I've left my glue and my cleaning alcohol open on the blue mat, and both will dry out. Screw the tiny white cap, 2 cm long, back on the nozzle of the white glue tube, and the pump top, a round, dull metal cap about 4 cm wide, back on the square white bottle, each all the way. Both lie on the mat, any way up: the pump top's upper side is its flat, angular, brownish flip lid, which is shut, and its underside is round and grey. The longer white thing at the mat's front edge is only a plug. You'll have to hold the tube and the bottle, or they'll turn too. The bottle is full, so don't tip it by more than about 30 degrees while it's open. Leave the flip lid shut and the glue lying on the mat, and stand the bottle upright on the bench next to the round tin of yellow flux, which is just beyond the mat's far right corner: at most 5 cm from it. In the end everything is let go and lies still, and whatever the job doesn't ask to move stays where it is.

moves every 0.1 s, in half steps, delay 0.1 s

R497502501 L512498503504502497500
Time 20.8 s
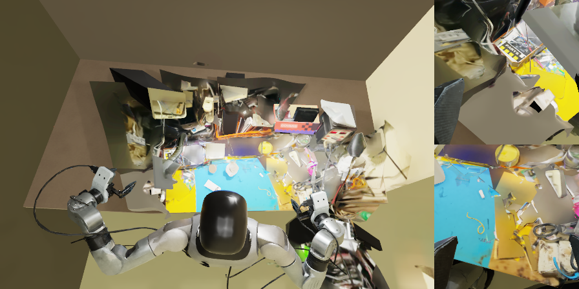C567 R582727302479562575596500528083e577719234 L427708312545554571585498448082e431698246

R495502502501498503500 L523498507507502495500
R492504503500498504500 L534496508508504493500
R492504503500496504500 L538498509506506492500
R492504503500496504500 L538498509506506492500
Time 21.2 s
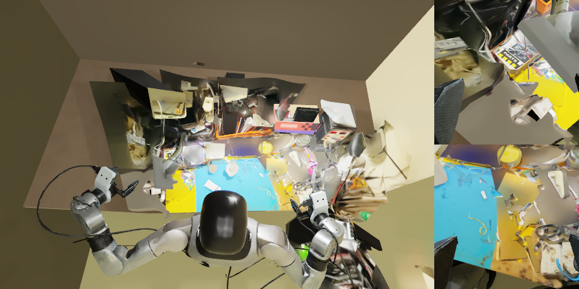C567 R581728302477562575596501528083e577720234 L430707313546550573585498448082e431700245

R492504503502496505500 L538498509506506492500e504502491
R491504505502496505500 L539496508506506492500e504502491
R494502504 L530496506505506494500
R492502503500498504493 L530496508508506493495
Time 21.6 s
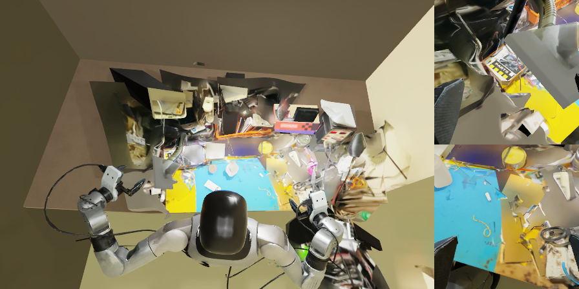C567 R580728303474561575595504530083e577720235 L436707315550545574584496445082e432701245

R492502503500498504493 L531498509506504492495
R492504503499498506500e501492494 L536498509506506492500
R492506503500496504500e501492494 L539498508506506492500
R492504503500496504500 L539498508506506492500
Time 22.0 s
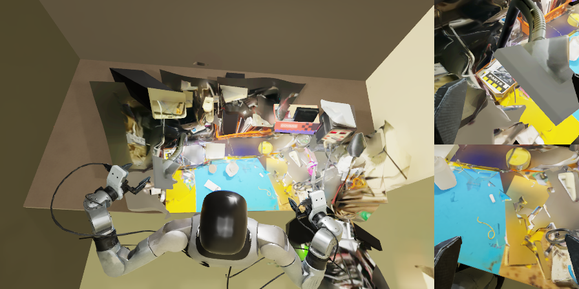C567 R579729303471560575595507531076e577720235 L441706316553539575582496443078e432703245

R493502505503496504500 L539498508506506492500
R492502503 L539498508506506492500
R494502504501498503500 L530500506505506494500
R492502503500496504500 L530500506505506494500
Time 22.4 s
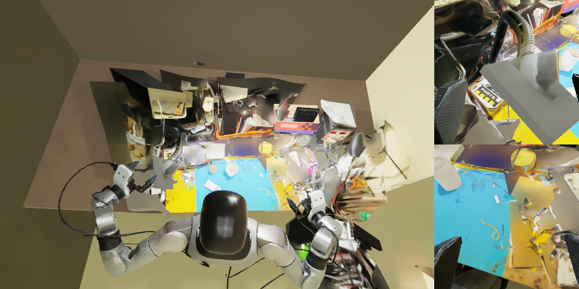C567 R578730303469559575594509532076e577720234 L447705318557533575581496441078e432706245

R492502503500496504500 L532498507505506494500
R492502503500496504500 L539496508506508492500
R489502504502496505500 L539498508506508492500
R489502504502496505500 L539498508506508492500
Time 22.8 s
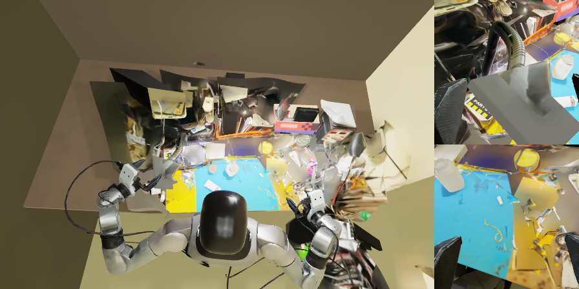C567 R577730304467558574594512533076e577721235 L452705319560528575579495439078e432708246

R491502505502496505500e500494496 L538498509507508495500
R491502505500496504500e503494495 L538496509507508495500
R492502503 L532498507505506494500
R492502503501496503492 L533498505505506494500
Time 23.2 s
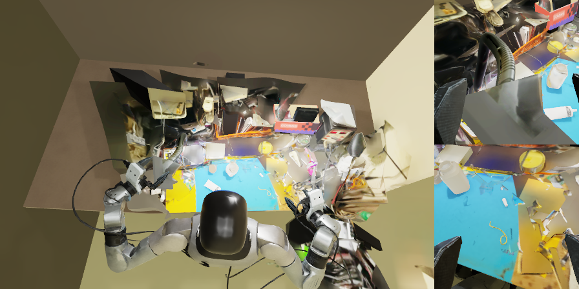C567 R576731304464557574593515534076e577720235 L457704321563523574577495436078e432710247

R492502503503496504492 L535498506505508494500
R491502505503496504500 L539498508507508495500
R491502505503496504500 L538498509505508494500
R492502503501496503500 L539496508505510494500
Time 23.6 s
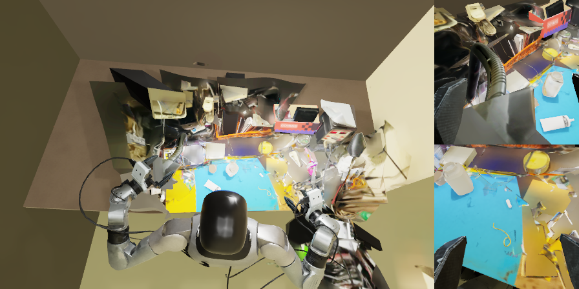C567 R575732305461555574592517536069e577721235 L462704323566519573575495434078e432712249

R492504503500496504500 L539496508505510494500
R492504503 L540496509507510495500
R494502504501496503500 L535498506504508495500
R494502504503496504500 L532498507504508495493
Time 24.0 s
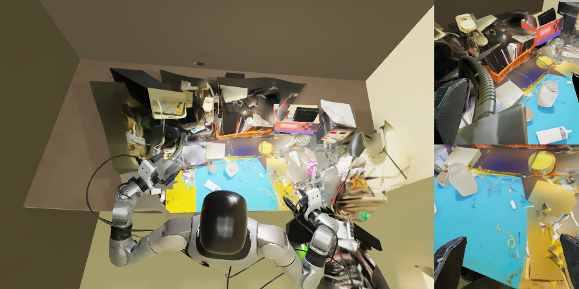C567 R573732305458554573591519538069e576721235 L468703324569514571572496431078e432713251

R492502503 L534498508504510495493
R492502503502498505500 L539498508506510496500
R492502503 L540498509506510496500
R491502505500496504500 L541498507506510496500
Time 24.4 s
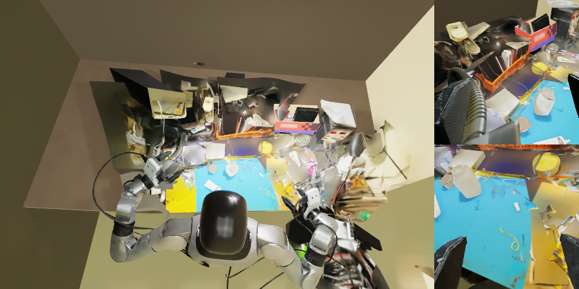C567 R572733306456553573590521539069e576722235 L473703326572510568569496428071e431714254

R491504505500496504500 L540498509504512495500
R492504503500496504500 L539498508504512495500
R493502501e502494496 L529500505504508497500
R492500503501496503500 L526500506503508499500
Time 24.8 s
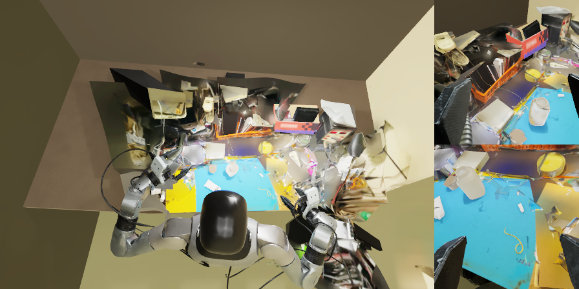C567 R571734306454551572589524540069e576722236 L479702328576506565565497424071e431715258

R489500504502496505500 L532500507504510502500
R490502506502494505500 L536498509504512500500
R490502506502494505500 L535500510504510500500
R489502504502496505500 L535502510504510500500
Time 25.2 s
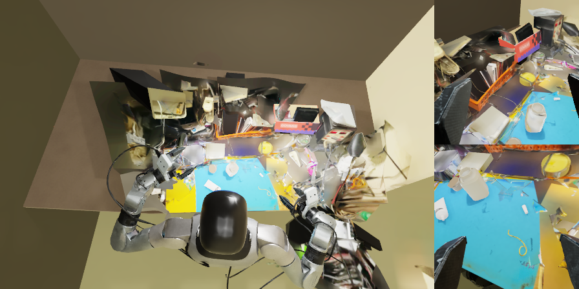C567 R570734307451550571587526541069e576722236 L484702329580505560560499420071e430714262

R489502504503496504500 L534502512504510500500
R492500503 L523502507502508501500e496486518
R491502505503496504500 L523502507501508503495e495480520
R489502504502496505500 L527500509500512504495
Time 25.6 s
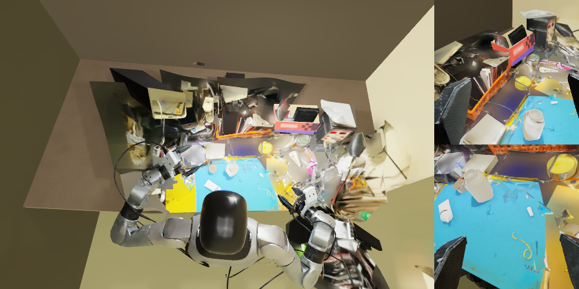C567 R569735307448548571586529543069e576723237 L489703331582504556556501417070e430713267

R487504505501494507500 L532500511501514503500
R487504505501494507500 L532502511498516504500
R489504504502494505500 L531504510498514504500
R492502503 L530506512497518510500
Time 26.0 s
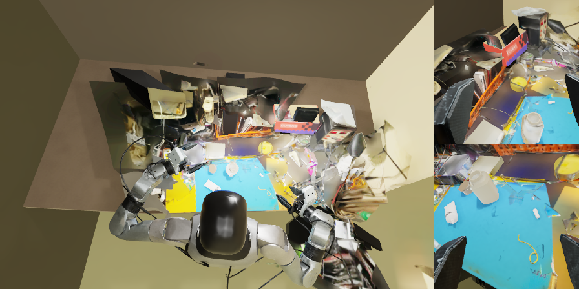C567 R567736308445546570583532545069e576724237 L494702333586506550550503413067e429709273

R495500502 L528510511494520513500
R497498501 L524510514492520516500
R497496501 L514516509492512512500
R497496501 L509518509489514519500
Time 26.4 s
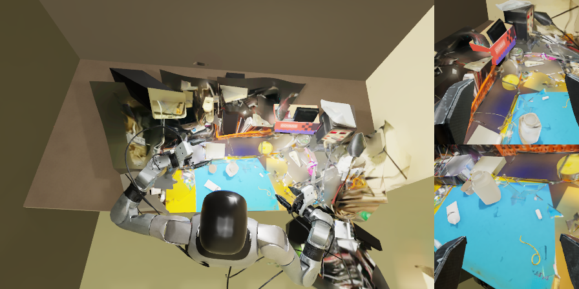C567 R567736308444545569583533546069e576724238 L499702335591513539539505408067e430705281

L506520510487520527500
L500518513486522533495
L490530511481520535495
L485528508482516533500
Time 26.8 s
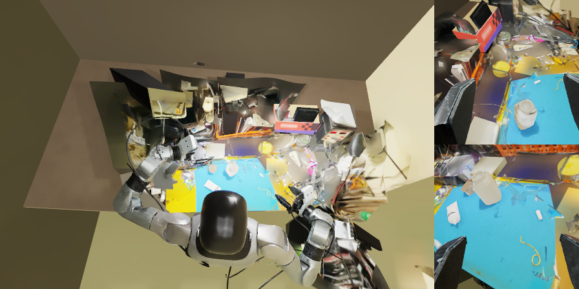C567 R566736308444545569583532546069e576724238 L500704336592528527526505404064e433702289

L483522507485512531500
L484518506487510527500
L489510504492506516500
L489506504494504513500
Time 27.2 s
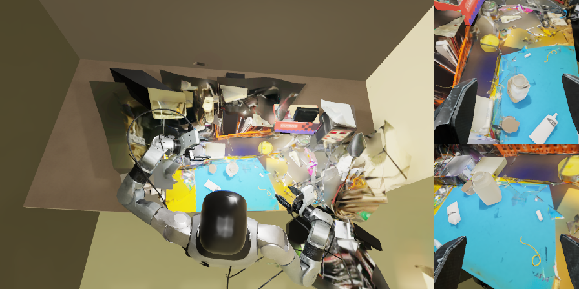C567 R566736308443545569582532546069e576724238 L498707337588545516518499402062e436698295

L489502504496506513500
L489500504497506516500
L489502504497506516500
L489502504495506515500
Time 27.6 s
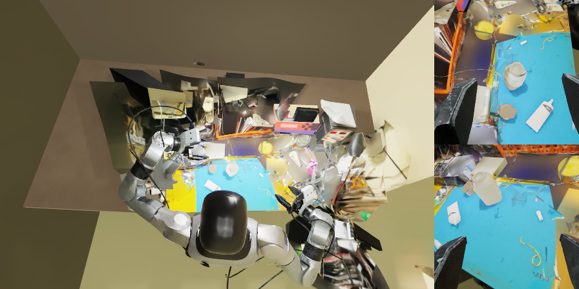C567 R566736308443545569582532546069e576724238 L496709338584553510514497401062e437696297

L489500504496506513500
L489500504496504513500
L490500502498504513500
L490498502498506513500
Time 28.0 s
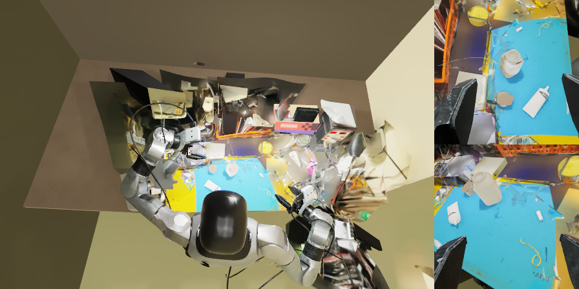C567 R566736308443545569582532546069e576724238 L494710338580560505511493401062e439695299

L489498504498506513500
L489498504498504513500
L494496504500502509500
L499494502
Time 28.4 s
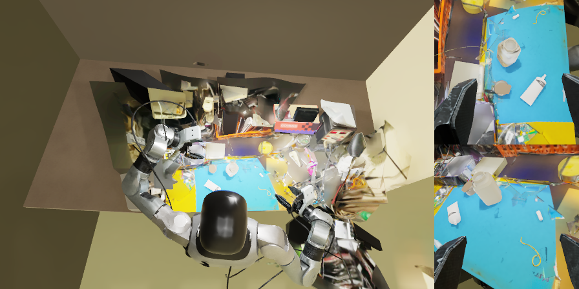C567 R566736308443545569582532546069e576724238 L493711338576566501509491401062e440693300

L502492501
L502490501
L502490501
L501490503
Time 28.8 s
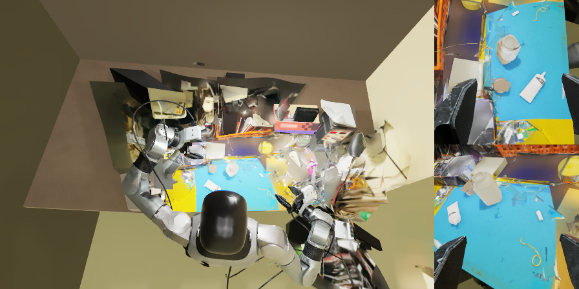C567 R566736308443545569582532546069e576724238 L492711338575566500509490401062e440693301

L501492503
L502494501
hold
hold
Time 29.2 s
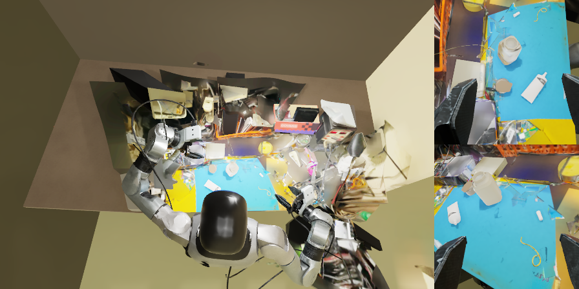C567 R566736308443545569582532546069e576724238 L492710338575567501509492401062e440692300

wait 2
Le496474489
Le495446478
L502504496e498428472
L499516497492500498500e508428475
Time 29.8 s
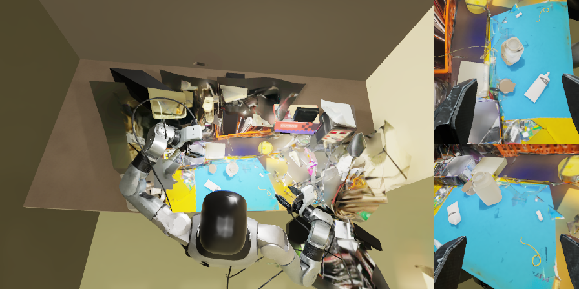C567 R566736308443545569582532546069e576724238 L493708338574568502507495400062e440686299

L496514500493496497500e514426476
L490510506495492493500e519432478
L491500509499490488500
L492492512502490487500
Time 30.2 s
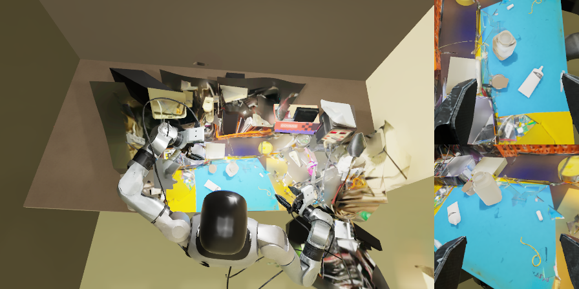C567 R566736308443545569582532546069e576724238 L493712336571570497505490401062e443675296

L496478513508492488500
L502476510508496493500
L501480507508498497500
L497488505
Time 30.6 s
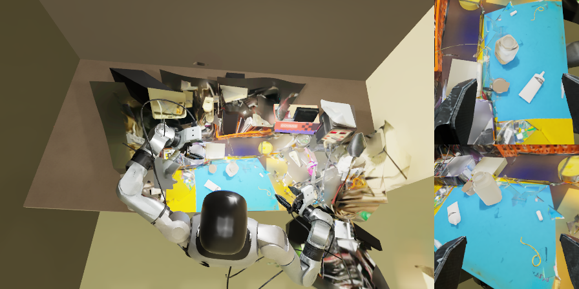C567 R566736308443545569582532546069e576724238 L493711337575566499508491401062e443674295

L495498502
L493502501
L496502500
hold
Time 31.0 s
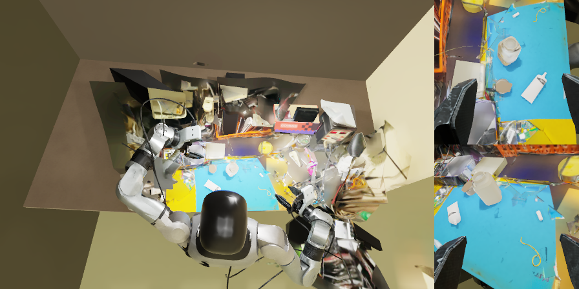C567 R566736308443545569582532546069e576724238 L492710338575566501508492401062e443673295

hold
hold
hold
R492506507495494496500 L503506499503506504500
R485512513489486490500 L504512500505514509500
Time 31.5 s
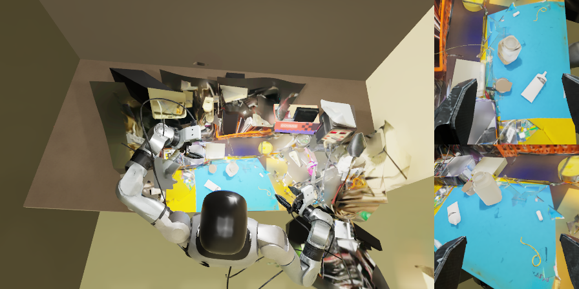C567 R566736309443545569582532547069e576724238 L492710338575567501508492401062e443672295

R479520516484482488500 L504518502507518512500
R484518510486488491500 L499514502506512510500
R484520510489490490500 L499514502507512508500
R483522512491490487500 L499516502506514510500
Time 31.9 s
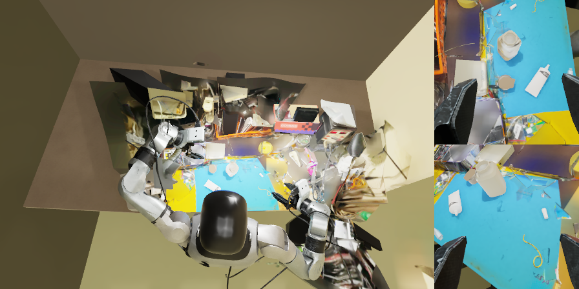C567 R563737311440553560580530552069e581722243 L493712338571570497500496400062e445672297

R479522516491486482500 L502518501507518512500
R483520512494488486500 L499514502506514510500
R483522512495490482500 L499514502506514510500
R482522514499490479500 L501516503506514510500
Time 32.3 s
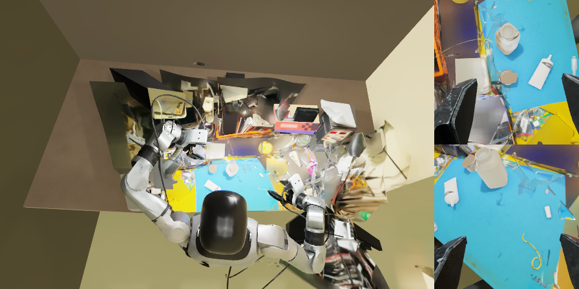C567 R560740314441560554578525557069e583721248 L494714338566575494491500400062e447672299

R479522516500488478500 L502516501508518511500
R485520513500490482500 L502514501507514508500
R485522513505492480500 L501514503506514510500
R484522514509494478500 L501516503508516511500
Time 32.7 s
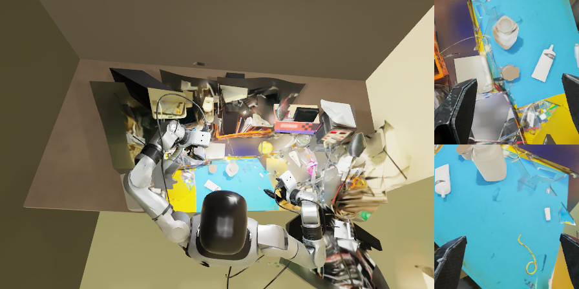C567 R556744316445567550576516563069e584721251 L495717338561579491481503402062e449672300

R480520519512492475500 L501520503509518513500
R484514514511494483500 L499514502507514508500
R483516512513496482500 L501516503506514510500
R482518514519498480500 L501518503508516511500
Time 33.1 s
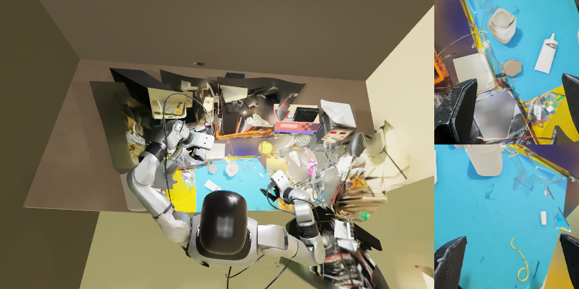C567 R553747318451570552575503566069e584722253 L495720338555583488471505404062e451672302

R480518515521496479500 L501520503509518513500
R479518516525498481500 L501522503509520513495
R476518517528498480500 L500524504509522513495
R478516514526498484500 L500522504509520513500
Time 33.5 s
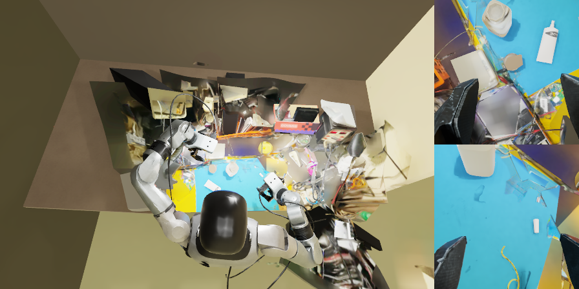C567 R550751320459569559574487566069e582724251 L496723338547587486460507409059e453673304

R476514513528498487500 L500522504510520512500
R473516514532500489500 L500526504511520514500
R474512512531500491500 L500524504510518512500
R474512512531500495500e485506480 L498526504509518513500
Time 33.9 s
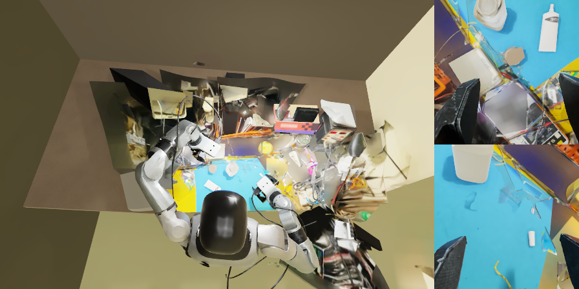C567 R547754322465562570572471562069e579726247 L497727338538591485447508415058e456673307

R471512510533500501500e482508478 L498530504509520513500
R470512507530498503500 L498528504509518513500
R468512507527498509500 L496528505509518513500
R466510506527498513500 L496532505511518514500
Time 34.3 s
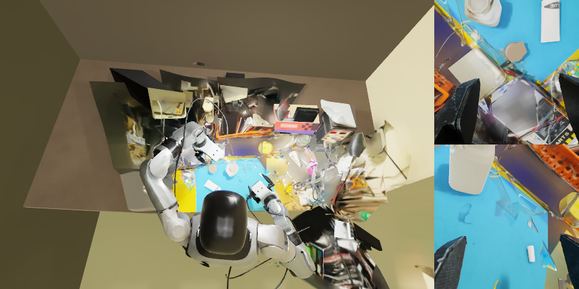C567 R544757323466549580573460555069e576727244 L498732338530594485437508423058e459674309

R467510504524498514500 L496534505509518513500
R468508502520496519500 L494534504509516513500
R466508501515494523500 L494536504509518513500
R466508501514494527500 L496536505509518513500
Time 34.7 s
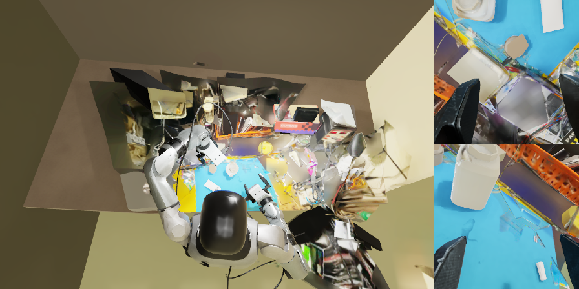C567 R540759325463536586576460550069e573730243 L498737338522597488428508431058e462675310

R471502499510496520500 L495526502505512512500
R474502498506496521500 L494526504506510510500
R473500500503494521500 L491530505506510510500
R470502501503492526500 L491536505507512512500
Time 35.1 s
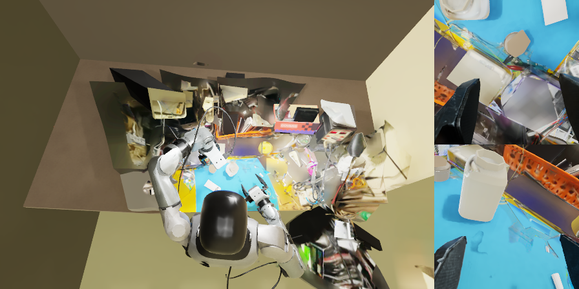C567 R537760325458527587580466549069e571732244 L499742339515598490421506438058e465677312

R470502499501492525500 L492536503507514512500
R472502498500492522500 L492536503506512510500
R474500498499492520500 L490536502505510509500
R475498501499494520500 L490536502505508509500
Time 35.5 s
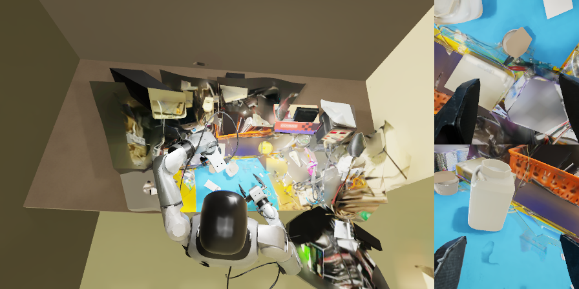C567 R535761326452521585582475552069e569734246 L499747339510599492416504445058e467679313

R476498499499494520500 L491536505505508509500
R476498499498494519500 L490534506505508507500
R477500498498494517500 L489530508505506507500
R479498498500494513500 L488522507505504507500
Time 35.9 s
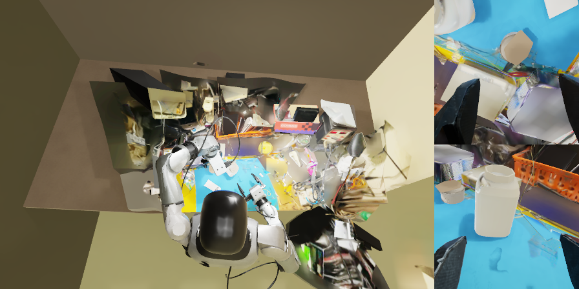C567 R533761326449518584583483554069e568735247 L500753339506600494413502451058e470681315

R480498499501494512500 L488520505504502506500
R479498501499494511500 L488522505
R477498502499494511500 L488524505
R478498500499494511500 L488520505
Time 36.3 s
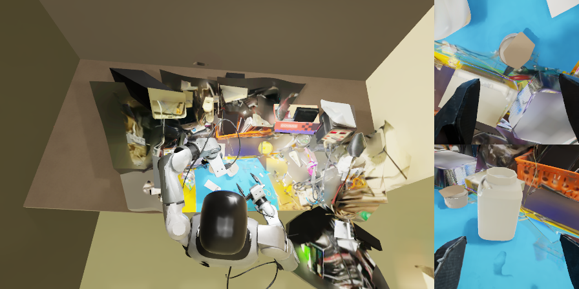C567 R532761327447516583583487555069e568736249 L500757339504600495412501453058e471683315

R479498501499496511500 L488518505503500504500
R480498499497496510500 L488516505
R480496499498496508500 L488516505
R480498499498494508500 L488514505e492516503
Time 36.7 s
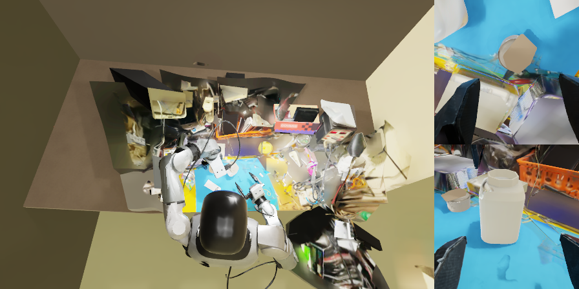C567 R531761327446515583583491556069e567736250 L500759339504600495412501453058e471685316

R479498501500494509500 L489514504503500504500e492514503
R479498501500496509500 L493512505
R480496499501496507500 L493510505
R480496499501494507500 L492512503
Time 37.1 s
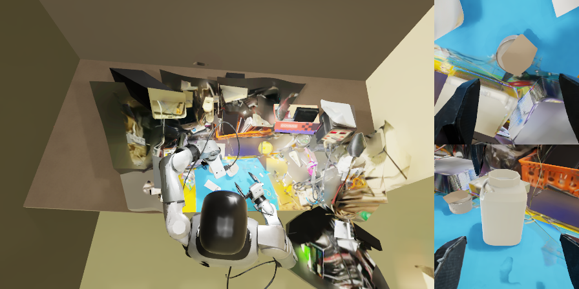C567 R530762328445514582582494557069e567737251 L499762339504600495411501454058e471687316

R480496499500494509500 L493512505503500504500
R480496499500496509500 L493512505
R480496499498496508500 L491512505
R480496499499494506500 L489514504
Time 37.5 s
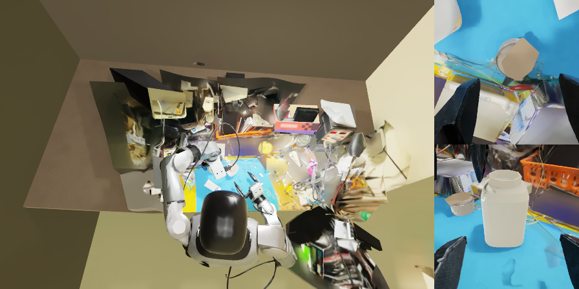C567 R530762328444513581582496557069e566737251 L499763339503600496411501454058e471688316

R480496499499494506500 L489514504
R481498498499496506500 L489510504
R483498498500496504500 L489506504
R483496498 L489504504
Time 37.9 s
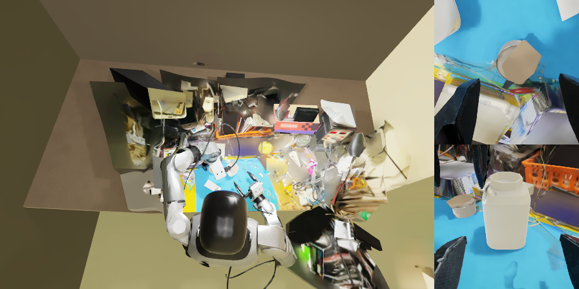C567 R529762328443513581581498558069e566737252 L499765339503600496411501454058e472689317

R483496498 L489504504
R484496497 L492502503
R487496498 L495502502
R492496498 L496500500
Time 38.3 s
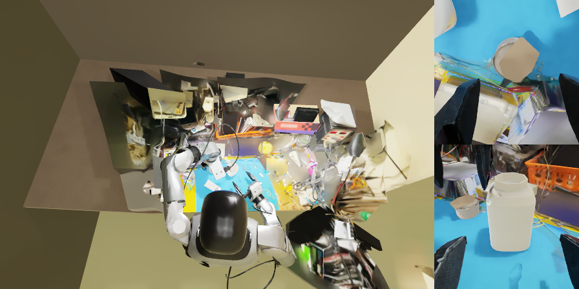C567 R528762328442512580581499559069e566737252 L499765339502600496411500454058e471689317

R496496500
hold
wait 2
R493504510 L502506501502508501500
R487508518502498501500 L504510502502514501500
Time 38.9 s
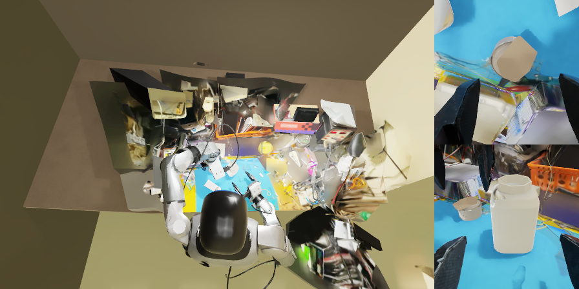C567 R527761328441511580580499560069e565738252 L498765339502600497411500454058e471690317

R490514515 L504510500500514500500
R492518512 L504512500500514500500
R491514514496498498500 L505516498500514500500
R490512515 L505518498500514500500
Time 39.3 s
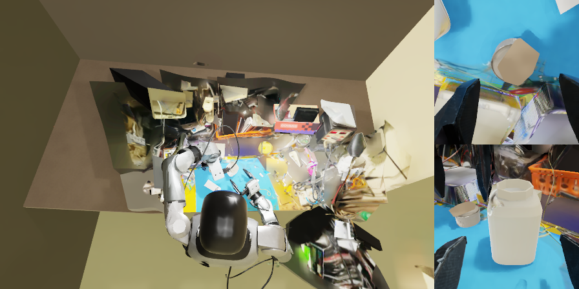C567 R525762332440510580580499560069e564739256 L498767339501600497408500461058e472691317

R493514510 L504512500500510500500
R495514506 L504512502500506500500
R495512506 L502516501500506500500
R494510508499498497500 L503518499
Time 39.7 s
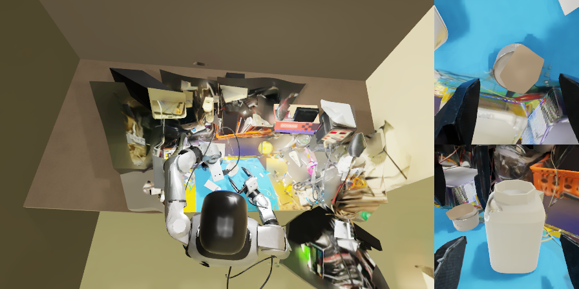C567 R523763334440510579580500561069e563740258 L499770339501600497406500466058e473693317

R494508508 L502516501
R495508506 L502514501500504500500
R496506505 L502512501
R496508505 L502512501500504500500
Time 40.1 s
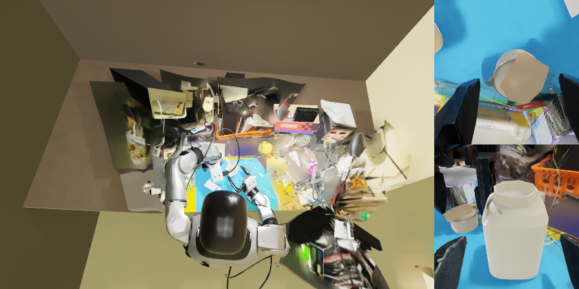C567 R522763335439510579579499561069e562740260 L499773339501600497405500468058e474695317

R496506505 L503512499
R496506503 L501508498
R496506505 L501504498
R495506506
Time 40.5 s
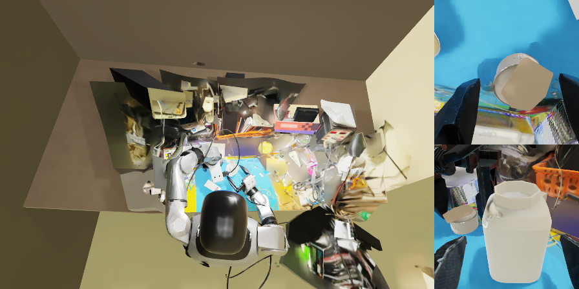C567 R521764336439510578579499561069e561740261 L499774339501600497405500469058e475697317

R496506509
R496506509
R496508509
R494508508
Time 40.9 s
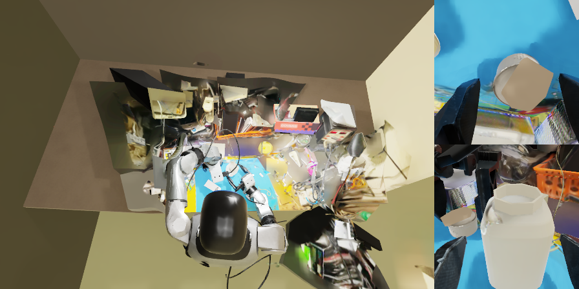C567 R520764337439510578579499562069e561741262 L499774339501600497405500469058e475697317

R494508508
R497506507
R498504504499500497460 L500500500500502500460
R499504502500500500460 L500500500500502500460
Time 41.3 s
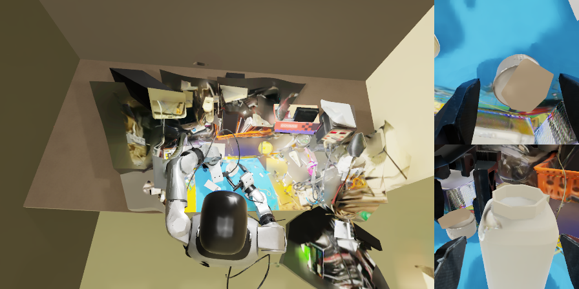C567 R519764338439510578579499562062e560741264 L499774339501600497405500470050e475697317

R499504502500500500460 L500500500500502500460
R500504500499498497460 L500500500500500500465
R502504501499500497460 L500500500500500500465
R500504500498500499460 L500500500500500500465
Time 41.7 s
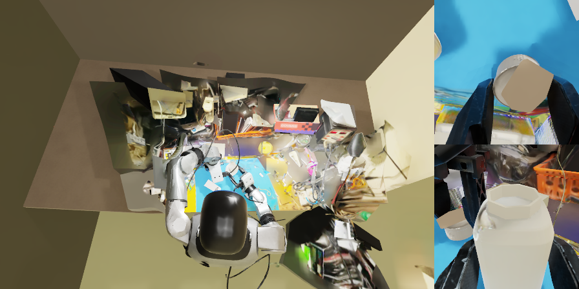C567 R519764338439510578579499562045e560741264 L499774339501600497405500470036e475697317

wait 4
R500502500498498499490 L502488501
L502476501500496500490
R500502500500496500490 L504466500
R500502500500494500490 L509462500501492498490
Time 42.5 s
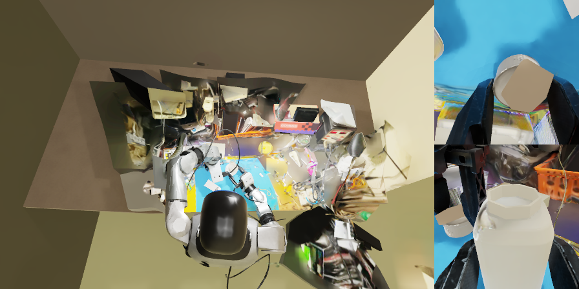C567 R519764339438510578578499562045e560741264 L499772339500600497405499470036e475695317

R501502498500494500490 L509462500501494498490
L509462500499494497490
R501502498498494499490 L510462498499494497490
L510468498499494497490
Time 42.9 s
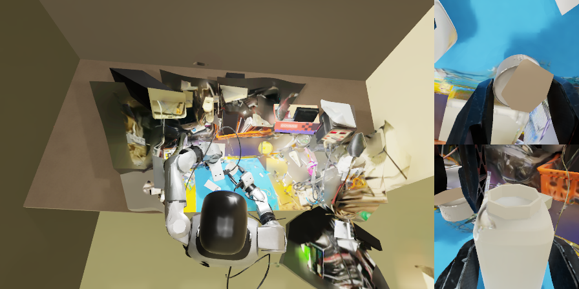C567 R519764339436510576577499564045e560741265 L500767339500600497405499467036e474691317

R501502498500494500490 L512468499501490498490
R501502498500494500490 L516466499501484498490
R501502498500492500490 L518462500501482498490
R503502499500492500490 L518464500499480497490
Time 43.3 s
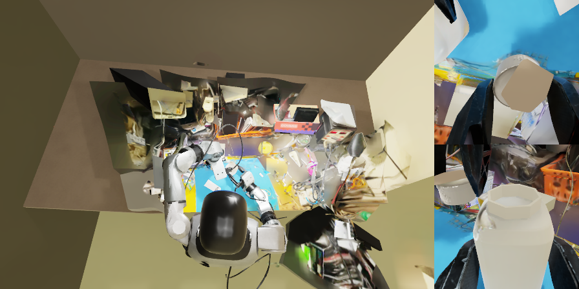C567 R519764339434510574574499567045e560740266 L501762339500600497408499462036e473687316

R503502499500492500490 L516464499499480497490
R504502497 L513474500500486496490
R504502497498494499490 L516474499502484496490
R503502499498490499490 L521472499501478498490
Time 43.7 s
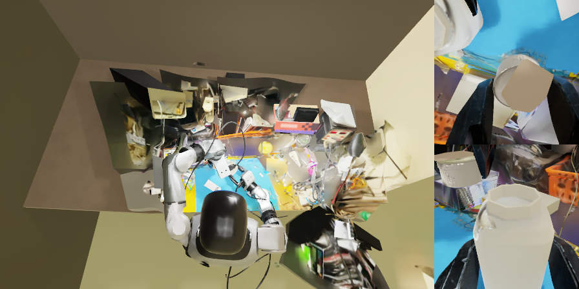C567 R519764338431510571572499570045e561740268 L503757339501600497412499453036e474684316

R503502499498488499490 L526466497501470498490
R504502500500492500490 L521478497499480497490
R504502500500492500490 L521480497499476497490
R504502500501488498490 L528478498501470498490
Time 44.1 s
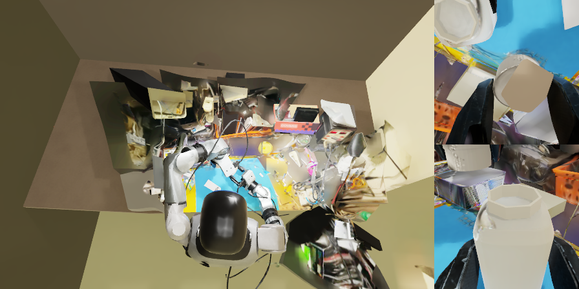C567 R518764338426510567567499574045e561740269 L506753338501600497419499442036e475682315

R504502500498490499490 L527478500501472498490
R504502500498490499490 L528480498501468498490
R507502499500488500490 L528482498501466498490
R507502499501490498490 L524482501502470496490
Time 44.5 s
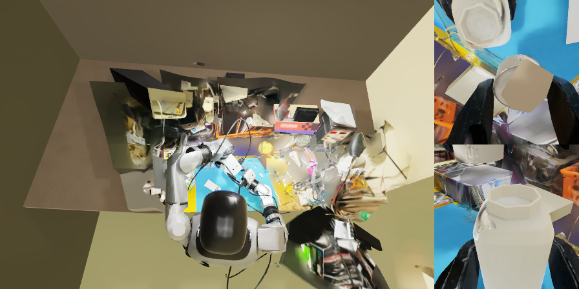C567 R518764338422510561562499579045e561739272 L510751338501600497430499429036e478681315

R507502499501490498490 L524486501502472496490
R506502501498490499490 L526488502502470496490
R506502501498490499490 L528488502502470496490
R508502502500492500490 L525488503502472496490
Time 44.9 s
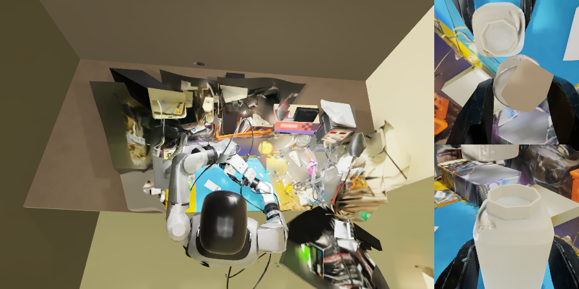C567 R518764338417510555555499583045e561738275 L514750337501600497443498418036e482681315

R509502500500492500490 L523490502501474498490
R508502502500494500490 L521492502503476499490
R508502502498496499490 L521492503503478499490
R508502502501496498490 L516492503502482496490
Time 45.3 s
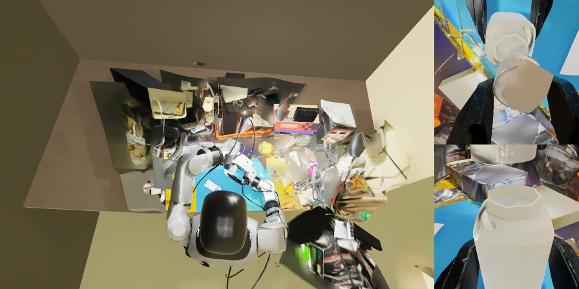C567 R518764337414510550551499586045e561738278 L517750336501600498455498411036e486681314

R508502502 L515494505502486496490
R508502502 L512498503501490498490
R508502502 L512500503501490498490
R508502502 L513500502501490498490
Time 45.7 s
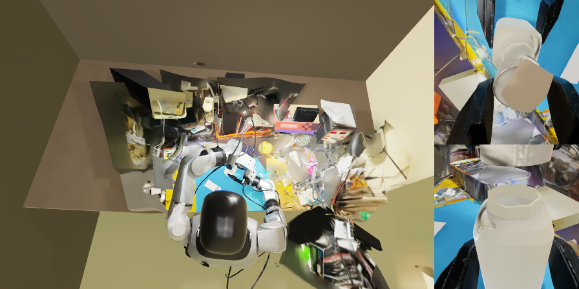C567 R518764337413510549549498587045e560737279 L520750337502600498462499408036e488682314

R508502502 L513500502501490498490
R507502503 L513502502501490498490
R505502503 L511502501501490498490
R505502503 L511502501501490498490
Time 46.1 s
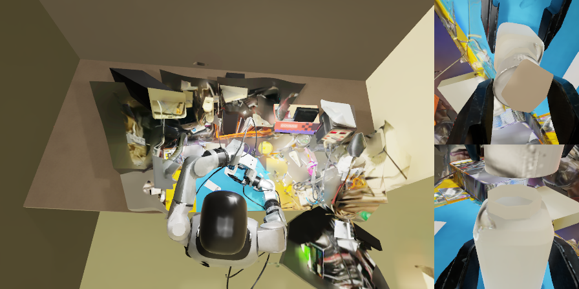C567 R518764337413510548548498587045e560737279 L521751336502600499466499406036e490683314

R504502502 L511500501501490498490
R504502502 L513502502499490497490
R504502502 L510500503501490498490
L506500501501492498490
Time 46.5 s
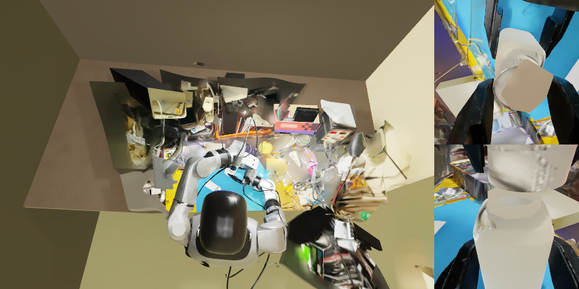C567 R518764337413510548548498587045e560737279 L523752336502600499471500404036e492684313

L504498502
L504498502
L502496501
hold
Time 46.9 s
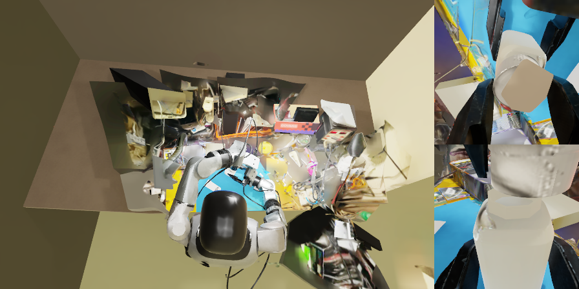C567 R518764337413510548549498587045e560737279 L524752336502600499473500404036e492685313

hold
hold
hold
L495502502502500501507
L488506501
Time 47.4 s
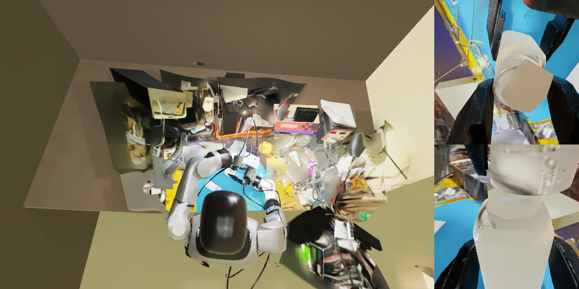C567 R518764337413510549549498587045e560737279 L524752336503600499474500404036e492685313

L485508499504500502500
L484510497
L489508495
L495510497
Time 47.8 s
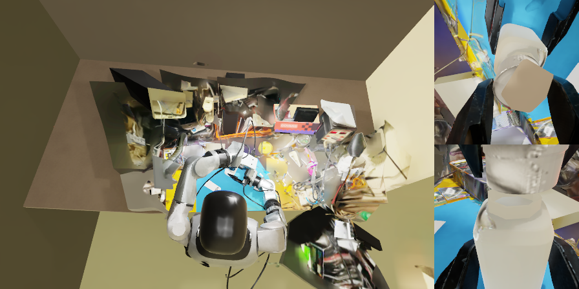C567 R518764337413510549549498587045e560737279 L521752336502600501474502403036e491684314

L498512499
L498514499
L498514499
L500514500
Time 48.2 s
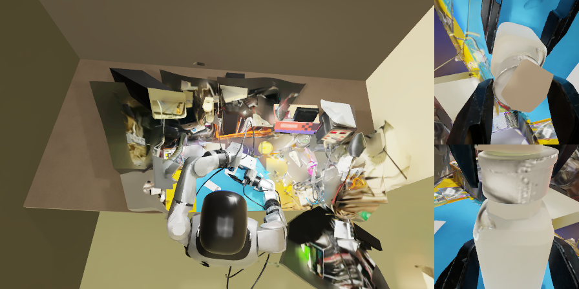C567 R518764337413510549549498587045e560737279 L521754336502600501474501403036e490685314

L499516502
L497512501
L496506503
L496504503
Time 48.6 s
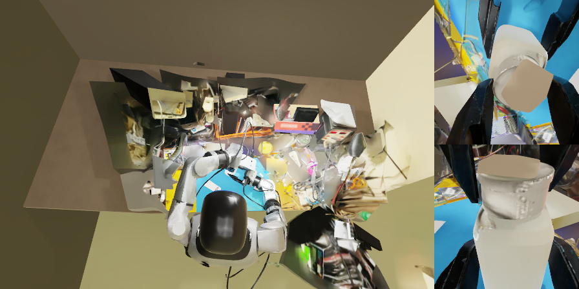C567 R518764337413510549549498587045e560737279 L521756336502600500475501403036e490686314

L497504501
L497504501
L496504503
hold
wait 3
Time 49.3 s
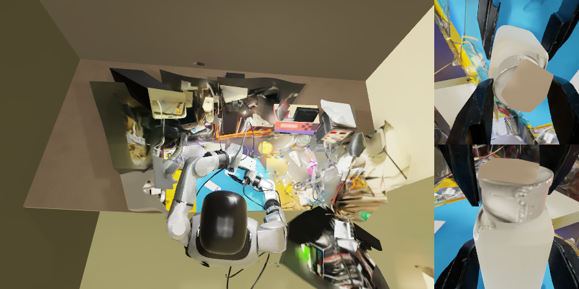C567 R518764337413510549549498587045e560737279 L521756336502600501474501404036e490686314

hold
L500502500
L500504500
L500504500501544503500
L499504502501588503500
L497504501500622504500
L498504499498632504500
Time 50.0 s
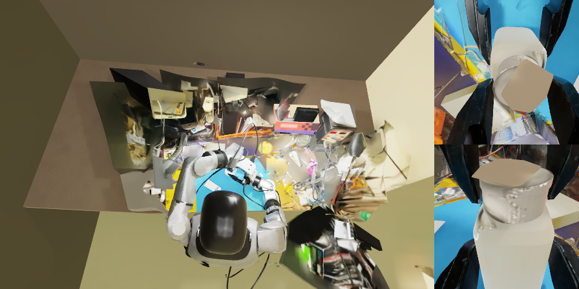C567 R519764337413510549549498587045e560737279 L521757336502600500445501416036e489686315

L497504496498632504500
L497502496498628504500
L495502496497622505500
L493502497497616505500
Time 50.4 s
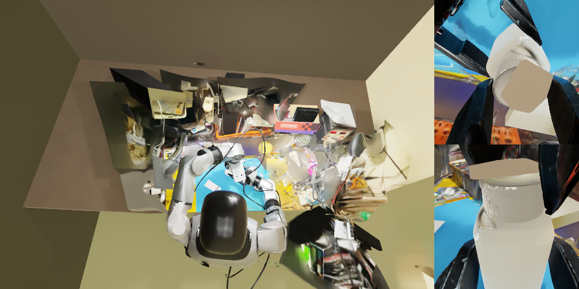C567 R519764337413510549549498587045e560737279 L521757337501600500402501479036e487687315

L493502497497604505500
L491502496497596505500
L489500495497560505500
L487500494496528505500
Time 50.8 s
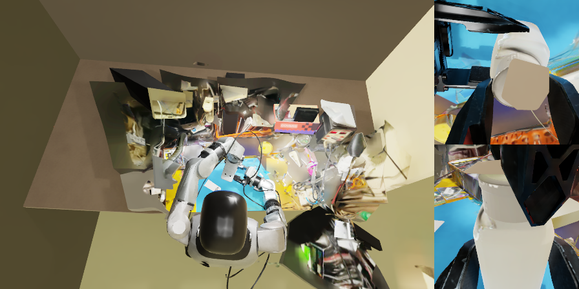C567 R519764337413510549549498587045e560737279 L521757338500600501408500539036e492691315

L489500495496508505500
L489500495497504505500
L489500495497502505500
L489500495497502505500
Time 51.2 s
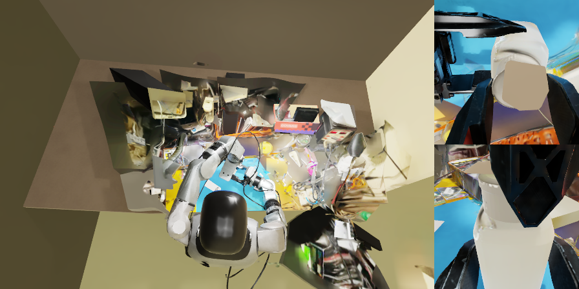C567 R519764337413510549549498587045e560737279 L521757338500600500411500545036e493692314

L489500495497502505500
L491500496
L491500496
L491500496
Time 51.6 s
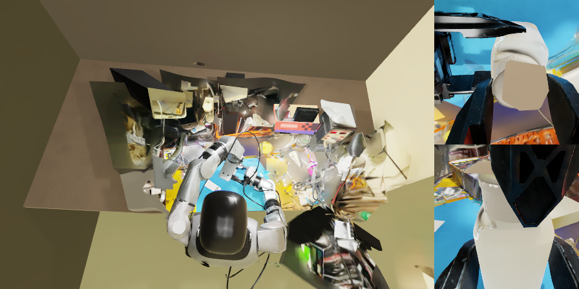C567 R519764337413510549549498587045e560737279 L521757338500600500411500545036e493692314

L493500497
L493500497
L493500497
L493500497
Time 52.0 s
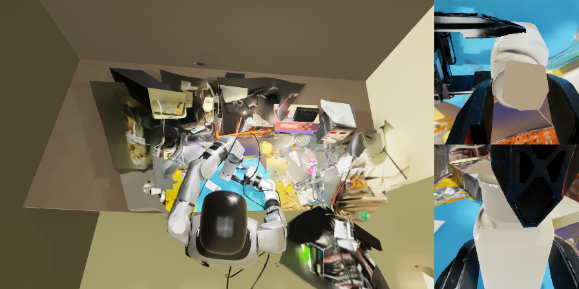C567 R519764337413510549549498587045e560737279 L521757338500600500411500545036e493693314

L493500497
L493500497
L493500497
L493500497
L493500497498502504524
L493500497498502504524
L502500501501498498514
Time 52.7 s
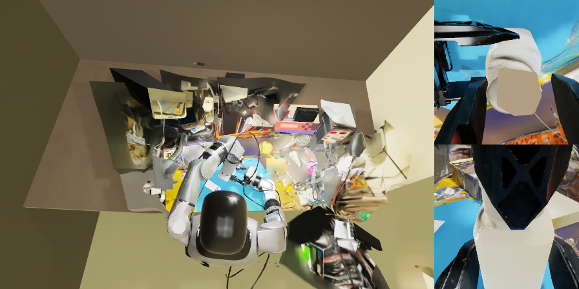C567 R519764337413510549549498587045e560737279 L519757337496600499412497547052e493693314

L510500503501496494500
L511500501
L509498500
L506498501
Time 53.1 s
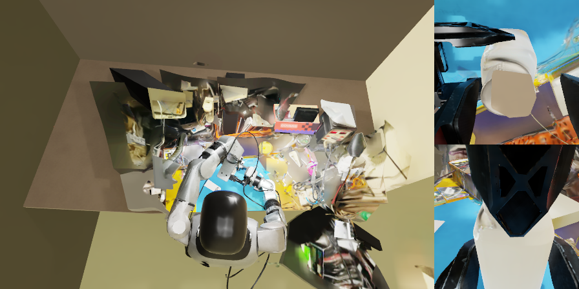C567 R519764337413510549549498587045e560737279 L519757337496600499411497546060e493692314

L504488497
L504476497
L504466497
L502466496
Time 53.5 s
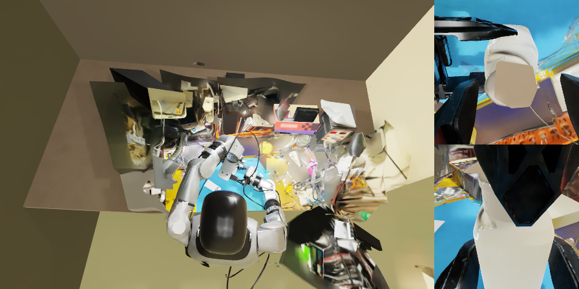C567 R519764337413510549549498587045e560737279 L519755337498600499411498545060e493691314

L502464496
L501472498
L502472496
L501468498
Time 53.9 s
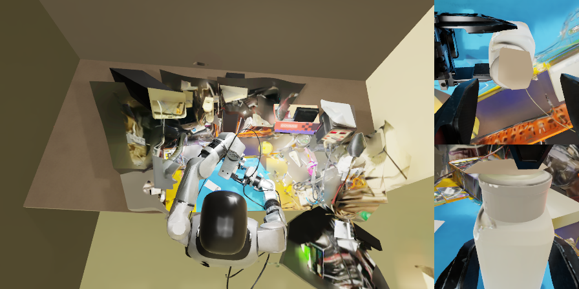C567 R519764337413510549549498587045e560737279 L519749337497600499411498545060e492688314

L500464500
L500464500
L497464501
L499470502
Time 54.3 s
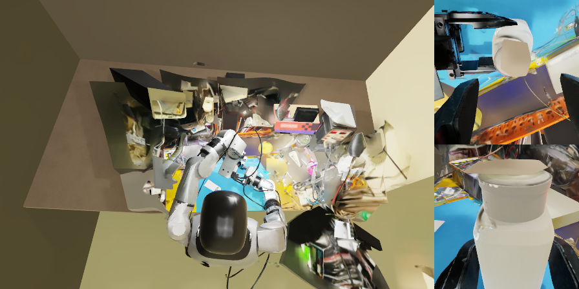C567 R519764337413510549549498587045e561737279 L520744337498600499411498545060e492685313

R506494510500504500490 L499482502500488500500
R514490518500506500490 L499492502500474500500
R519484525500510500490 L500498500500466500500
R518480527502508501490 L498500499500462500500
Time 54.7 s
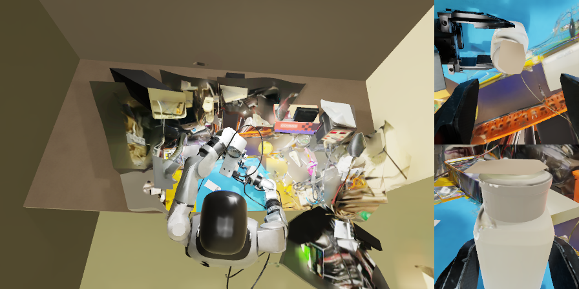C567 R520764339415511551551499586045e561737279 L520741336498600498408499538060e491683313

R515476529505508503490 L498500499503462499500
R508470529507506503490 L500500500503460499500
R501470521509504504490 L500502500500472500500
R498470523511506505490 L500502500500468500500
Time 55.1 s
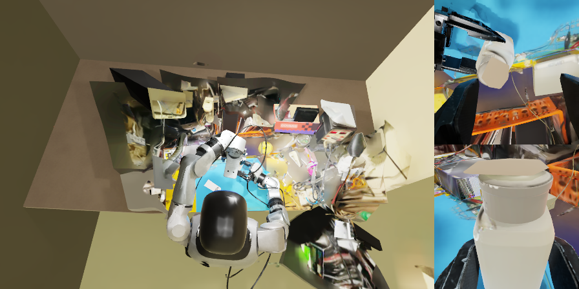C567 R526764343419515556557500582045e563736280 L520741336498600499401499517060e489679313

R495470529514508507490 L499498502501460498500
R497470534514512507490 L497498501501452498500
R496470536514512507490 L499500502500448500500
R494470530514510507490 L499500502500454500500
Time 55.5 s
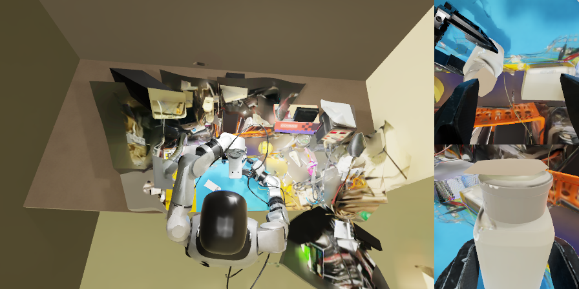C567 R529764347424514564564499577045e562736281 L520741336500600499400499493060e488677312

R494470530513512506490 L499500502500450500500
R496470531511514505490 L500498500501444498500
R495468533511516505490 L496498503503438499500
R491470531509514504490 L496500503503442499500
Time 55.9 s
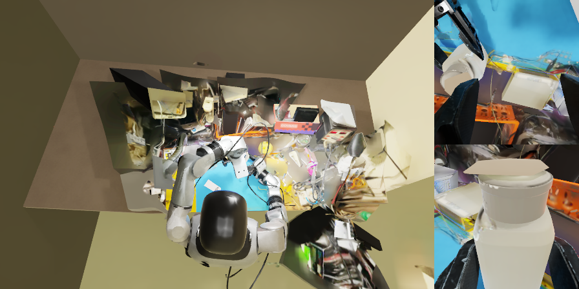C567 R532763353433513573573499568045e562736282 L520741336500600499407499463060e488675311

R490470529509512504490 L496500503500446500500
R490470529509510504490 L499500502500450500500
R493470528509510504490 L499498502501454498500
R490470529510508503490 L499498502503458499500
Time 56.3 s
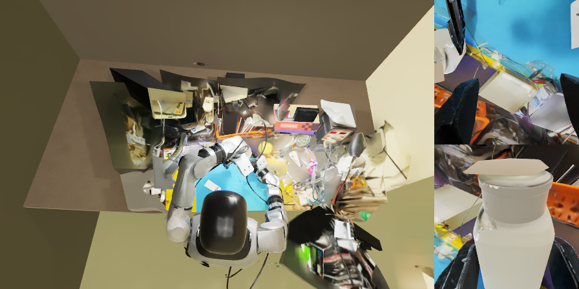C567 R536764357442515580581499558045e562736282 L520741336500600499424499436060e489673310

R487468527510506503490 L502498501503462499500
R483466525510504503490 L502498501503468499500
R483472521509502504490 L502496501501482498500
R481472520512500503490 L502496501500494500500
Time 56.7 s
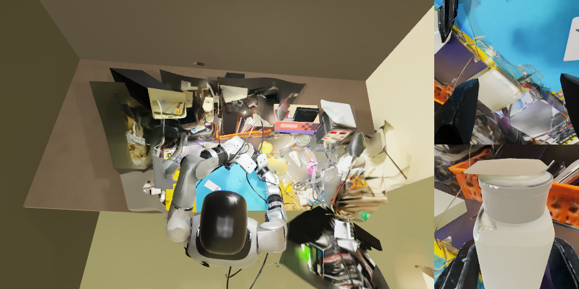C567 R538764360449517585586499552045e561736283 L520741335501600500439500421060e490672309

R483474521512500503490 L504496502
R484476519510500503490 L503496504
R483476516510500503490 L503496504
R482478514510500503490 L503498504
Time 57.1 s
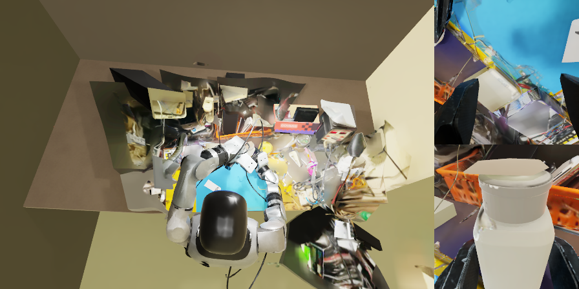C567 R539764363453517587588499548045e560735284 L520741335501600500440500420060e490672309

R481480515510500503490 L503498504
R483480516508498502490
R484482514507498503490
R483484512507498503490
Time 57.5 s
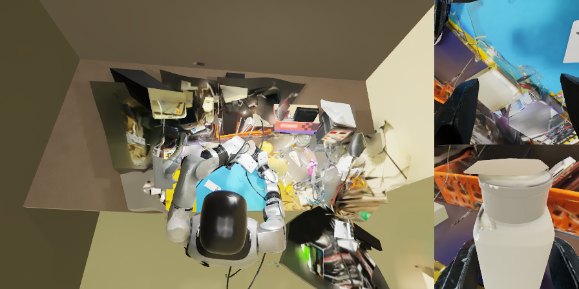C567 R540764364455516588589498545045e559734286 L521741336501600500440501420060e490672309

R483484512507498503490
R480488508505498503490
R479492506505496503490
R479492506505494503490
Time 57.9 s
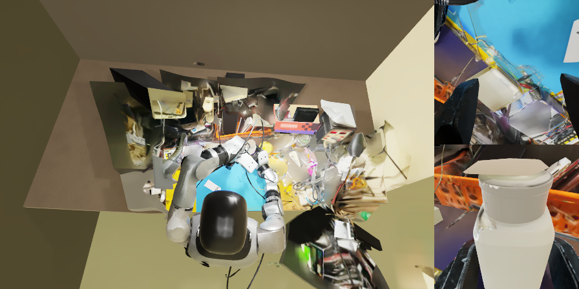C567 R541764365457515589590498544045e558733288 L521741336501600500440501420060e490672309

R480496504504494502490
R478500500504494502490
R478498500
R478496500
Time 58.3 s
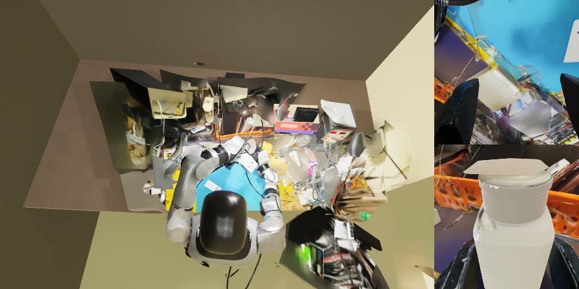C567 R541764366457514589590498543045e556732292 L521741336501600500440501420060e490672309

R478496500
R478496500
R478496500502494501490
R479496501
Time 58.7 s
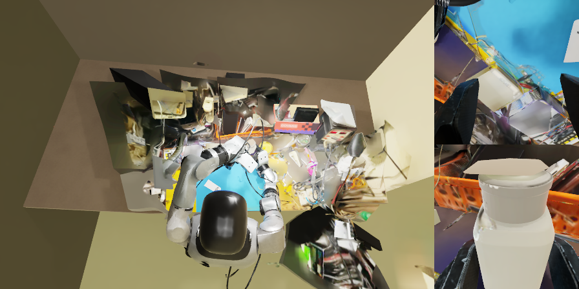C567 R541764366458514590590498543045e555731292 L521741336501600500440501420060e490672309

R482498500
R487498500
R492496498
R494498499
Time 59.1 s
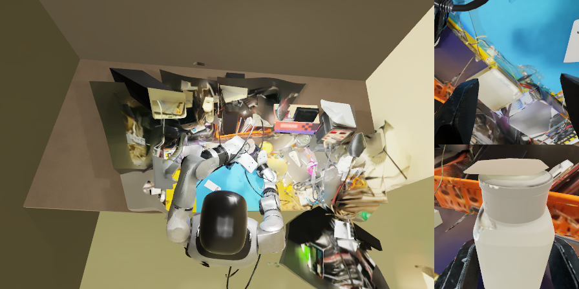C567 R540764366457514589590497544045e555731292 L521741336501600500440501420060e490672309

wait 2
R504498502
R504498502
R504498502
R504498502
R504498502
R504498502
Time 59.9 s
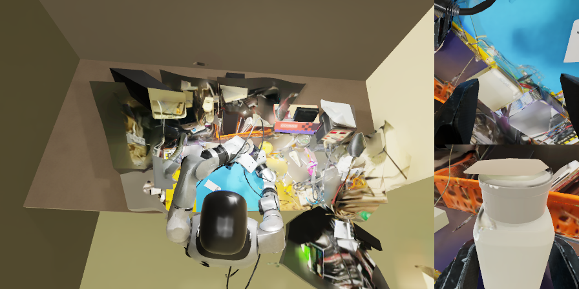C567 R538764366455514588589498545045e555731293 L521741336501600500440501420060e490672309

R504498502
R504498502500500500519 L492506494499498497500
R502498501500500500519 L485514486
R502498501500502500516 L480520477495498496500
R504498502 L481520475495498496500
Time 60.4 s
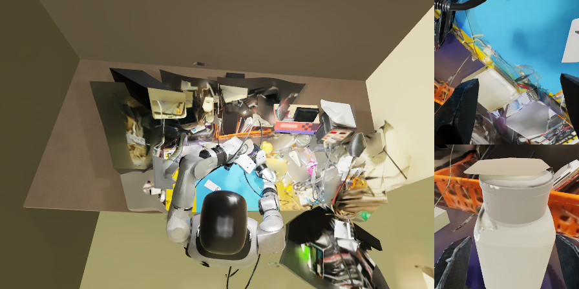C567 R538764366455514588589498546061e555731293 L519742335502600500441501419060e489672309

L482518478495498496500
L486514482
R504498495 L484516483497498496495
R506498492 L483518481495498496495
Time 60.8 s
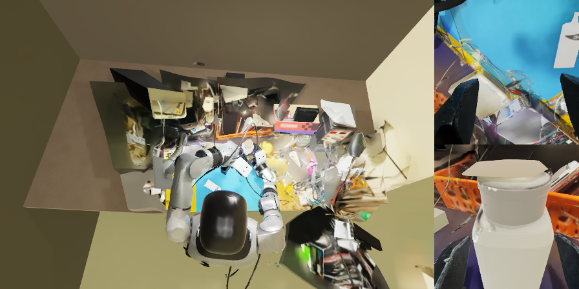C567 R538764366455514588589498545062e555732292 L517745332504600499441501419059e486671310

R508498488 L478522476494498495495
R505494489e526522455 L479524474495498497500
R498486490 L480524472495498497500
R499488493 L480524472493498497500e471510508
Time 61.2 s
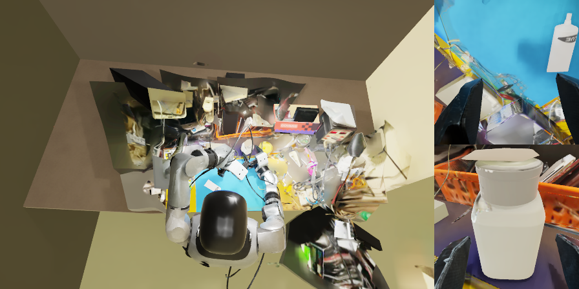C567 R540765363456515589589498545062e559735286 L513748329507600497442502418053e482671310

R504492491 L480520477494498495500e471512508
R509496486500498500500 L485520477
R514496480 L489520477497502496500
R515496478501498498500 L484524474
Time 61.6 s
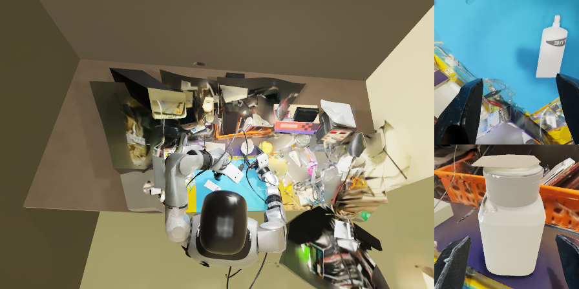C567 R541764361455515588589497546062e561736282 L510752326510599495444501417053e478673312

R513494477 L480524477495500496500
R513494477501498498500 L481524475495500496500
R514494476499498497500 L482526473495500496500
R512494479 L485522475495502497500e477518507
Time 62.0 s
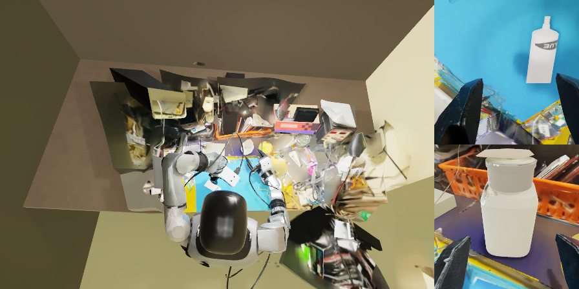C567 R543764357454516588588496547062e564737277 L507755323512599494445502417053e475674312

R515496478501498498500 L486524478495502497500e479522507
R518498477499496497500 L492524480
R522500473 L496524480497502496500
R520498472499496497500 L494524479
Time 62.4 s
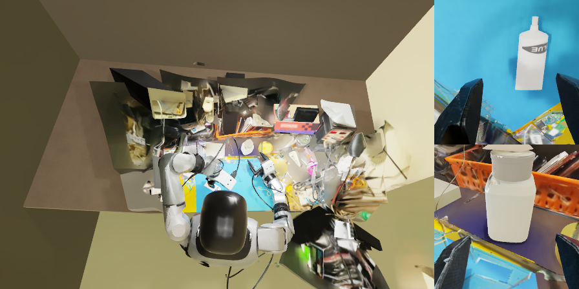C567 R546764353453517586587494549062e567736273 L505760320514599492445501416053e472678314

R522500473499496497500 L493526479497502496500
R524498474500496496500 L490526480496502498500
R525498472502496496500 L488528479495502497500
R520496481 L494520481e482522505
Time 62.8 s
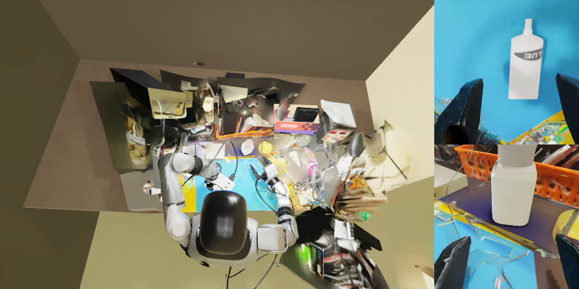C567 R548765348450520584585493553062e570736269 L504764318515599492445501416053e471681315

R519498480496496498485 L498510486e483516503
R520502477489494499485 L503500490
R520506472485492499491 L504498491
R515504474485492499500 L503498488
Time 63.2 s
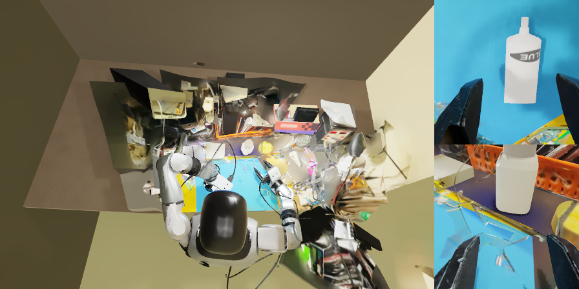C567 R551765344446524581582493557048e572734267 L503766318516598491446501416053e469683315

R513504482491496500500 L503500488
R511504483490498497488 L502500492
R513504482488500497488 L501500494
R515504478487498496493
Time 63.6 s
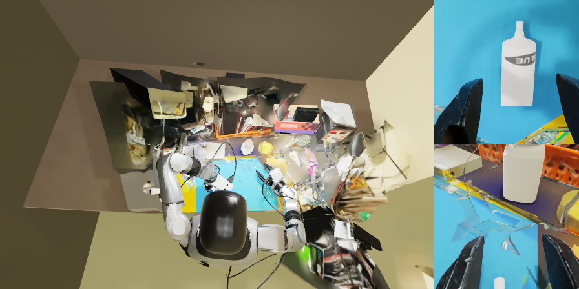C567 R552766340443530577579496561039e575733265 L503766317516598490445501417053e469683315

R515502483488498497500
R514504485491498496500
R512504484491500496500
R513502486493500497500
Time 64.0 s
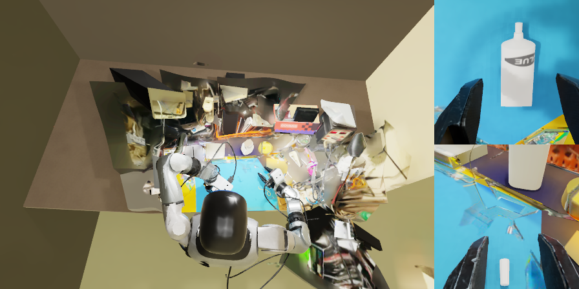C567 R553766337442537573578497563035e578730263 L503766316516598490445501417053e469683315

R512502490493500497491
R513504491495500497491
R512506490493500497495
R514506489494500495500
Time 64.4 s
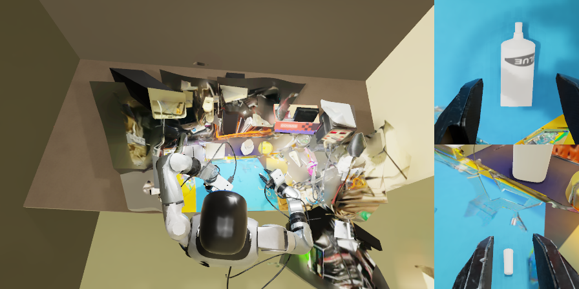C567 R554767336442541570576498564027e579729262 L503766316516598490445501417053e469683315

R514506489494500495500e500500491
R512506488495502496500e500500491
R515506492496502494500
R515504492496500494500
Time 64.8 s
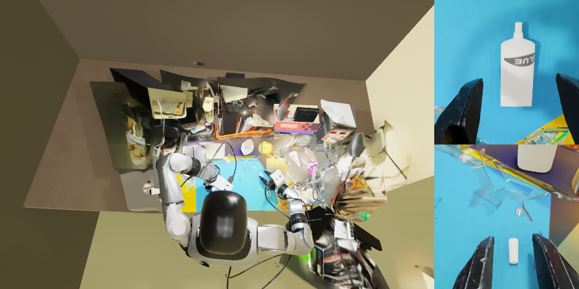C567 R554769334441544568575499566027e579729261 L503766316516598490445501417053e469683315

R515508492495500493500
R513506491494500495500
R513506491494500495500
R512504493
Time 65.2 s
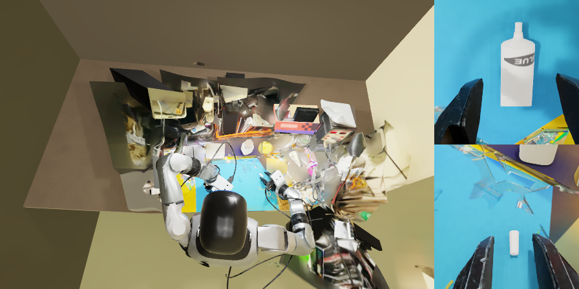C567 R555770333442548566574498567027e580728261 L503766316516598490445501417053e469683315

R512502495
R511500496
R511500496
R511500496
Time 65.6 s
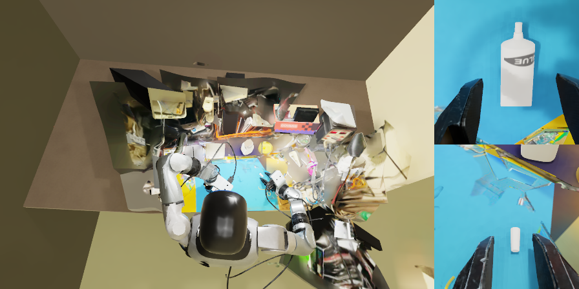C567 R555770332442549565574499567027e580728261 L503766316516598490445501417053e469683315

R512502497
R509498500
R508498502
R506500501
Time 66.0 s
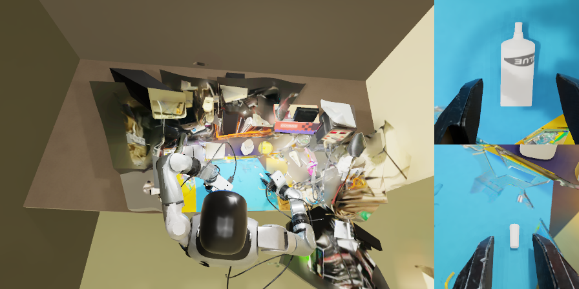C567 R556770332442550565574499567027e580728261 L503766316516598490445501417053e469683315

hold
hold
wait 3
R496504503 L503506499
R496508505 L505512498
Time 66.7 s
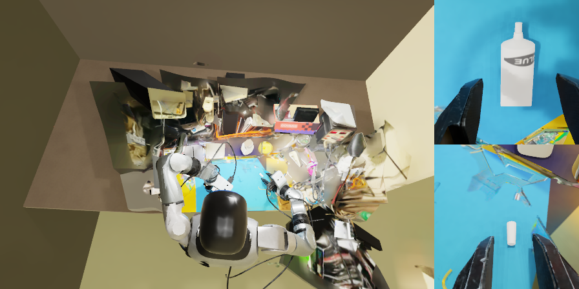C567 R556770332443550565575498566027e580728261 L503766316516598490445500417053e469684315

R493512505 L506516496
R492510503 L506510501
R490508502 L504510500
R489508504 L504512500
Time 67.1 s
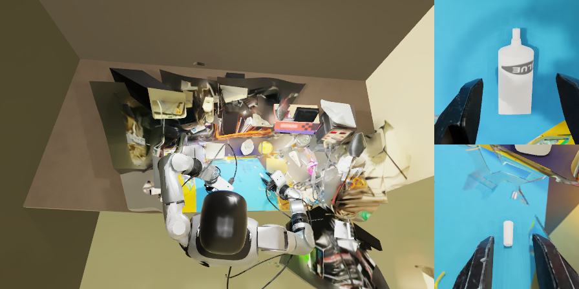C567 R556771333444550566575498566027e580729262 L504768315516598489444500417053e470685316

R487508505 L505514498
R488510505 L504512500
R488508505 L504510500
R488508505 L504510500
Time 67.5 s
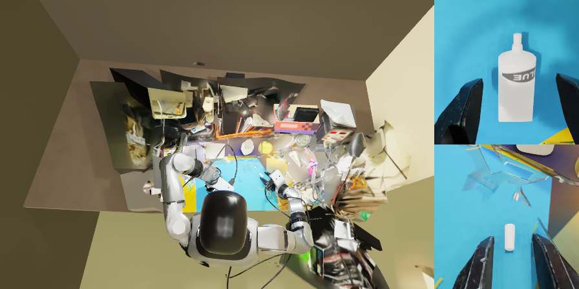C567 R555772334443550566575498566027e579729263 L504770315516598489444500417053e471687316

R490506502 L503508499
R493504501 L503508499
R493502501 L503510499
R493502501 L503512499
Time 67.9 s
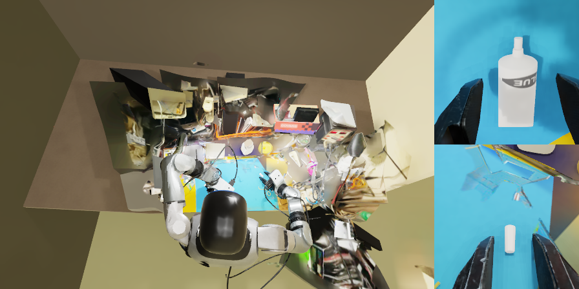C567 R555773334443550565575498566027e579730264 L505772315516598489445500417053e472688316

R493502501 L502512501
R496500500 L502510501
L502512501
L502510501
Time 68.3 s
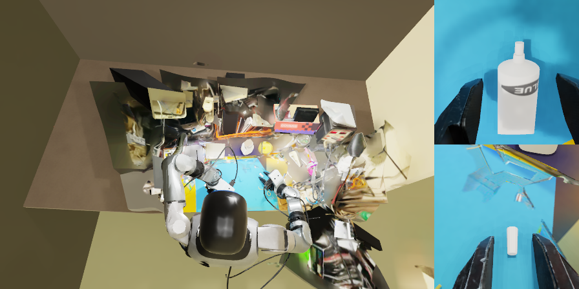C567 R554773334443550565575498567027e578730264 L505773314516598489445500417053e472690317

R497500501500500500491 L502508501502500501491
R497500501500500500491 L501504503502500501491
R500500500500500500485 L500502500500500500482
R500500500500500500487 L500502500500500500482
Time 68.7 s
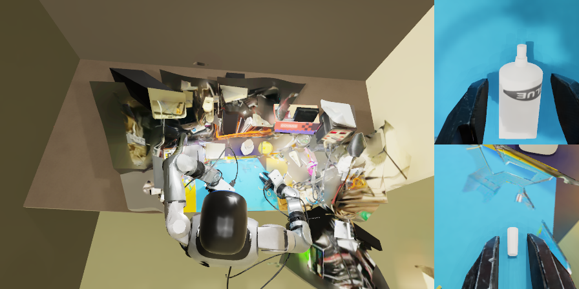C567 R554773334443550565575498566015e578730264 L505774315516598490445500417042e473690317

R500500500500500500490 L501502498500500500482
R500500500500500500492 L500502500500500500482
R500500500500500500495 L501502498500500500483
R500500500500500500495 L501502498500500500484
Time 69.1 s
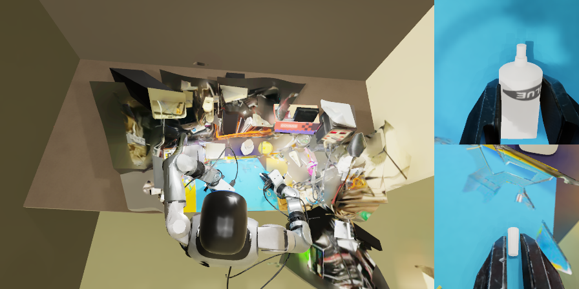C567 R554773334443550565575498566008e578730264 L505774315516598490445500417024e473690317

L500502500500500500485
L500500500500500500491
L500500500500500500491
L501502498500500500491
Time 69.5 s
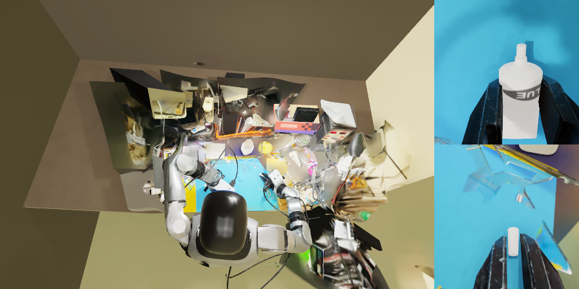C567 R554773334443550565575498566008e578730264 L505774315516598490445500417022e473690317

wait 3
R498490499501498498493 L504490500496496500490
R497480496 L511480501488494501490
R497474496500496496493 L515470501484494501490
R499472497500496496493 L522464506484494501490
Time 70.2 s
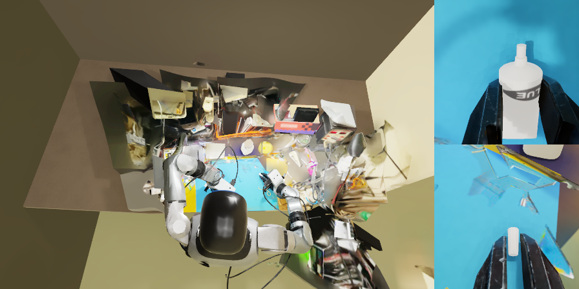C567 R553772334442550564573497568008e579729263 L506773315515598487447497415022e473690317

R499474497 L519464507487494500490
R499478493500494491493 L524470510484492501490
R501480494499492484493 L531474510480490499490
R500482491497490479493 L535478515479488498490
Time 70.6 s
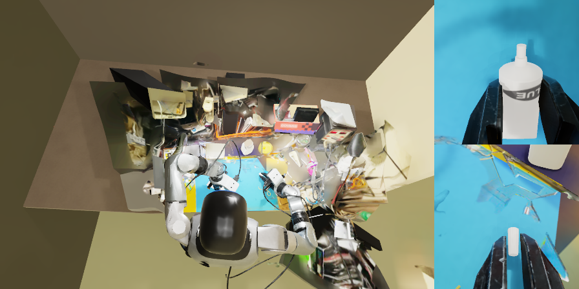C567 R552768333442553562571494571008e582726262 L509769315514596477450487414022e475689317

R498490490495492482493 L528482511481490498490
R498492490496492485493 L528484511482490496490
R501492489497492483493 L532484511481490493490
R503488490496490480493 L538484514479490492490
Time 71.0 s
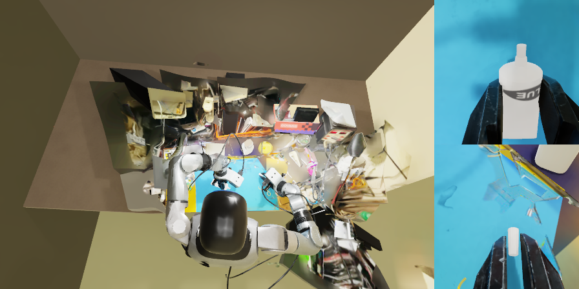C567 R552765331445560558566489575008e584723262 L514767316516593467455477414022e478691317

R500486491496490480493 L537482516479490492490
R502486492496490480493 L537482516483492489490
R501486494498490481493 L536482517486492487490
R503486495498492481493 L538482518487492485490
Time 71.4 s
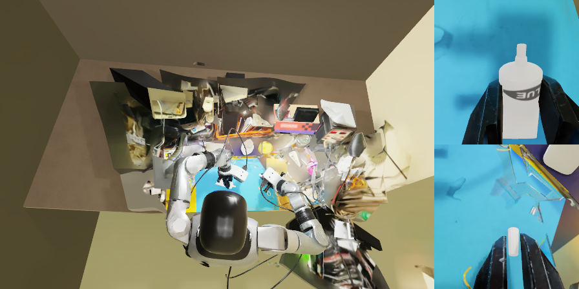C567 R551763330448567553559483579008e587719263 L519766318521588457458468415022e481696317

R503486495497492483493 L539482517487492485490
R503490495498494486493 L532484516490494488490
R503490495498494486493 L530482517492496485490
R503488495497494483493 L531482518494496481490
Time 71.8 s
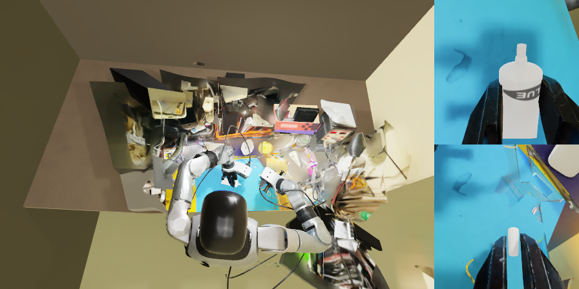C567 R551761328451572549553480582008e588716264 L525765319528582451458464416022e484701316

R504484495496492480493 L535482519494496479490
R505486494496492480493 L536480517494496479490
R505490494496494485493 L529480518497496483490
R505488494497494483493 L529480518499496479490
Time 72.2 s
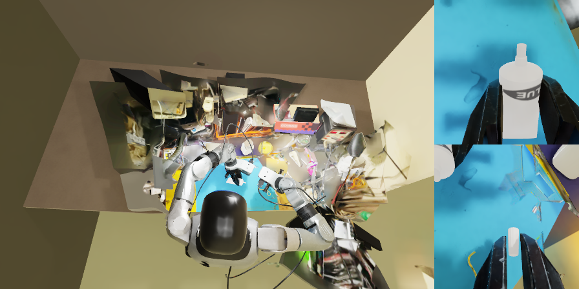C567 R550758327456577546546476585008e590712266 L530764320537577448456465417022e487705315

R505486494498492481493 L530480517501498476490
R506484492497492479493 L531480518502498474490
R505486494496492480493 L530478517503500475490
R505486494496492480493 L528478516505500476490
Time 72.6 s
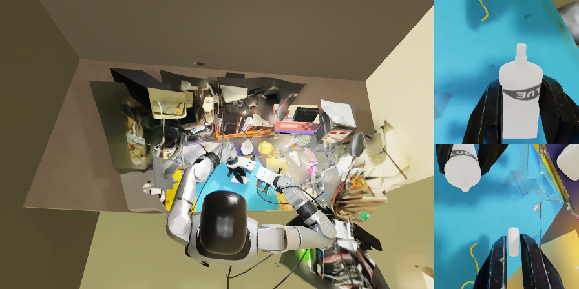C567 R550756326462582542539473588008e590709269 L535763322547571448453470417022e488708314

R507486495496492480493 L523478516507500477490
R507488495496494480493 L521480512506500478490
R507488495498496481493 L521482512505500480490
R509490495497496483493 L516482512506500483490
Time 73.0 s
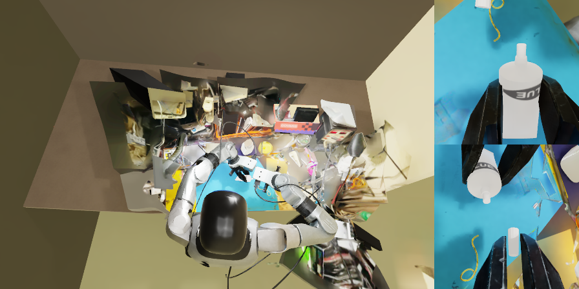C567 R549753325468586539531471591008e591706272 L539761324556566450450479416022e488711314

R511490496497496483493 L516482512506500483490
R509492500498496486493 L513482511506500483490
R507492499498498486493 L513484511506500483490
R509492500498498486493 L511484510507500486490
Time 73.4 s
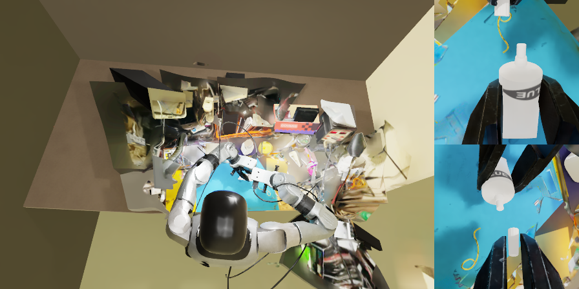C567 R549751324473589536525471592008e590704275 L542760324561562451448486416022e489712313

R509492500498498486493 L511484510507500486490
R507494499497498488493 L511484510507500486490
R509494500499498488493 L512484508504502487490
R505496503500498487493 L506486510504500491490
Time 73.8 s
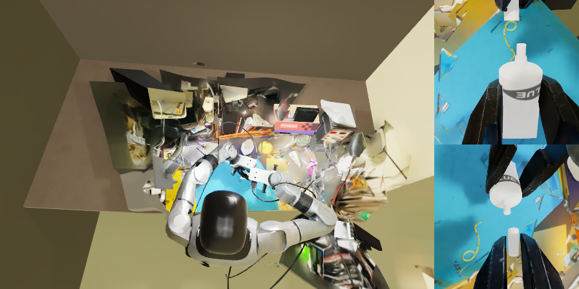C567 R549750323478592533520471594008e590703278 L543759325566559453447492416022e488713313

R503496504500496487493 L505488509503500495490
R500498504499496484493 L499490506
R498500504498496486493 L501490507
R498500504498498486493 L499490506
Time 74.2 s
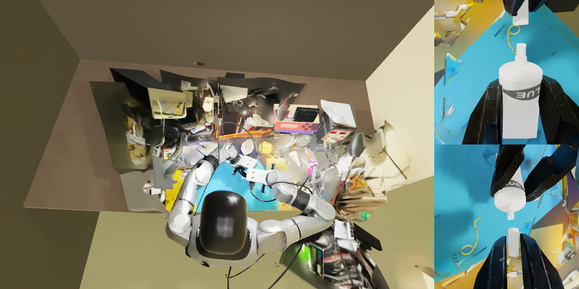C567 R548749323484593532513470594008e588702282 L544759325567558454446494416022e489714312

R503502504497498488493 L499490506
R505500504500500491493 L500490504
R507500503 L500492504
R506500505 L501494503
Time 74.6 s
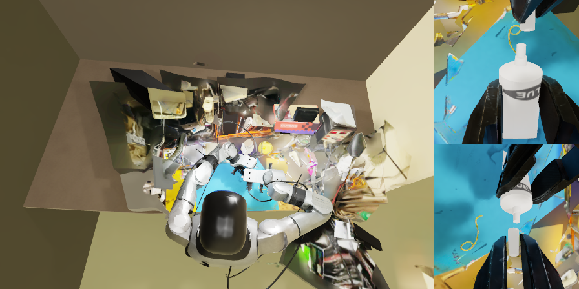C567 R547749323488595530509471595008e587701286 L544758326567558454447495416022e489714312

R505498509
R505498509
R504498506
R502498505
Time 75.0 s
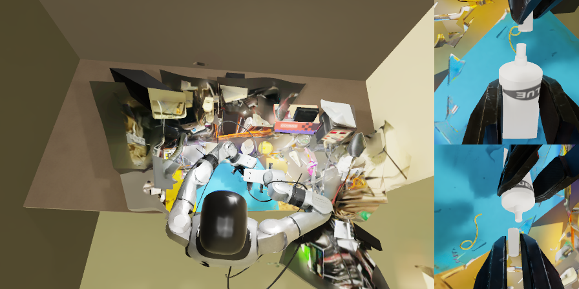C567 R548749323489595530510471595008e587701286 L544758326567558454447495416022e489713312

R503498504
hold
hold
hold
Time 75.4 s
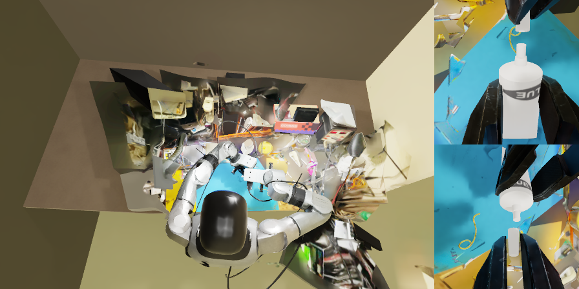C567 R548749323489595531510470595008e587701286 L544758326567558454447495416022e489713312

R498500504505492498493
R496500505512486495493
R493502505515480492493
R492504503515478492493
R495502502512484495493
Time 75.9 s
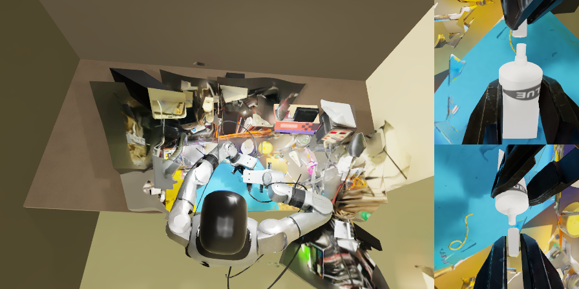C567 R547749324490593536502464593008e587701286 L544758326567558454447495416022e489713312

R496502498505492498493
R498502495
R502502496
hold
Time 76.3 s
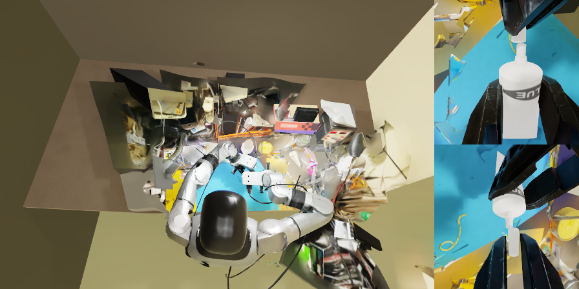C567 R547749325489591539497460592008e587700285 L544758326567558454447495416022e489713312

hold
hold
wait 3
R499502497499500497493
R500502496
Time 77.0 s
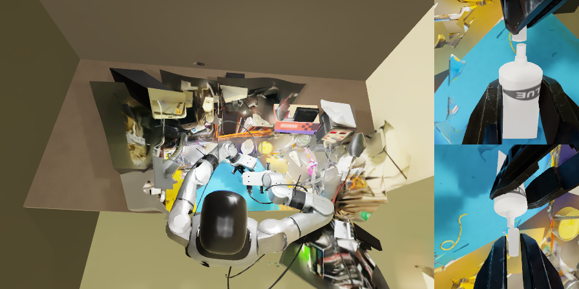C567 R547749324489591539496460592008e587700285 L544758326567558454447495416022e489713312

R499504497
R496504500
R495504502
R494506504
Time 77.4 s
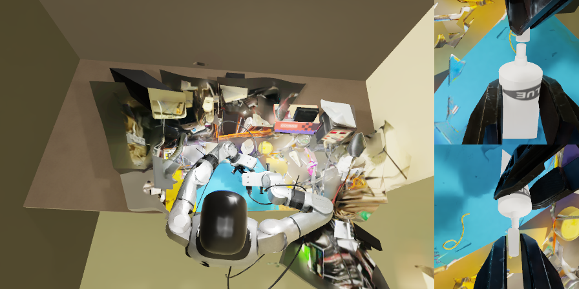C567 R547750324490592538496461592008e587701285 L544758326567558454447495416022e489713312

R495506506
R494506504
R496506503
R496506503
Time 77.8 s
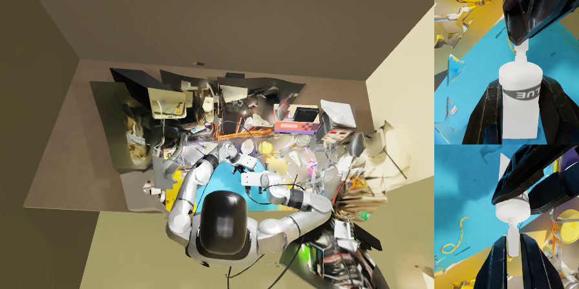C567 R546751324490592539496461592008e586701286 L544758326567558453446495416022e489713312

R496504503
hold
hold
hold
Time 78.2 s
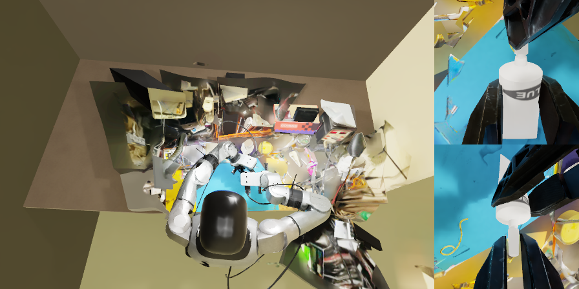C567 R546751325490592539496460592008e586702287 L544758326567558454446495416022e489713312

R499502502500500500515
R499500502501500498515
R499500502501500498511
hold
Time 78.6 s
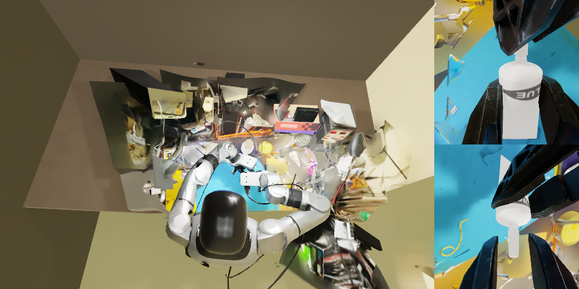C567 R545752325490592539496460592021e586702287 L544758326567558453446495416022e489713312

hold
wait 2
R498500499500494513500
R498500499498488526500
R496496505500486536500
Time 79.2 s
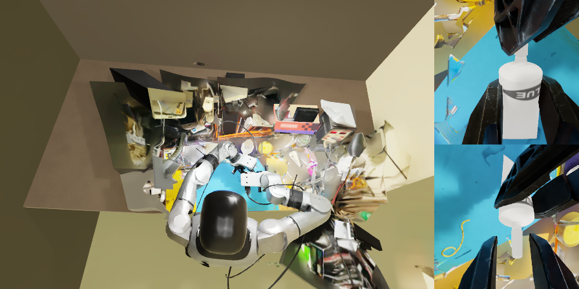C567 R546753324487592538496462592022e587702285 L544758326567558453446495416022e489713312

R488488510505484540500
R487488509505484540500
R489486508505482540500
R491486509504484542500
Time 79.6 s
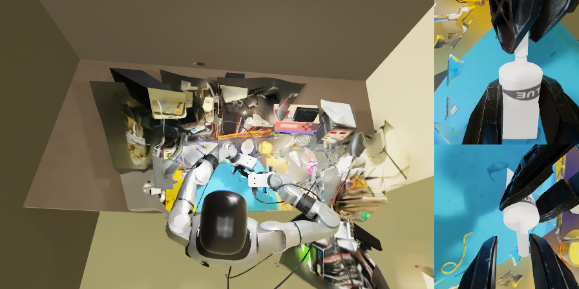C567 R546753324465587535497461592022e591701275 L544758326567558453446495416022e489713312

R496488509505486540500
R496486509526456515500
R497488507550428489500
R499492502567408468500
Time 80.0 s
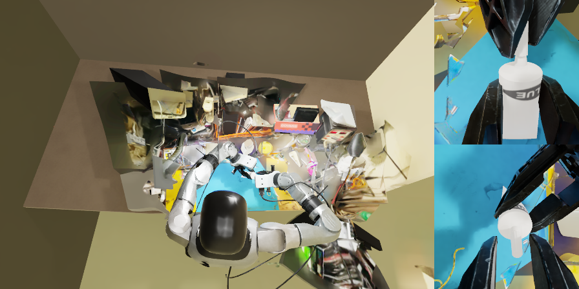C567 R545752324446577533486453587022e591702272 L544758326567558453446495416022e489713312

R500496500569406463500
R499496497569404463500
R502498496568406462500
R504500497568406462500
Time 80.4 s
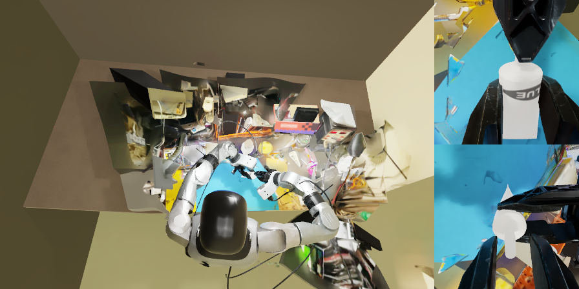C567 R545752325443575534435434538022e591703274 L544758326567558453446495416022e489713312

R504500497568408462500e496516509
R505498498568408462500e496516503
R506496501568408460500
R508496502569408458500
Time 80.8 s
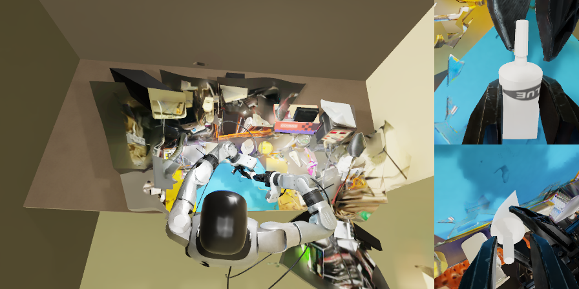C567 R546753325440574531420449468022e590704275 L544758326567558453446495416022e489713312

R504496502571406459500
R504496502546438474500
R497500492518470491500
R494510486498494504500
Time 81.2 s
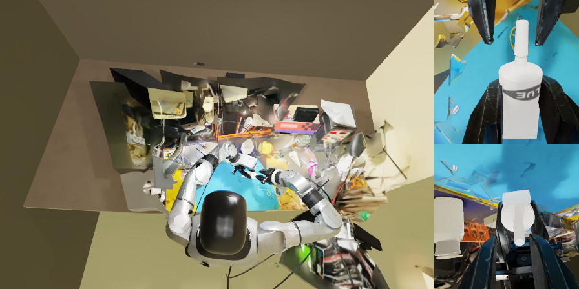C567 R547751327443576531439486422022e591698275 L544758326568558454447495416022e489713312

R498502495
hold
hold
hold
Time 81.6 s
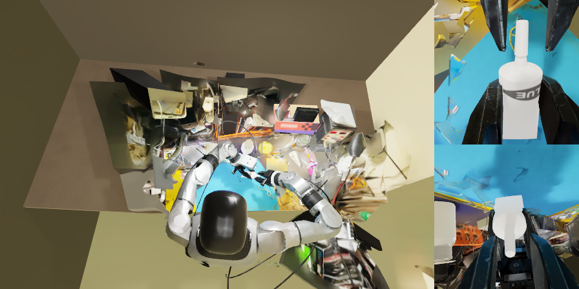C567 R547752326441575530440485421022e591698275 L544758326567558454447495416022e489713312

hold
hold
hold
R504498502498500499500
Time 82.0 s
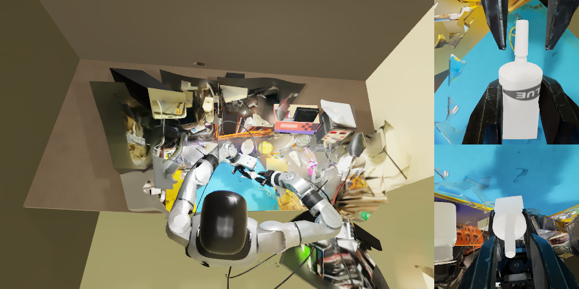C567 R547752326441575530440485421022e591698275 L544758326567558454447495416022e489713312

R508496502497498496500
R510496503
R508500502497500496495
R506502501499502497495
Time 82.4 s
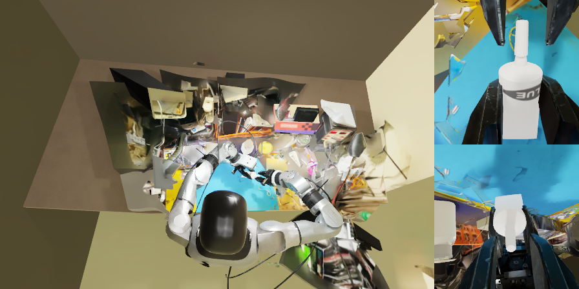C567 R547752326441576528441484421021e591697275 L544758326567558454447495416022e489713312

R504502502499502497494
R504502502500502500494
R504502502500502500494
R501500503500500500495
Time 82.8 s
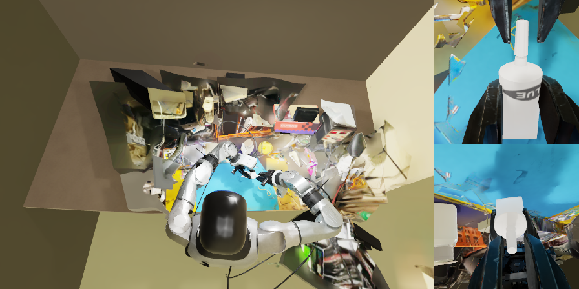C567 R548752326442576528441484421013e591697275 L544758326567558454447495416022e489713312

R501500503500500500495
R500500500500500500495
R500500500500500500495
R500500500500500500495
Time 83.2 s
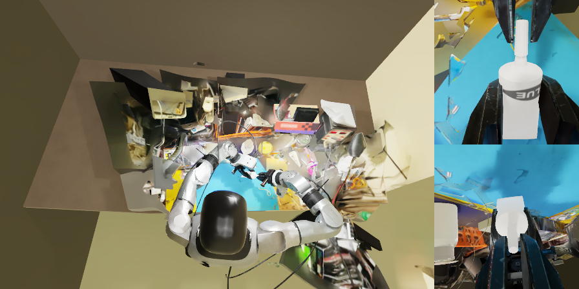C567 R548752326442576528441484421008e591697275 L544758326567558454447495416022e489713312

R500500500500500500495
R499504502500500500507
R496506503
R494508504e497490512
R495510502e497488512
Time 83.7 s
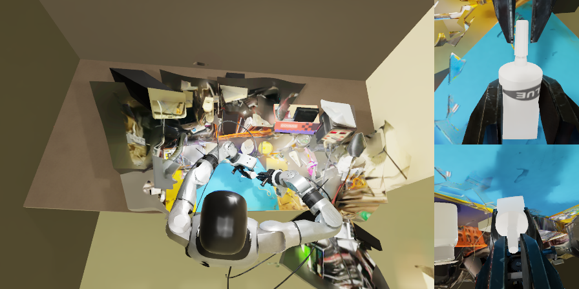C567 R548752326442576528441484421008e591697276 L544758326567558454447495415022e489713312

R496510498473536514500 L504500495
R497508496448572528500 L504498495
R499506493429596537500 L505498494
R499504493425600539500 L505496494
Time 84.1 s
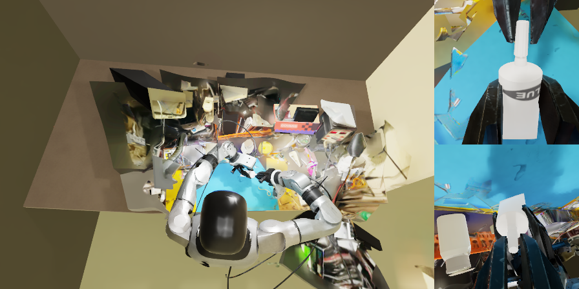C567 R547753327442576530426466442008e590696278 L543759327567559455448495415022e489713312

R498502495424600541500 L504496495
R498502495424602541500 L504496497
R497502496424604543500 L504496497
R498502499424604543500 L503496499
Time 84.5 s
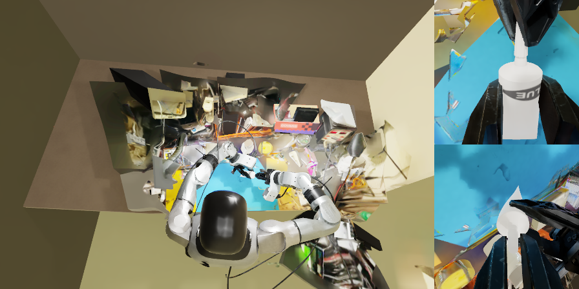C567 R546752325443576532423437513008e590697277 L543758327567559455447495415022e489713312

R498504499424604541500 L503498499
R500504500424604541500e504510482
R500504500424606541500e503512484
R500502500424606541500
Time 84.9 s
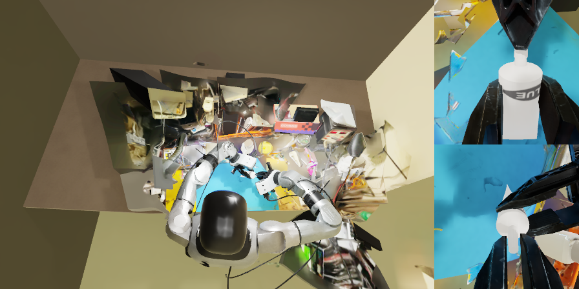C567 R545752325444577532468444576008e591698275 L543758327568558455448495415022e489713312

R500502500423604538500
R501504498423604538500
R499504497425604539500
R500506496425606539500
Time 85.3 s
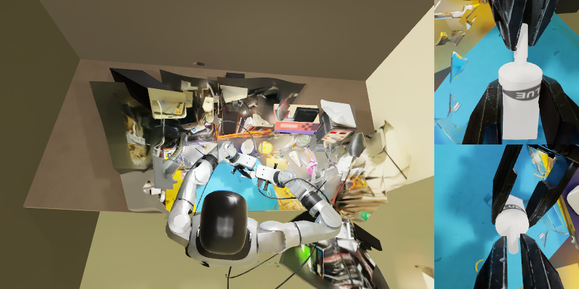C567 R545751326446578531532485593008e591699275 L544758327568558455448495415022e489713313

R500506496425604539500
R500504496425602539500e493536510
R500502496449566526500e495532506
R502498496477530511500
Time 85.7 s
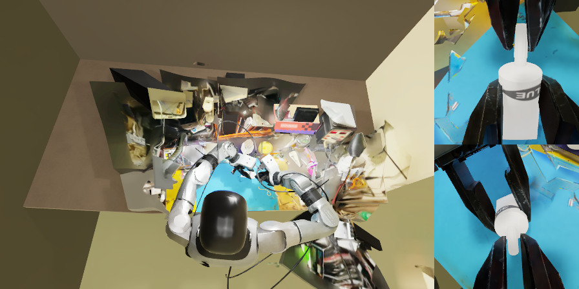C567 R544751327446579529577532555008e590702277 L543758326567558454447495415022e489713313

R503498499495506502500
L499500506
L497500505
L498500504
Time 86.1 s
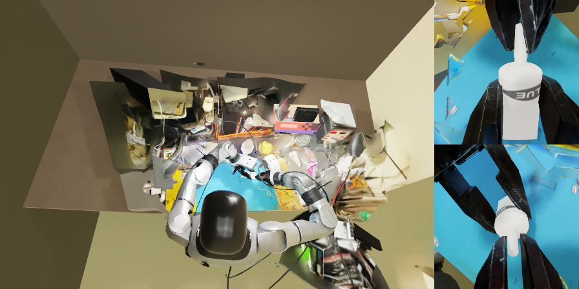C567 R545751326446580528580538546008e590704277 L544758326567558454446495416022e489713312

hold
L498502504
hold
R500500500500500500523
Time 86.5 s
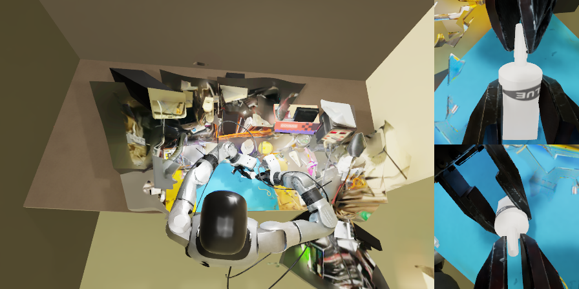C567 R545751327446579528580538546008e590704277 L544758326567558454447495416022e489713313

R500500500500500500523
R498498499500500500513 L497504501
L494506504
R498496499 L494506504
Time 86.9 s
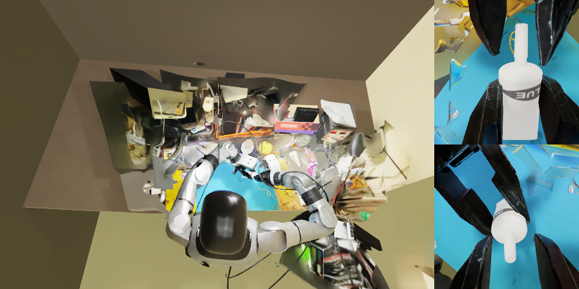C567 R545752327447580529581537545030e590704277 L545757326568557454446496416022e489713312

R498496499 L495506502
L496506500
R508490497 L496506498
R517482493 L496504498
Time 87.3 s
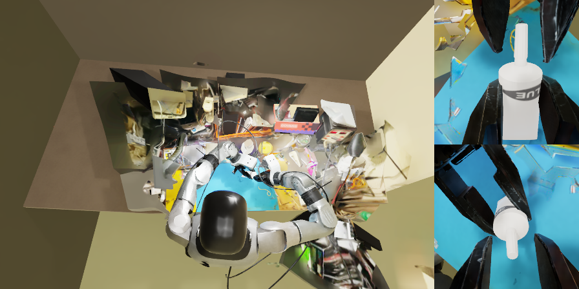C567 R545751327447580529581537545030e590703276 L544757326568557454446496416022e489713312

R520476490 L498504499
R520476490
R515478492
R520482492
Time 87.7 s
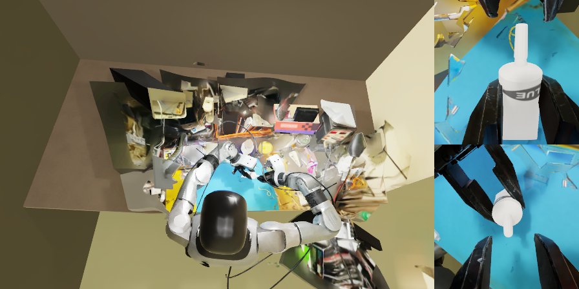C567 R549748325447580529581537545030e591700274 L544758326567558454447495416022e489713312

R525486490
R529486492
R531486495
R531484495
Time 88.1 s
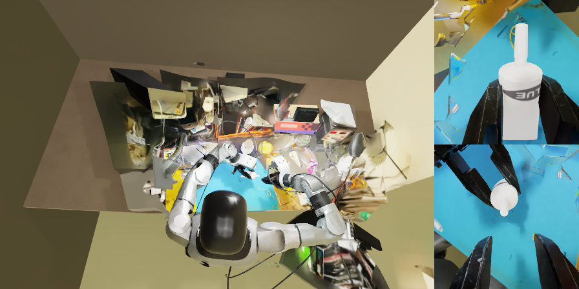C567 R552745323446580528580538545030e592696271 L544758326567558454447495416022e489713312

R526488497
R528492498e502494487 L496502498503500504490
R530494497e502496487 L492504498506502510490
R538494499 L488508497508506515490
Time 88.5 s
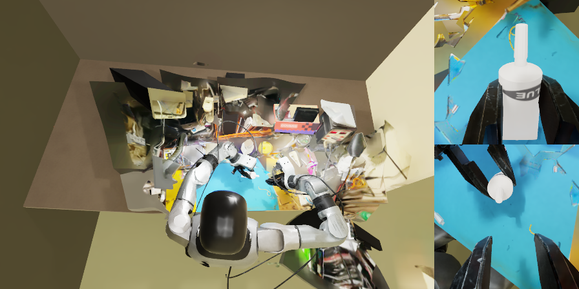C567 R556744321446579527580539546030e592693269 L543758326567558454447495416022e488713313

R538494499 L488510497510506516490
R540494500 L486510502512504517490
R530496499 L489506499509504513490
R517496502 L483512498513506520490
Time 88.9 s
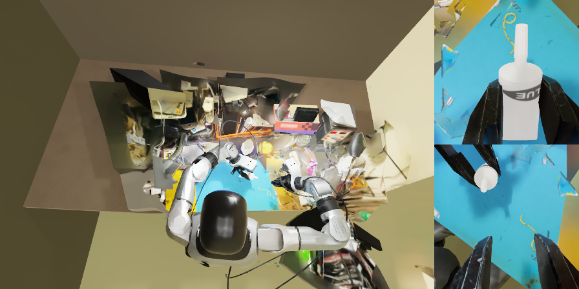C567 R561743320446579528580539546030e592691266 L542759325560566455444495417022e486709315

R509498504 L475516501520508528490
R509500504 L479514503516506521490
R510500503 L477518502517508519490
R508500502 L473522505521508521490
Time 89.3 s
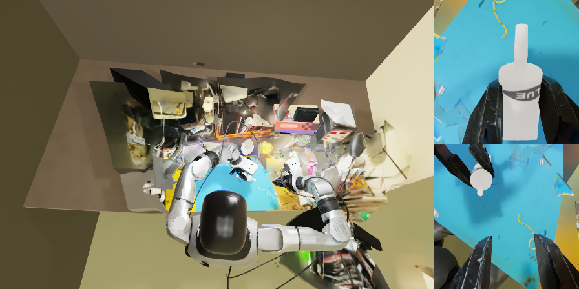C567 R562742320446579528580538546030e592690266 L539761325550576459441495419022e486704316

R506502501 L475518506521510521490
R505500503 L477518511523506520490
L476520522531502519490
L481514515524502514490
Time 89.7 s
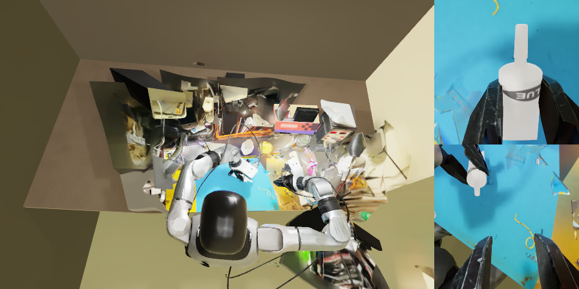C567 R563743320447580529581538545030e592690266 L535765325540586467438498422022e486701316

L478514514523500520490
L477514515524498527490
L472522516526498533490
L474528512524500529490
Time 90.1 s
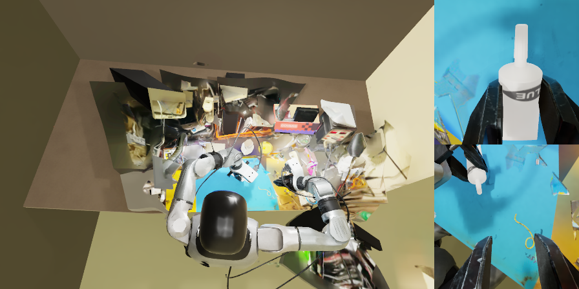C567 R563743320447580529581538545030e592690266 L532767326528593478437501422022e488697316

L474528516521500526490
L483522516514500516490
L489518517509498509490
L494514517507498503490
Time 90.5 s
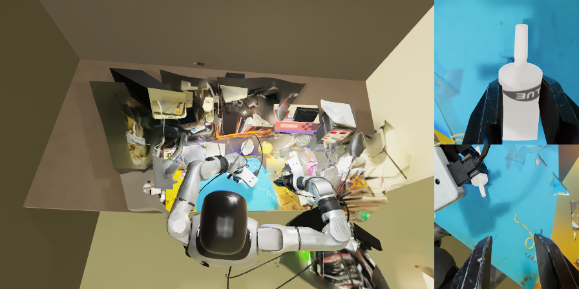C567 R563742320447580529581538546030e592690266 L530772326516598486436499423022e492697315

L494512513505500503490
L495508511
L497504510
L497502510504500502525
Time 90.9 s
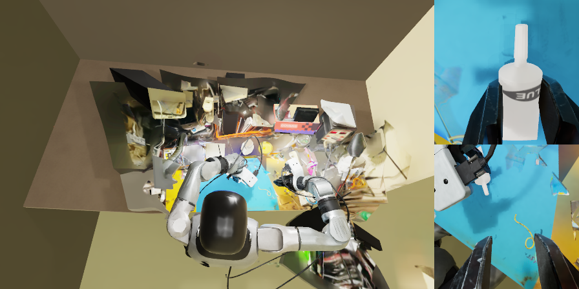C567 R563743320447580529581538545030e592690266 L529774327515598487437499422022e493699314

L496502509504500502525
L496502509504500502515
L497502507
L497500505
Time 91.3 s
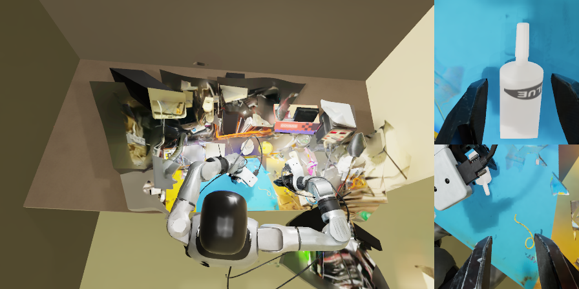C567 R563743320447580529581538545030e592690266 L529774328515598488437500422046e493699314

L498500504
hold
L496488503
L496476503
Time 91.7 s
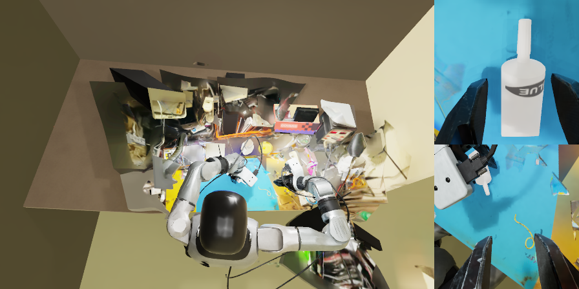C567 R563743320447580529581538545030e592690266 L529774328515598488437500422046e493698314

L497468501
L500466500
L504476497
L504478497
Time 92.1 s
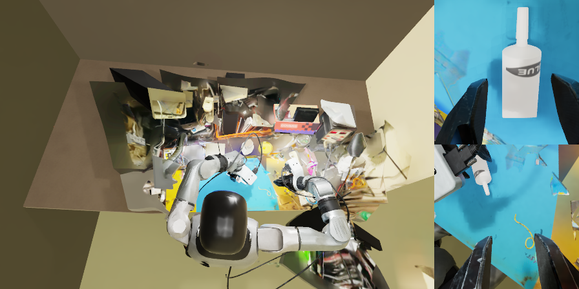C567 R563743320447580529581538545030e592690266 L528770329514598490437501423046e492695315

L503476499
L502472501
L503474499
L503476499
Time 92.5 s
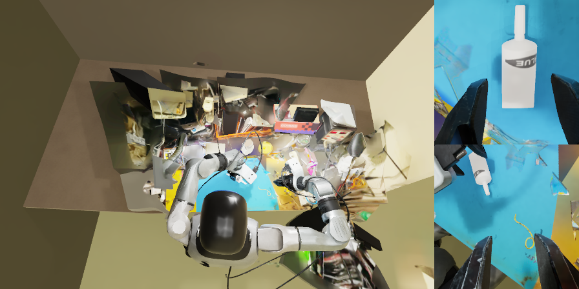C567 R563743320447580529581538545030e592690266 L528767329514598489437501423046e491692315

L503476499
L504480500
L504482500
L504482500
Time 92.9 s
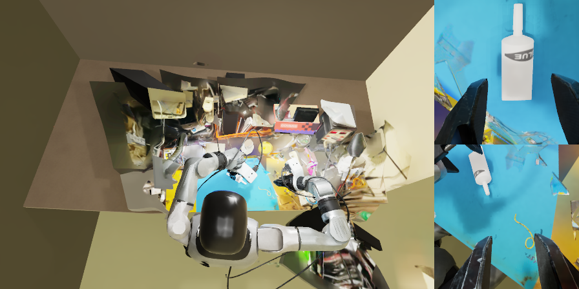C567 R563743320447580529581538545030e592690266 L527764329514598489437500423046e490690315

L504482500
L504482500
L504482500
L504482500
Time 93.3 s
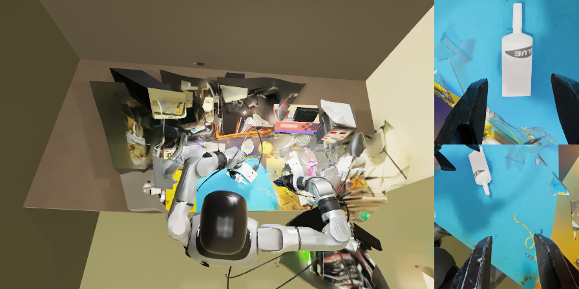C567 R563743320447580529581538545030e592690266 L527762330514598489436500423046e490689315

L504482500
L503482499
L503482499
L504482500
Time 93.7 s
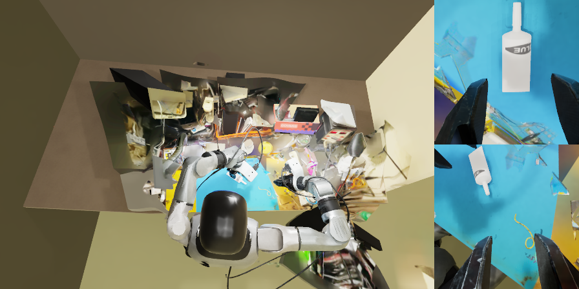C567 R563743320447580529581538545030e592690266 L527760330514598489437500423046e489687315

L504482500
L504482500
L504486500
L504490500
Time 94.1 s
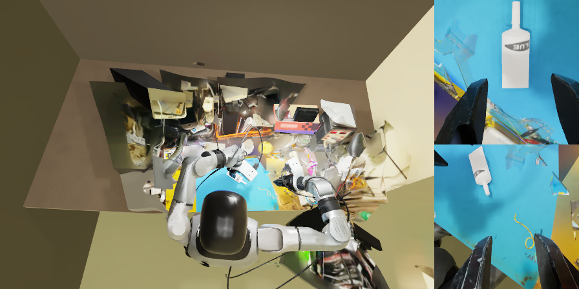C567 R563743320447580529581538545030e592690266 L527758330514598489437500423046e489686315

L504492500
L504492500
L506492501
L506492501
L504494500
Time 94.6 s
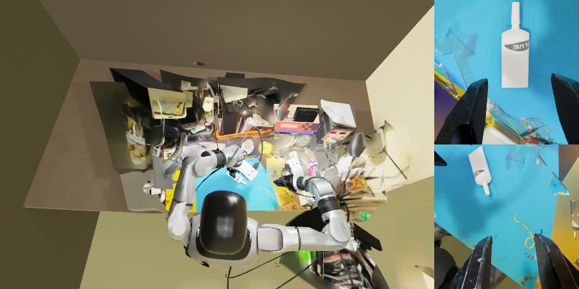C567 R563743320447580529581538545030e592690266 L527758330514598489437500423046e489685314

L504496502
hold
hold
hold
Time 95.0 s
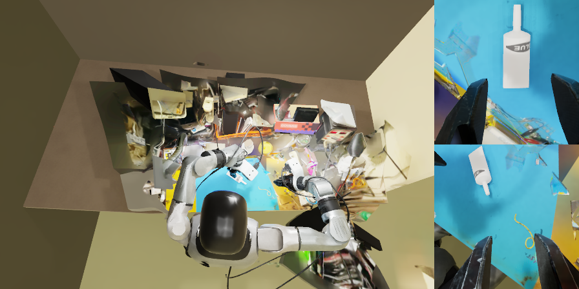C567 R563743320447580529581538545030e592690266 L527757330515598489437501422046e489685314

hold
hold
hold
hold
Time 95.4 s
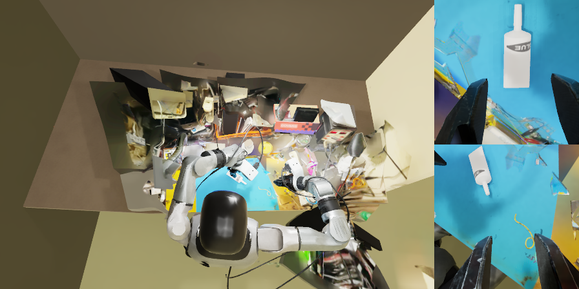C567 R563743320447580529581538545030e592690266 L527757330515598489437501422046e489685314

hold
hold
hold
hold
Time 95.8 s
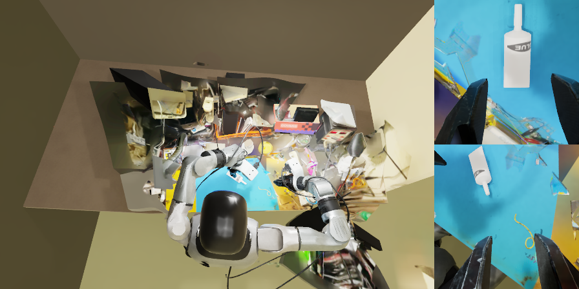C567 R563743320447580529581538545030e592690266 L527757330515598489437501422046e489685314

hold
hold
hold
hold
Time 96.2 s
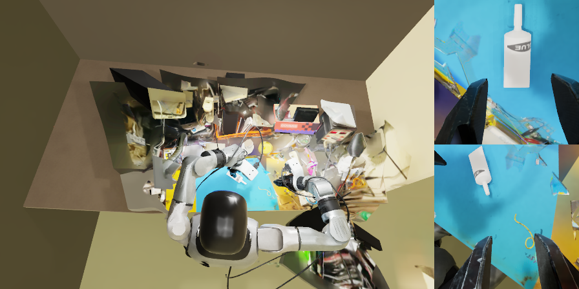C567 R563743320447580529581538545030e592690266 L527757330515598489437501422046e489685314

done
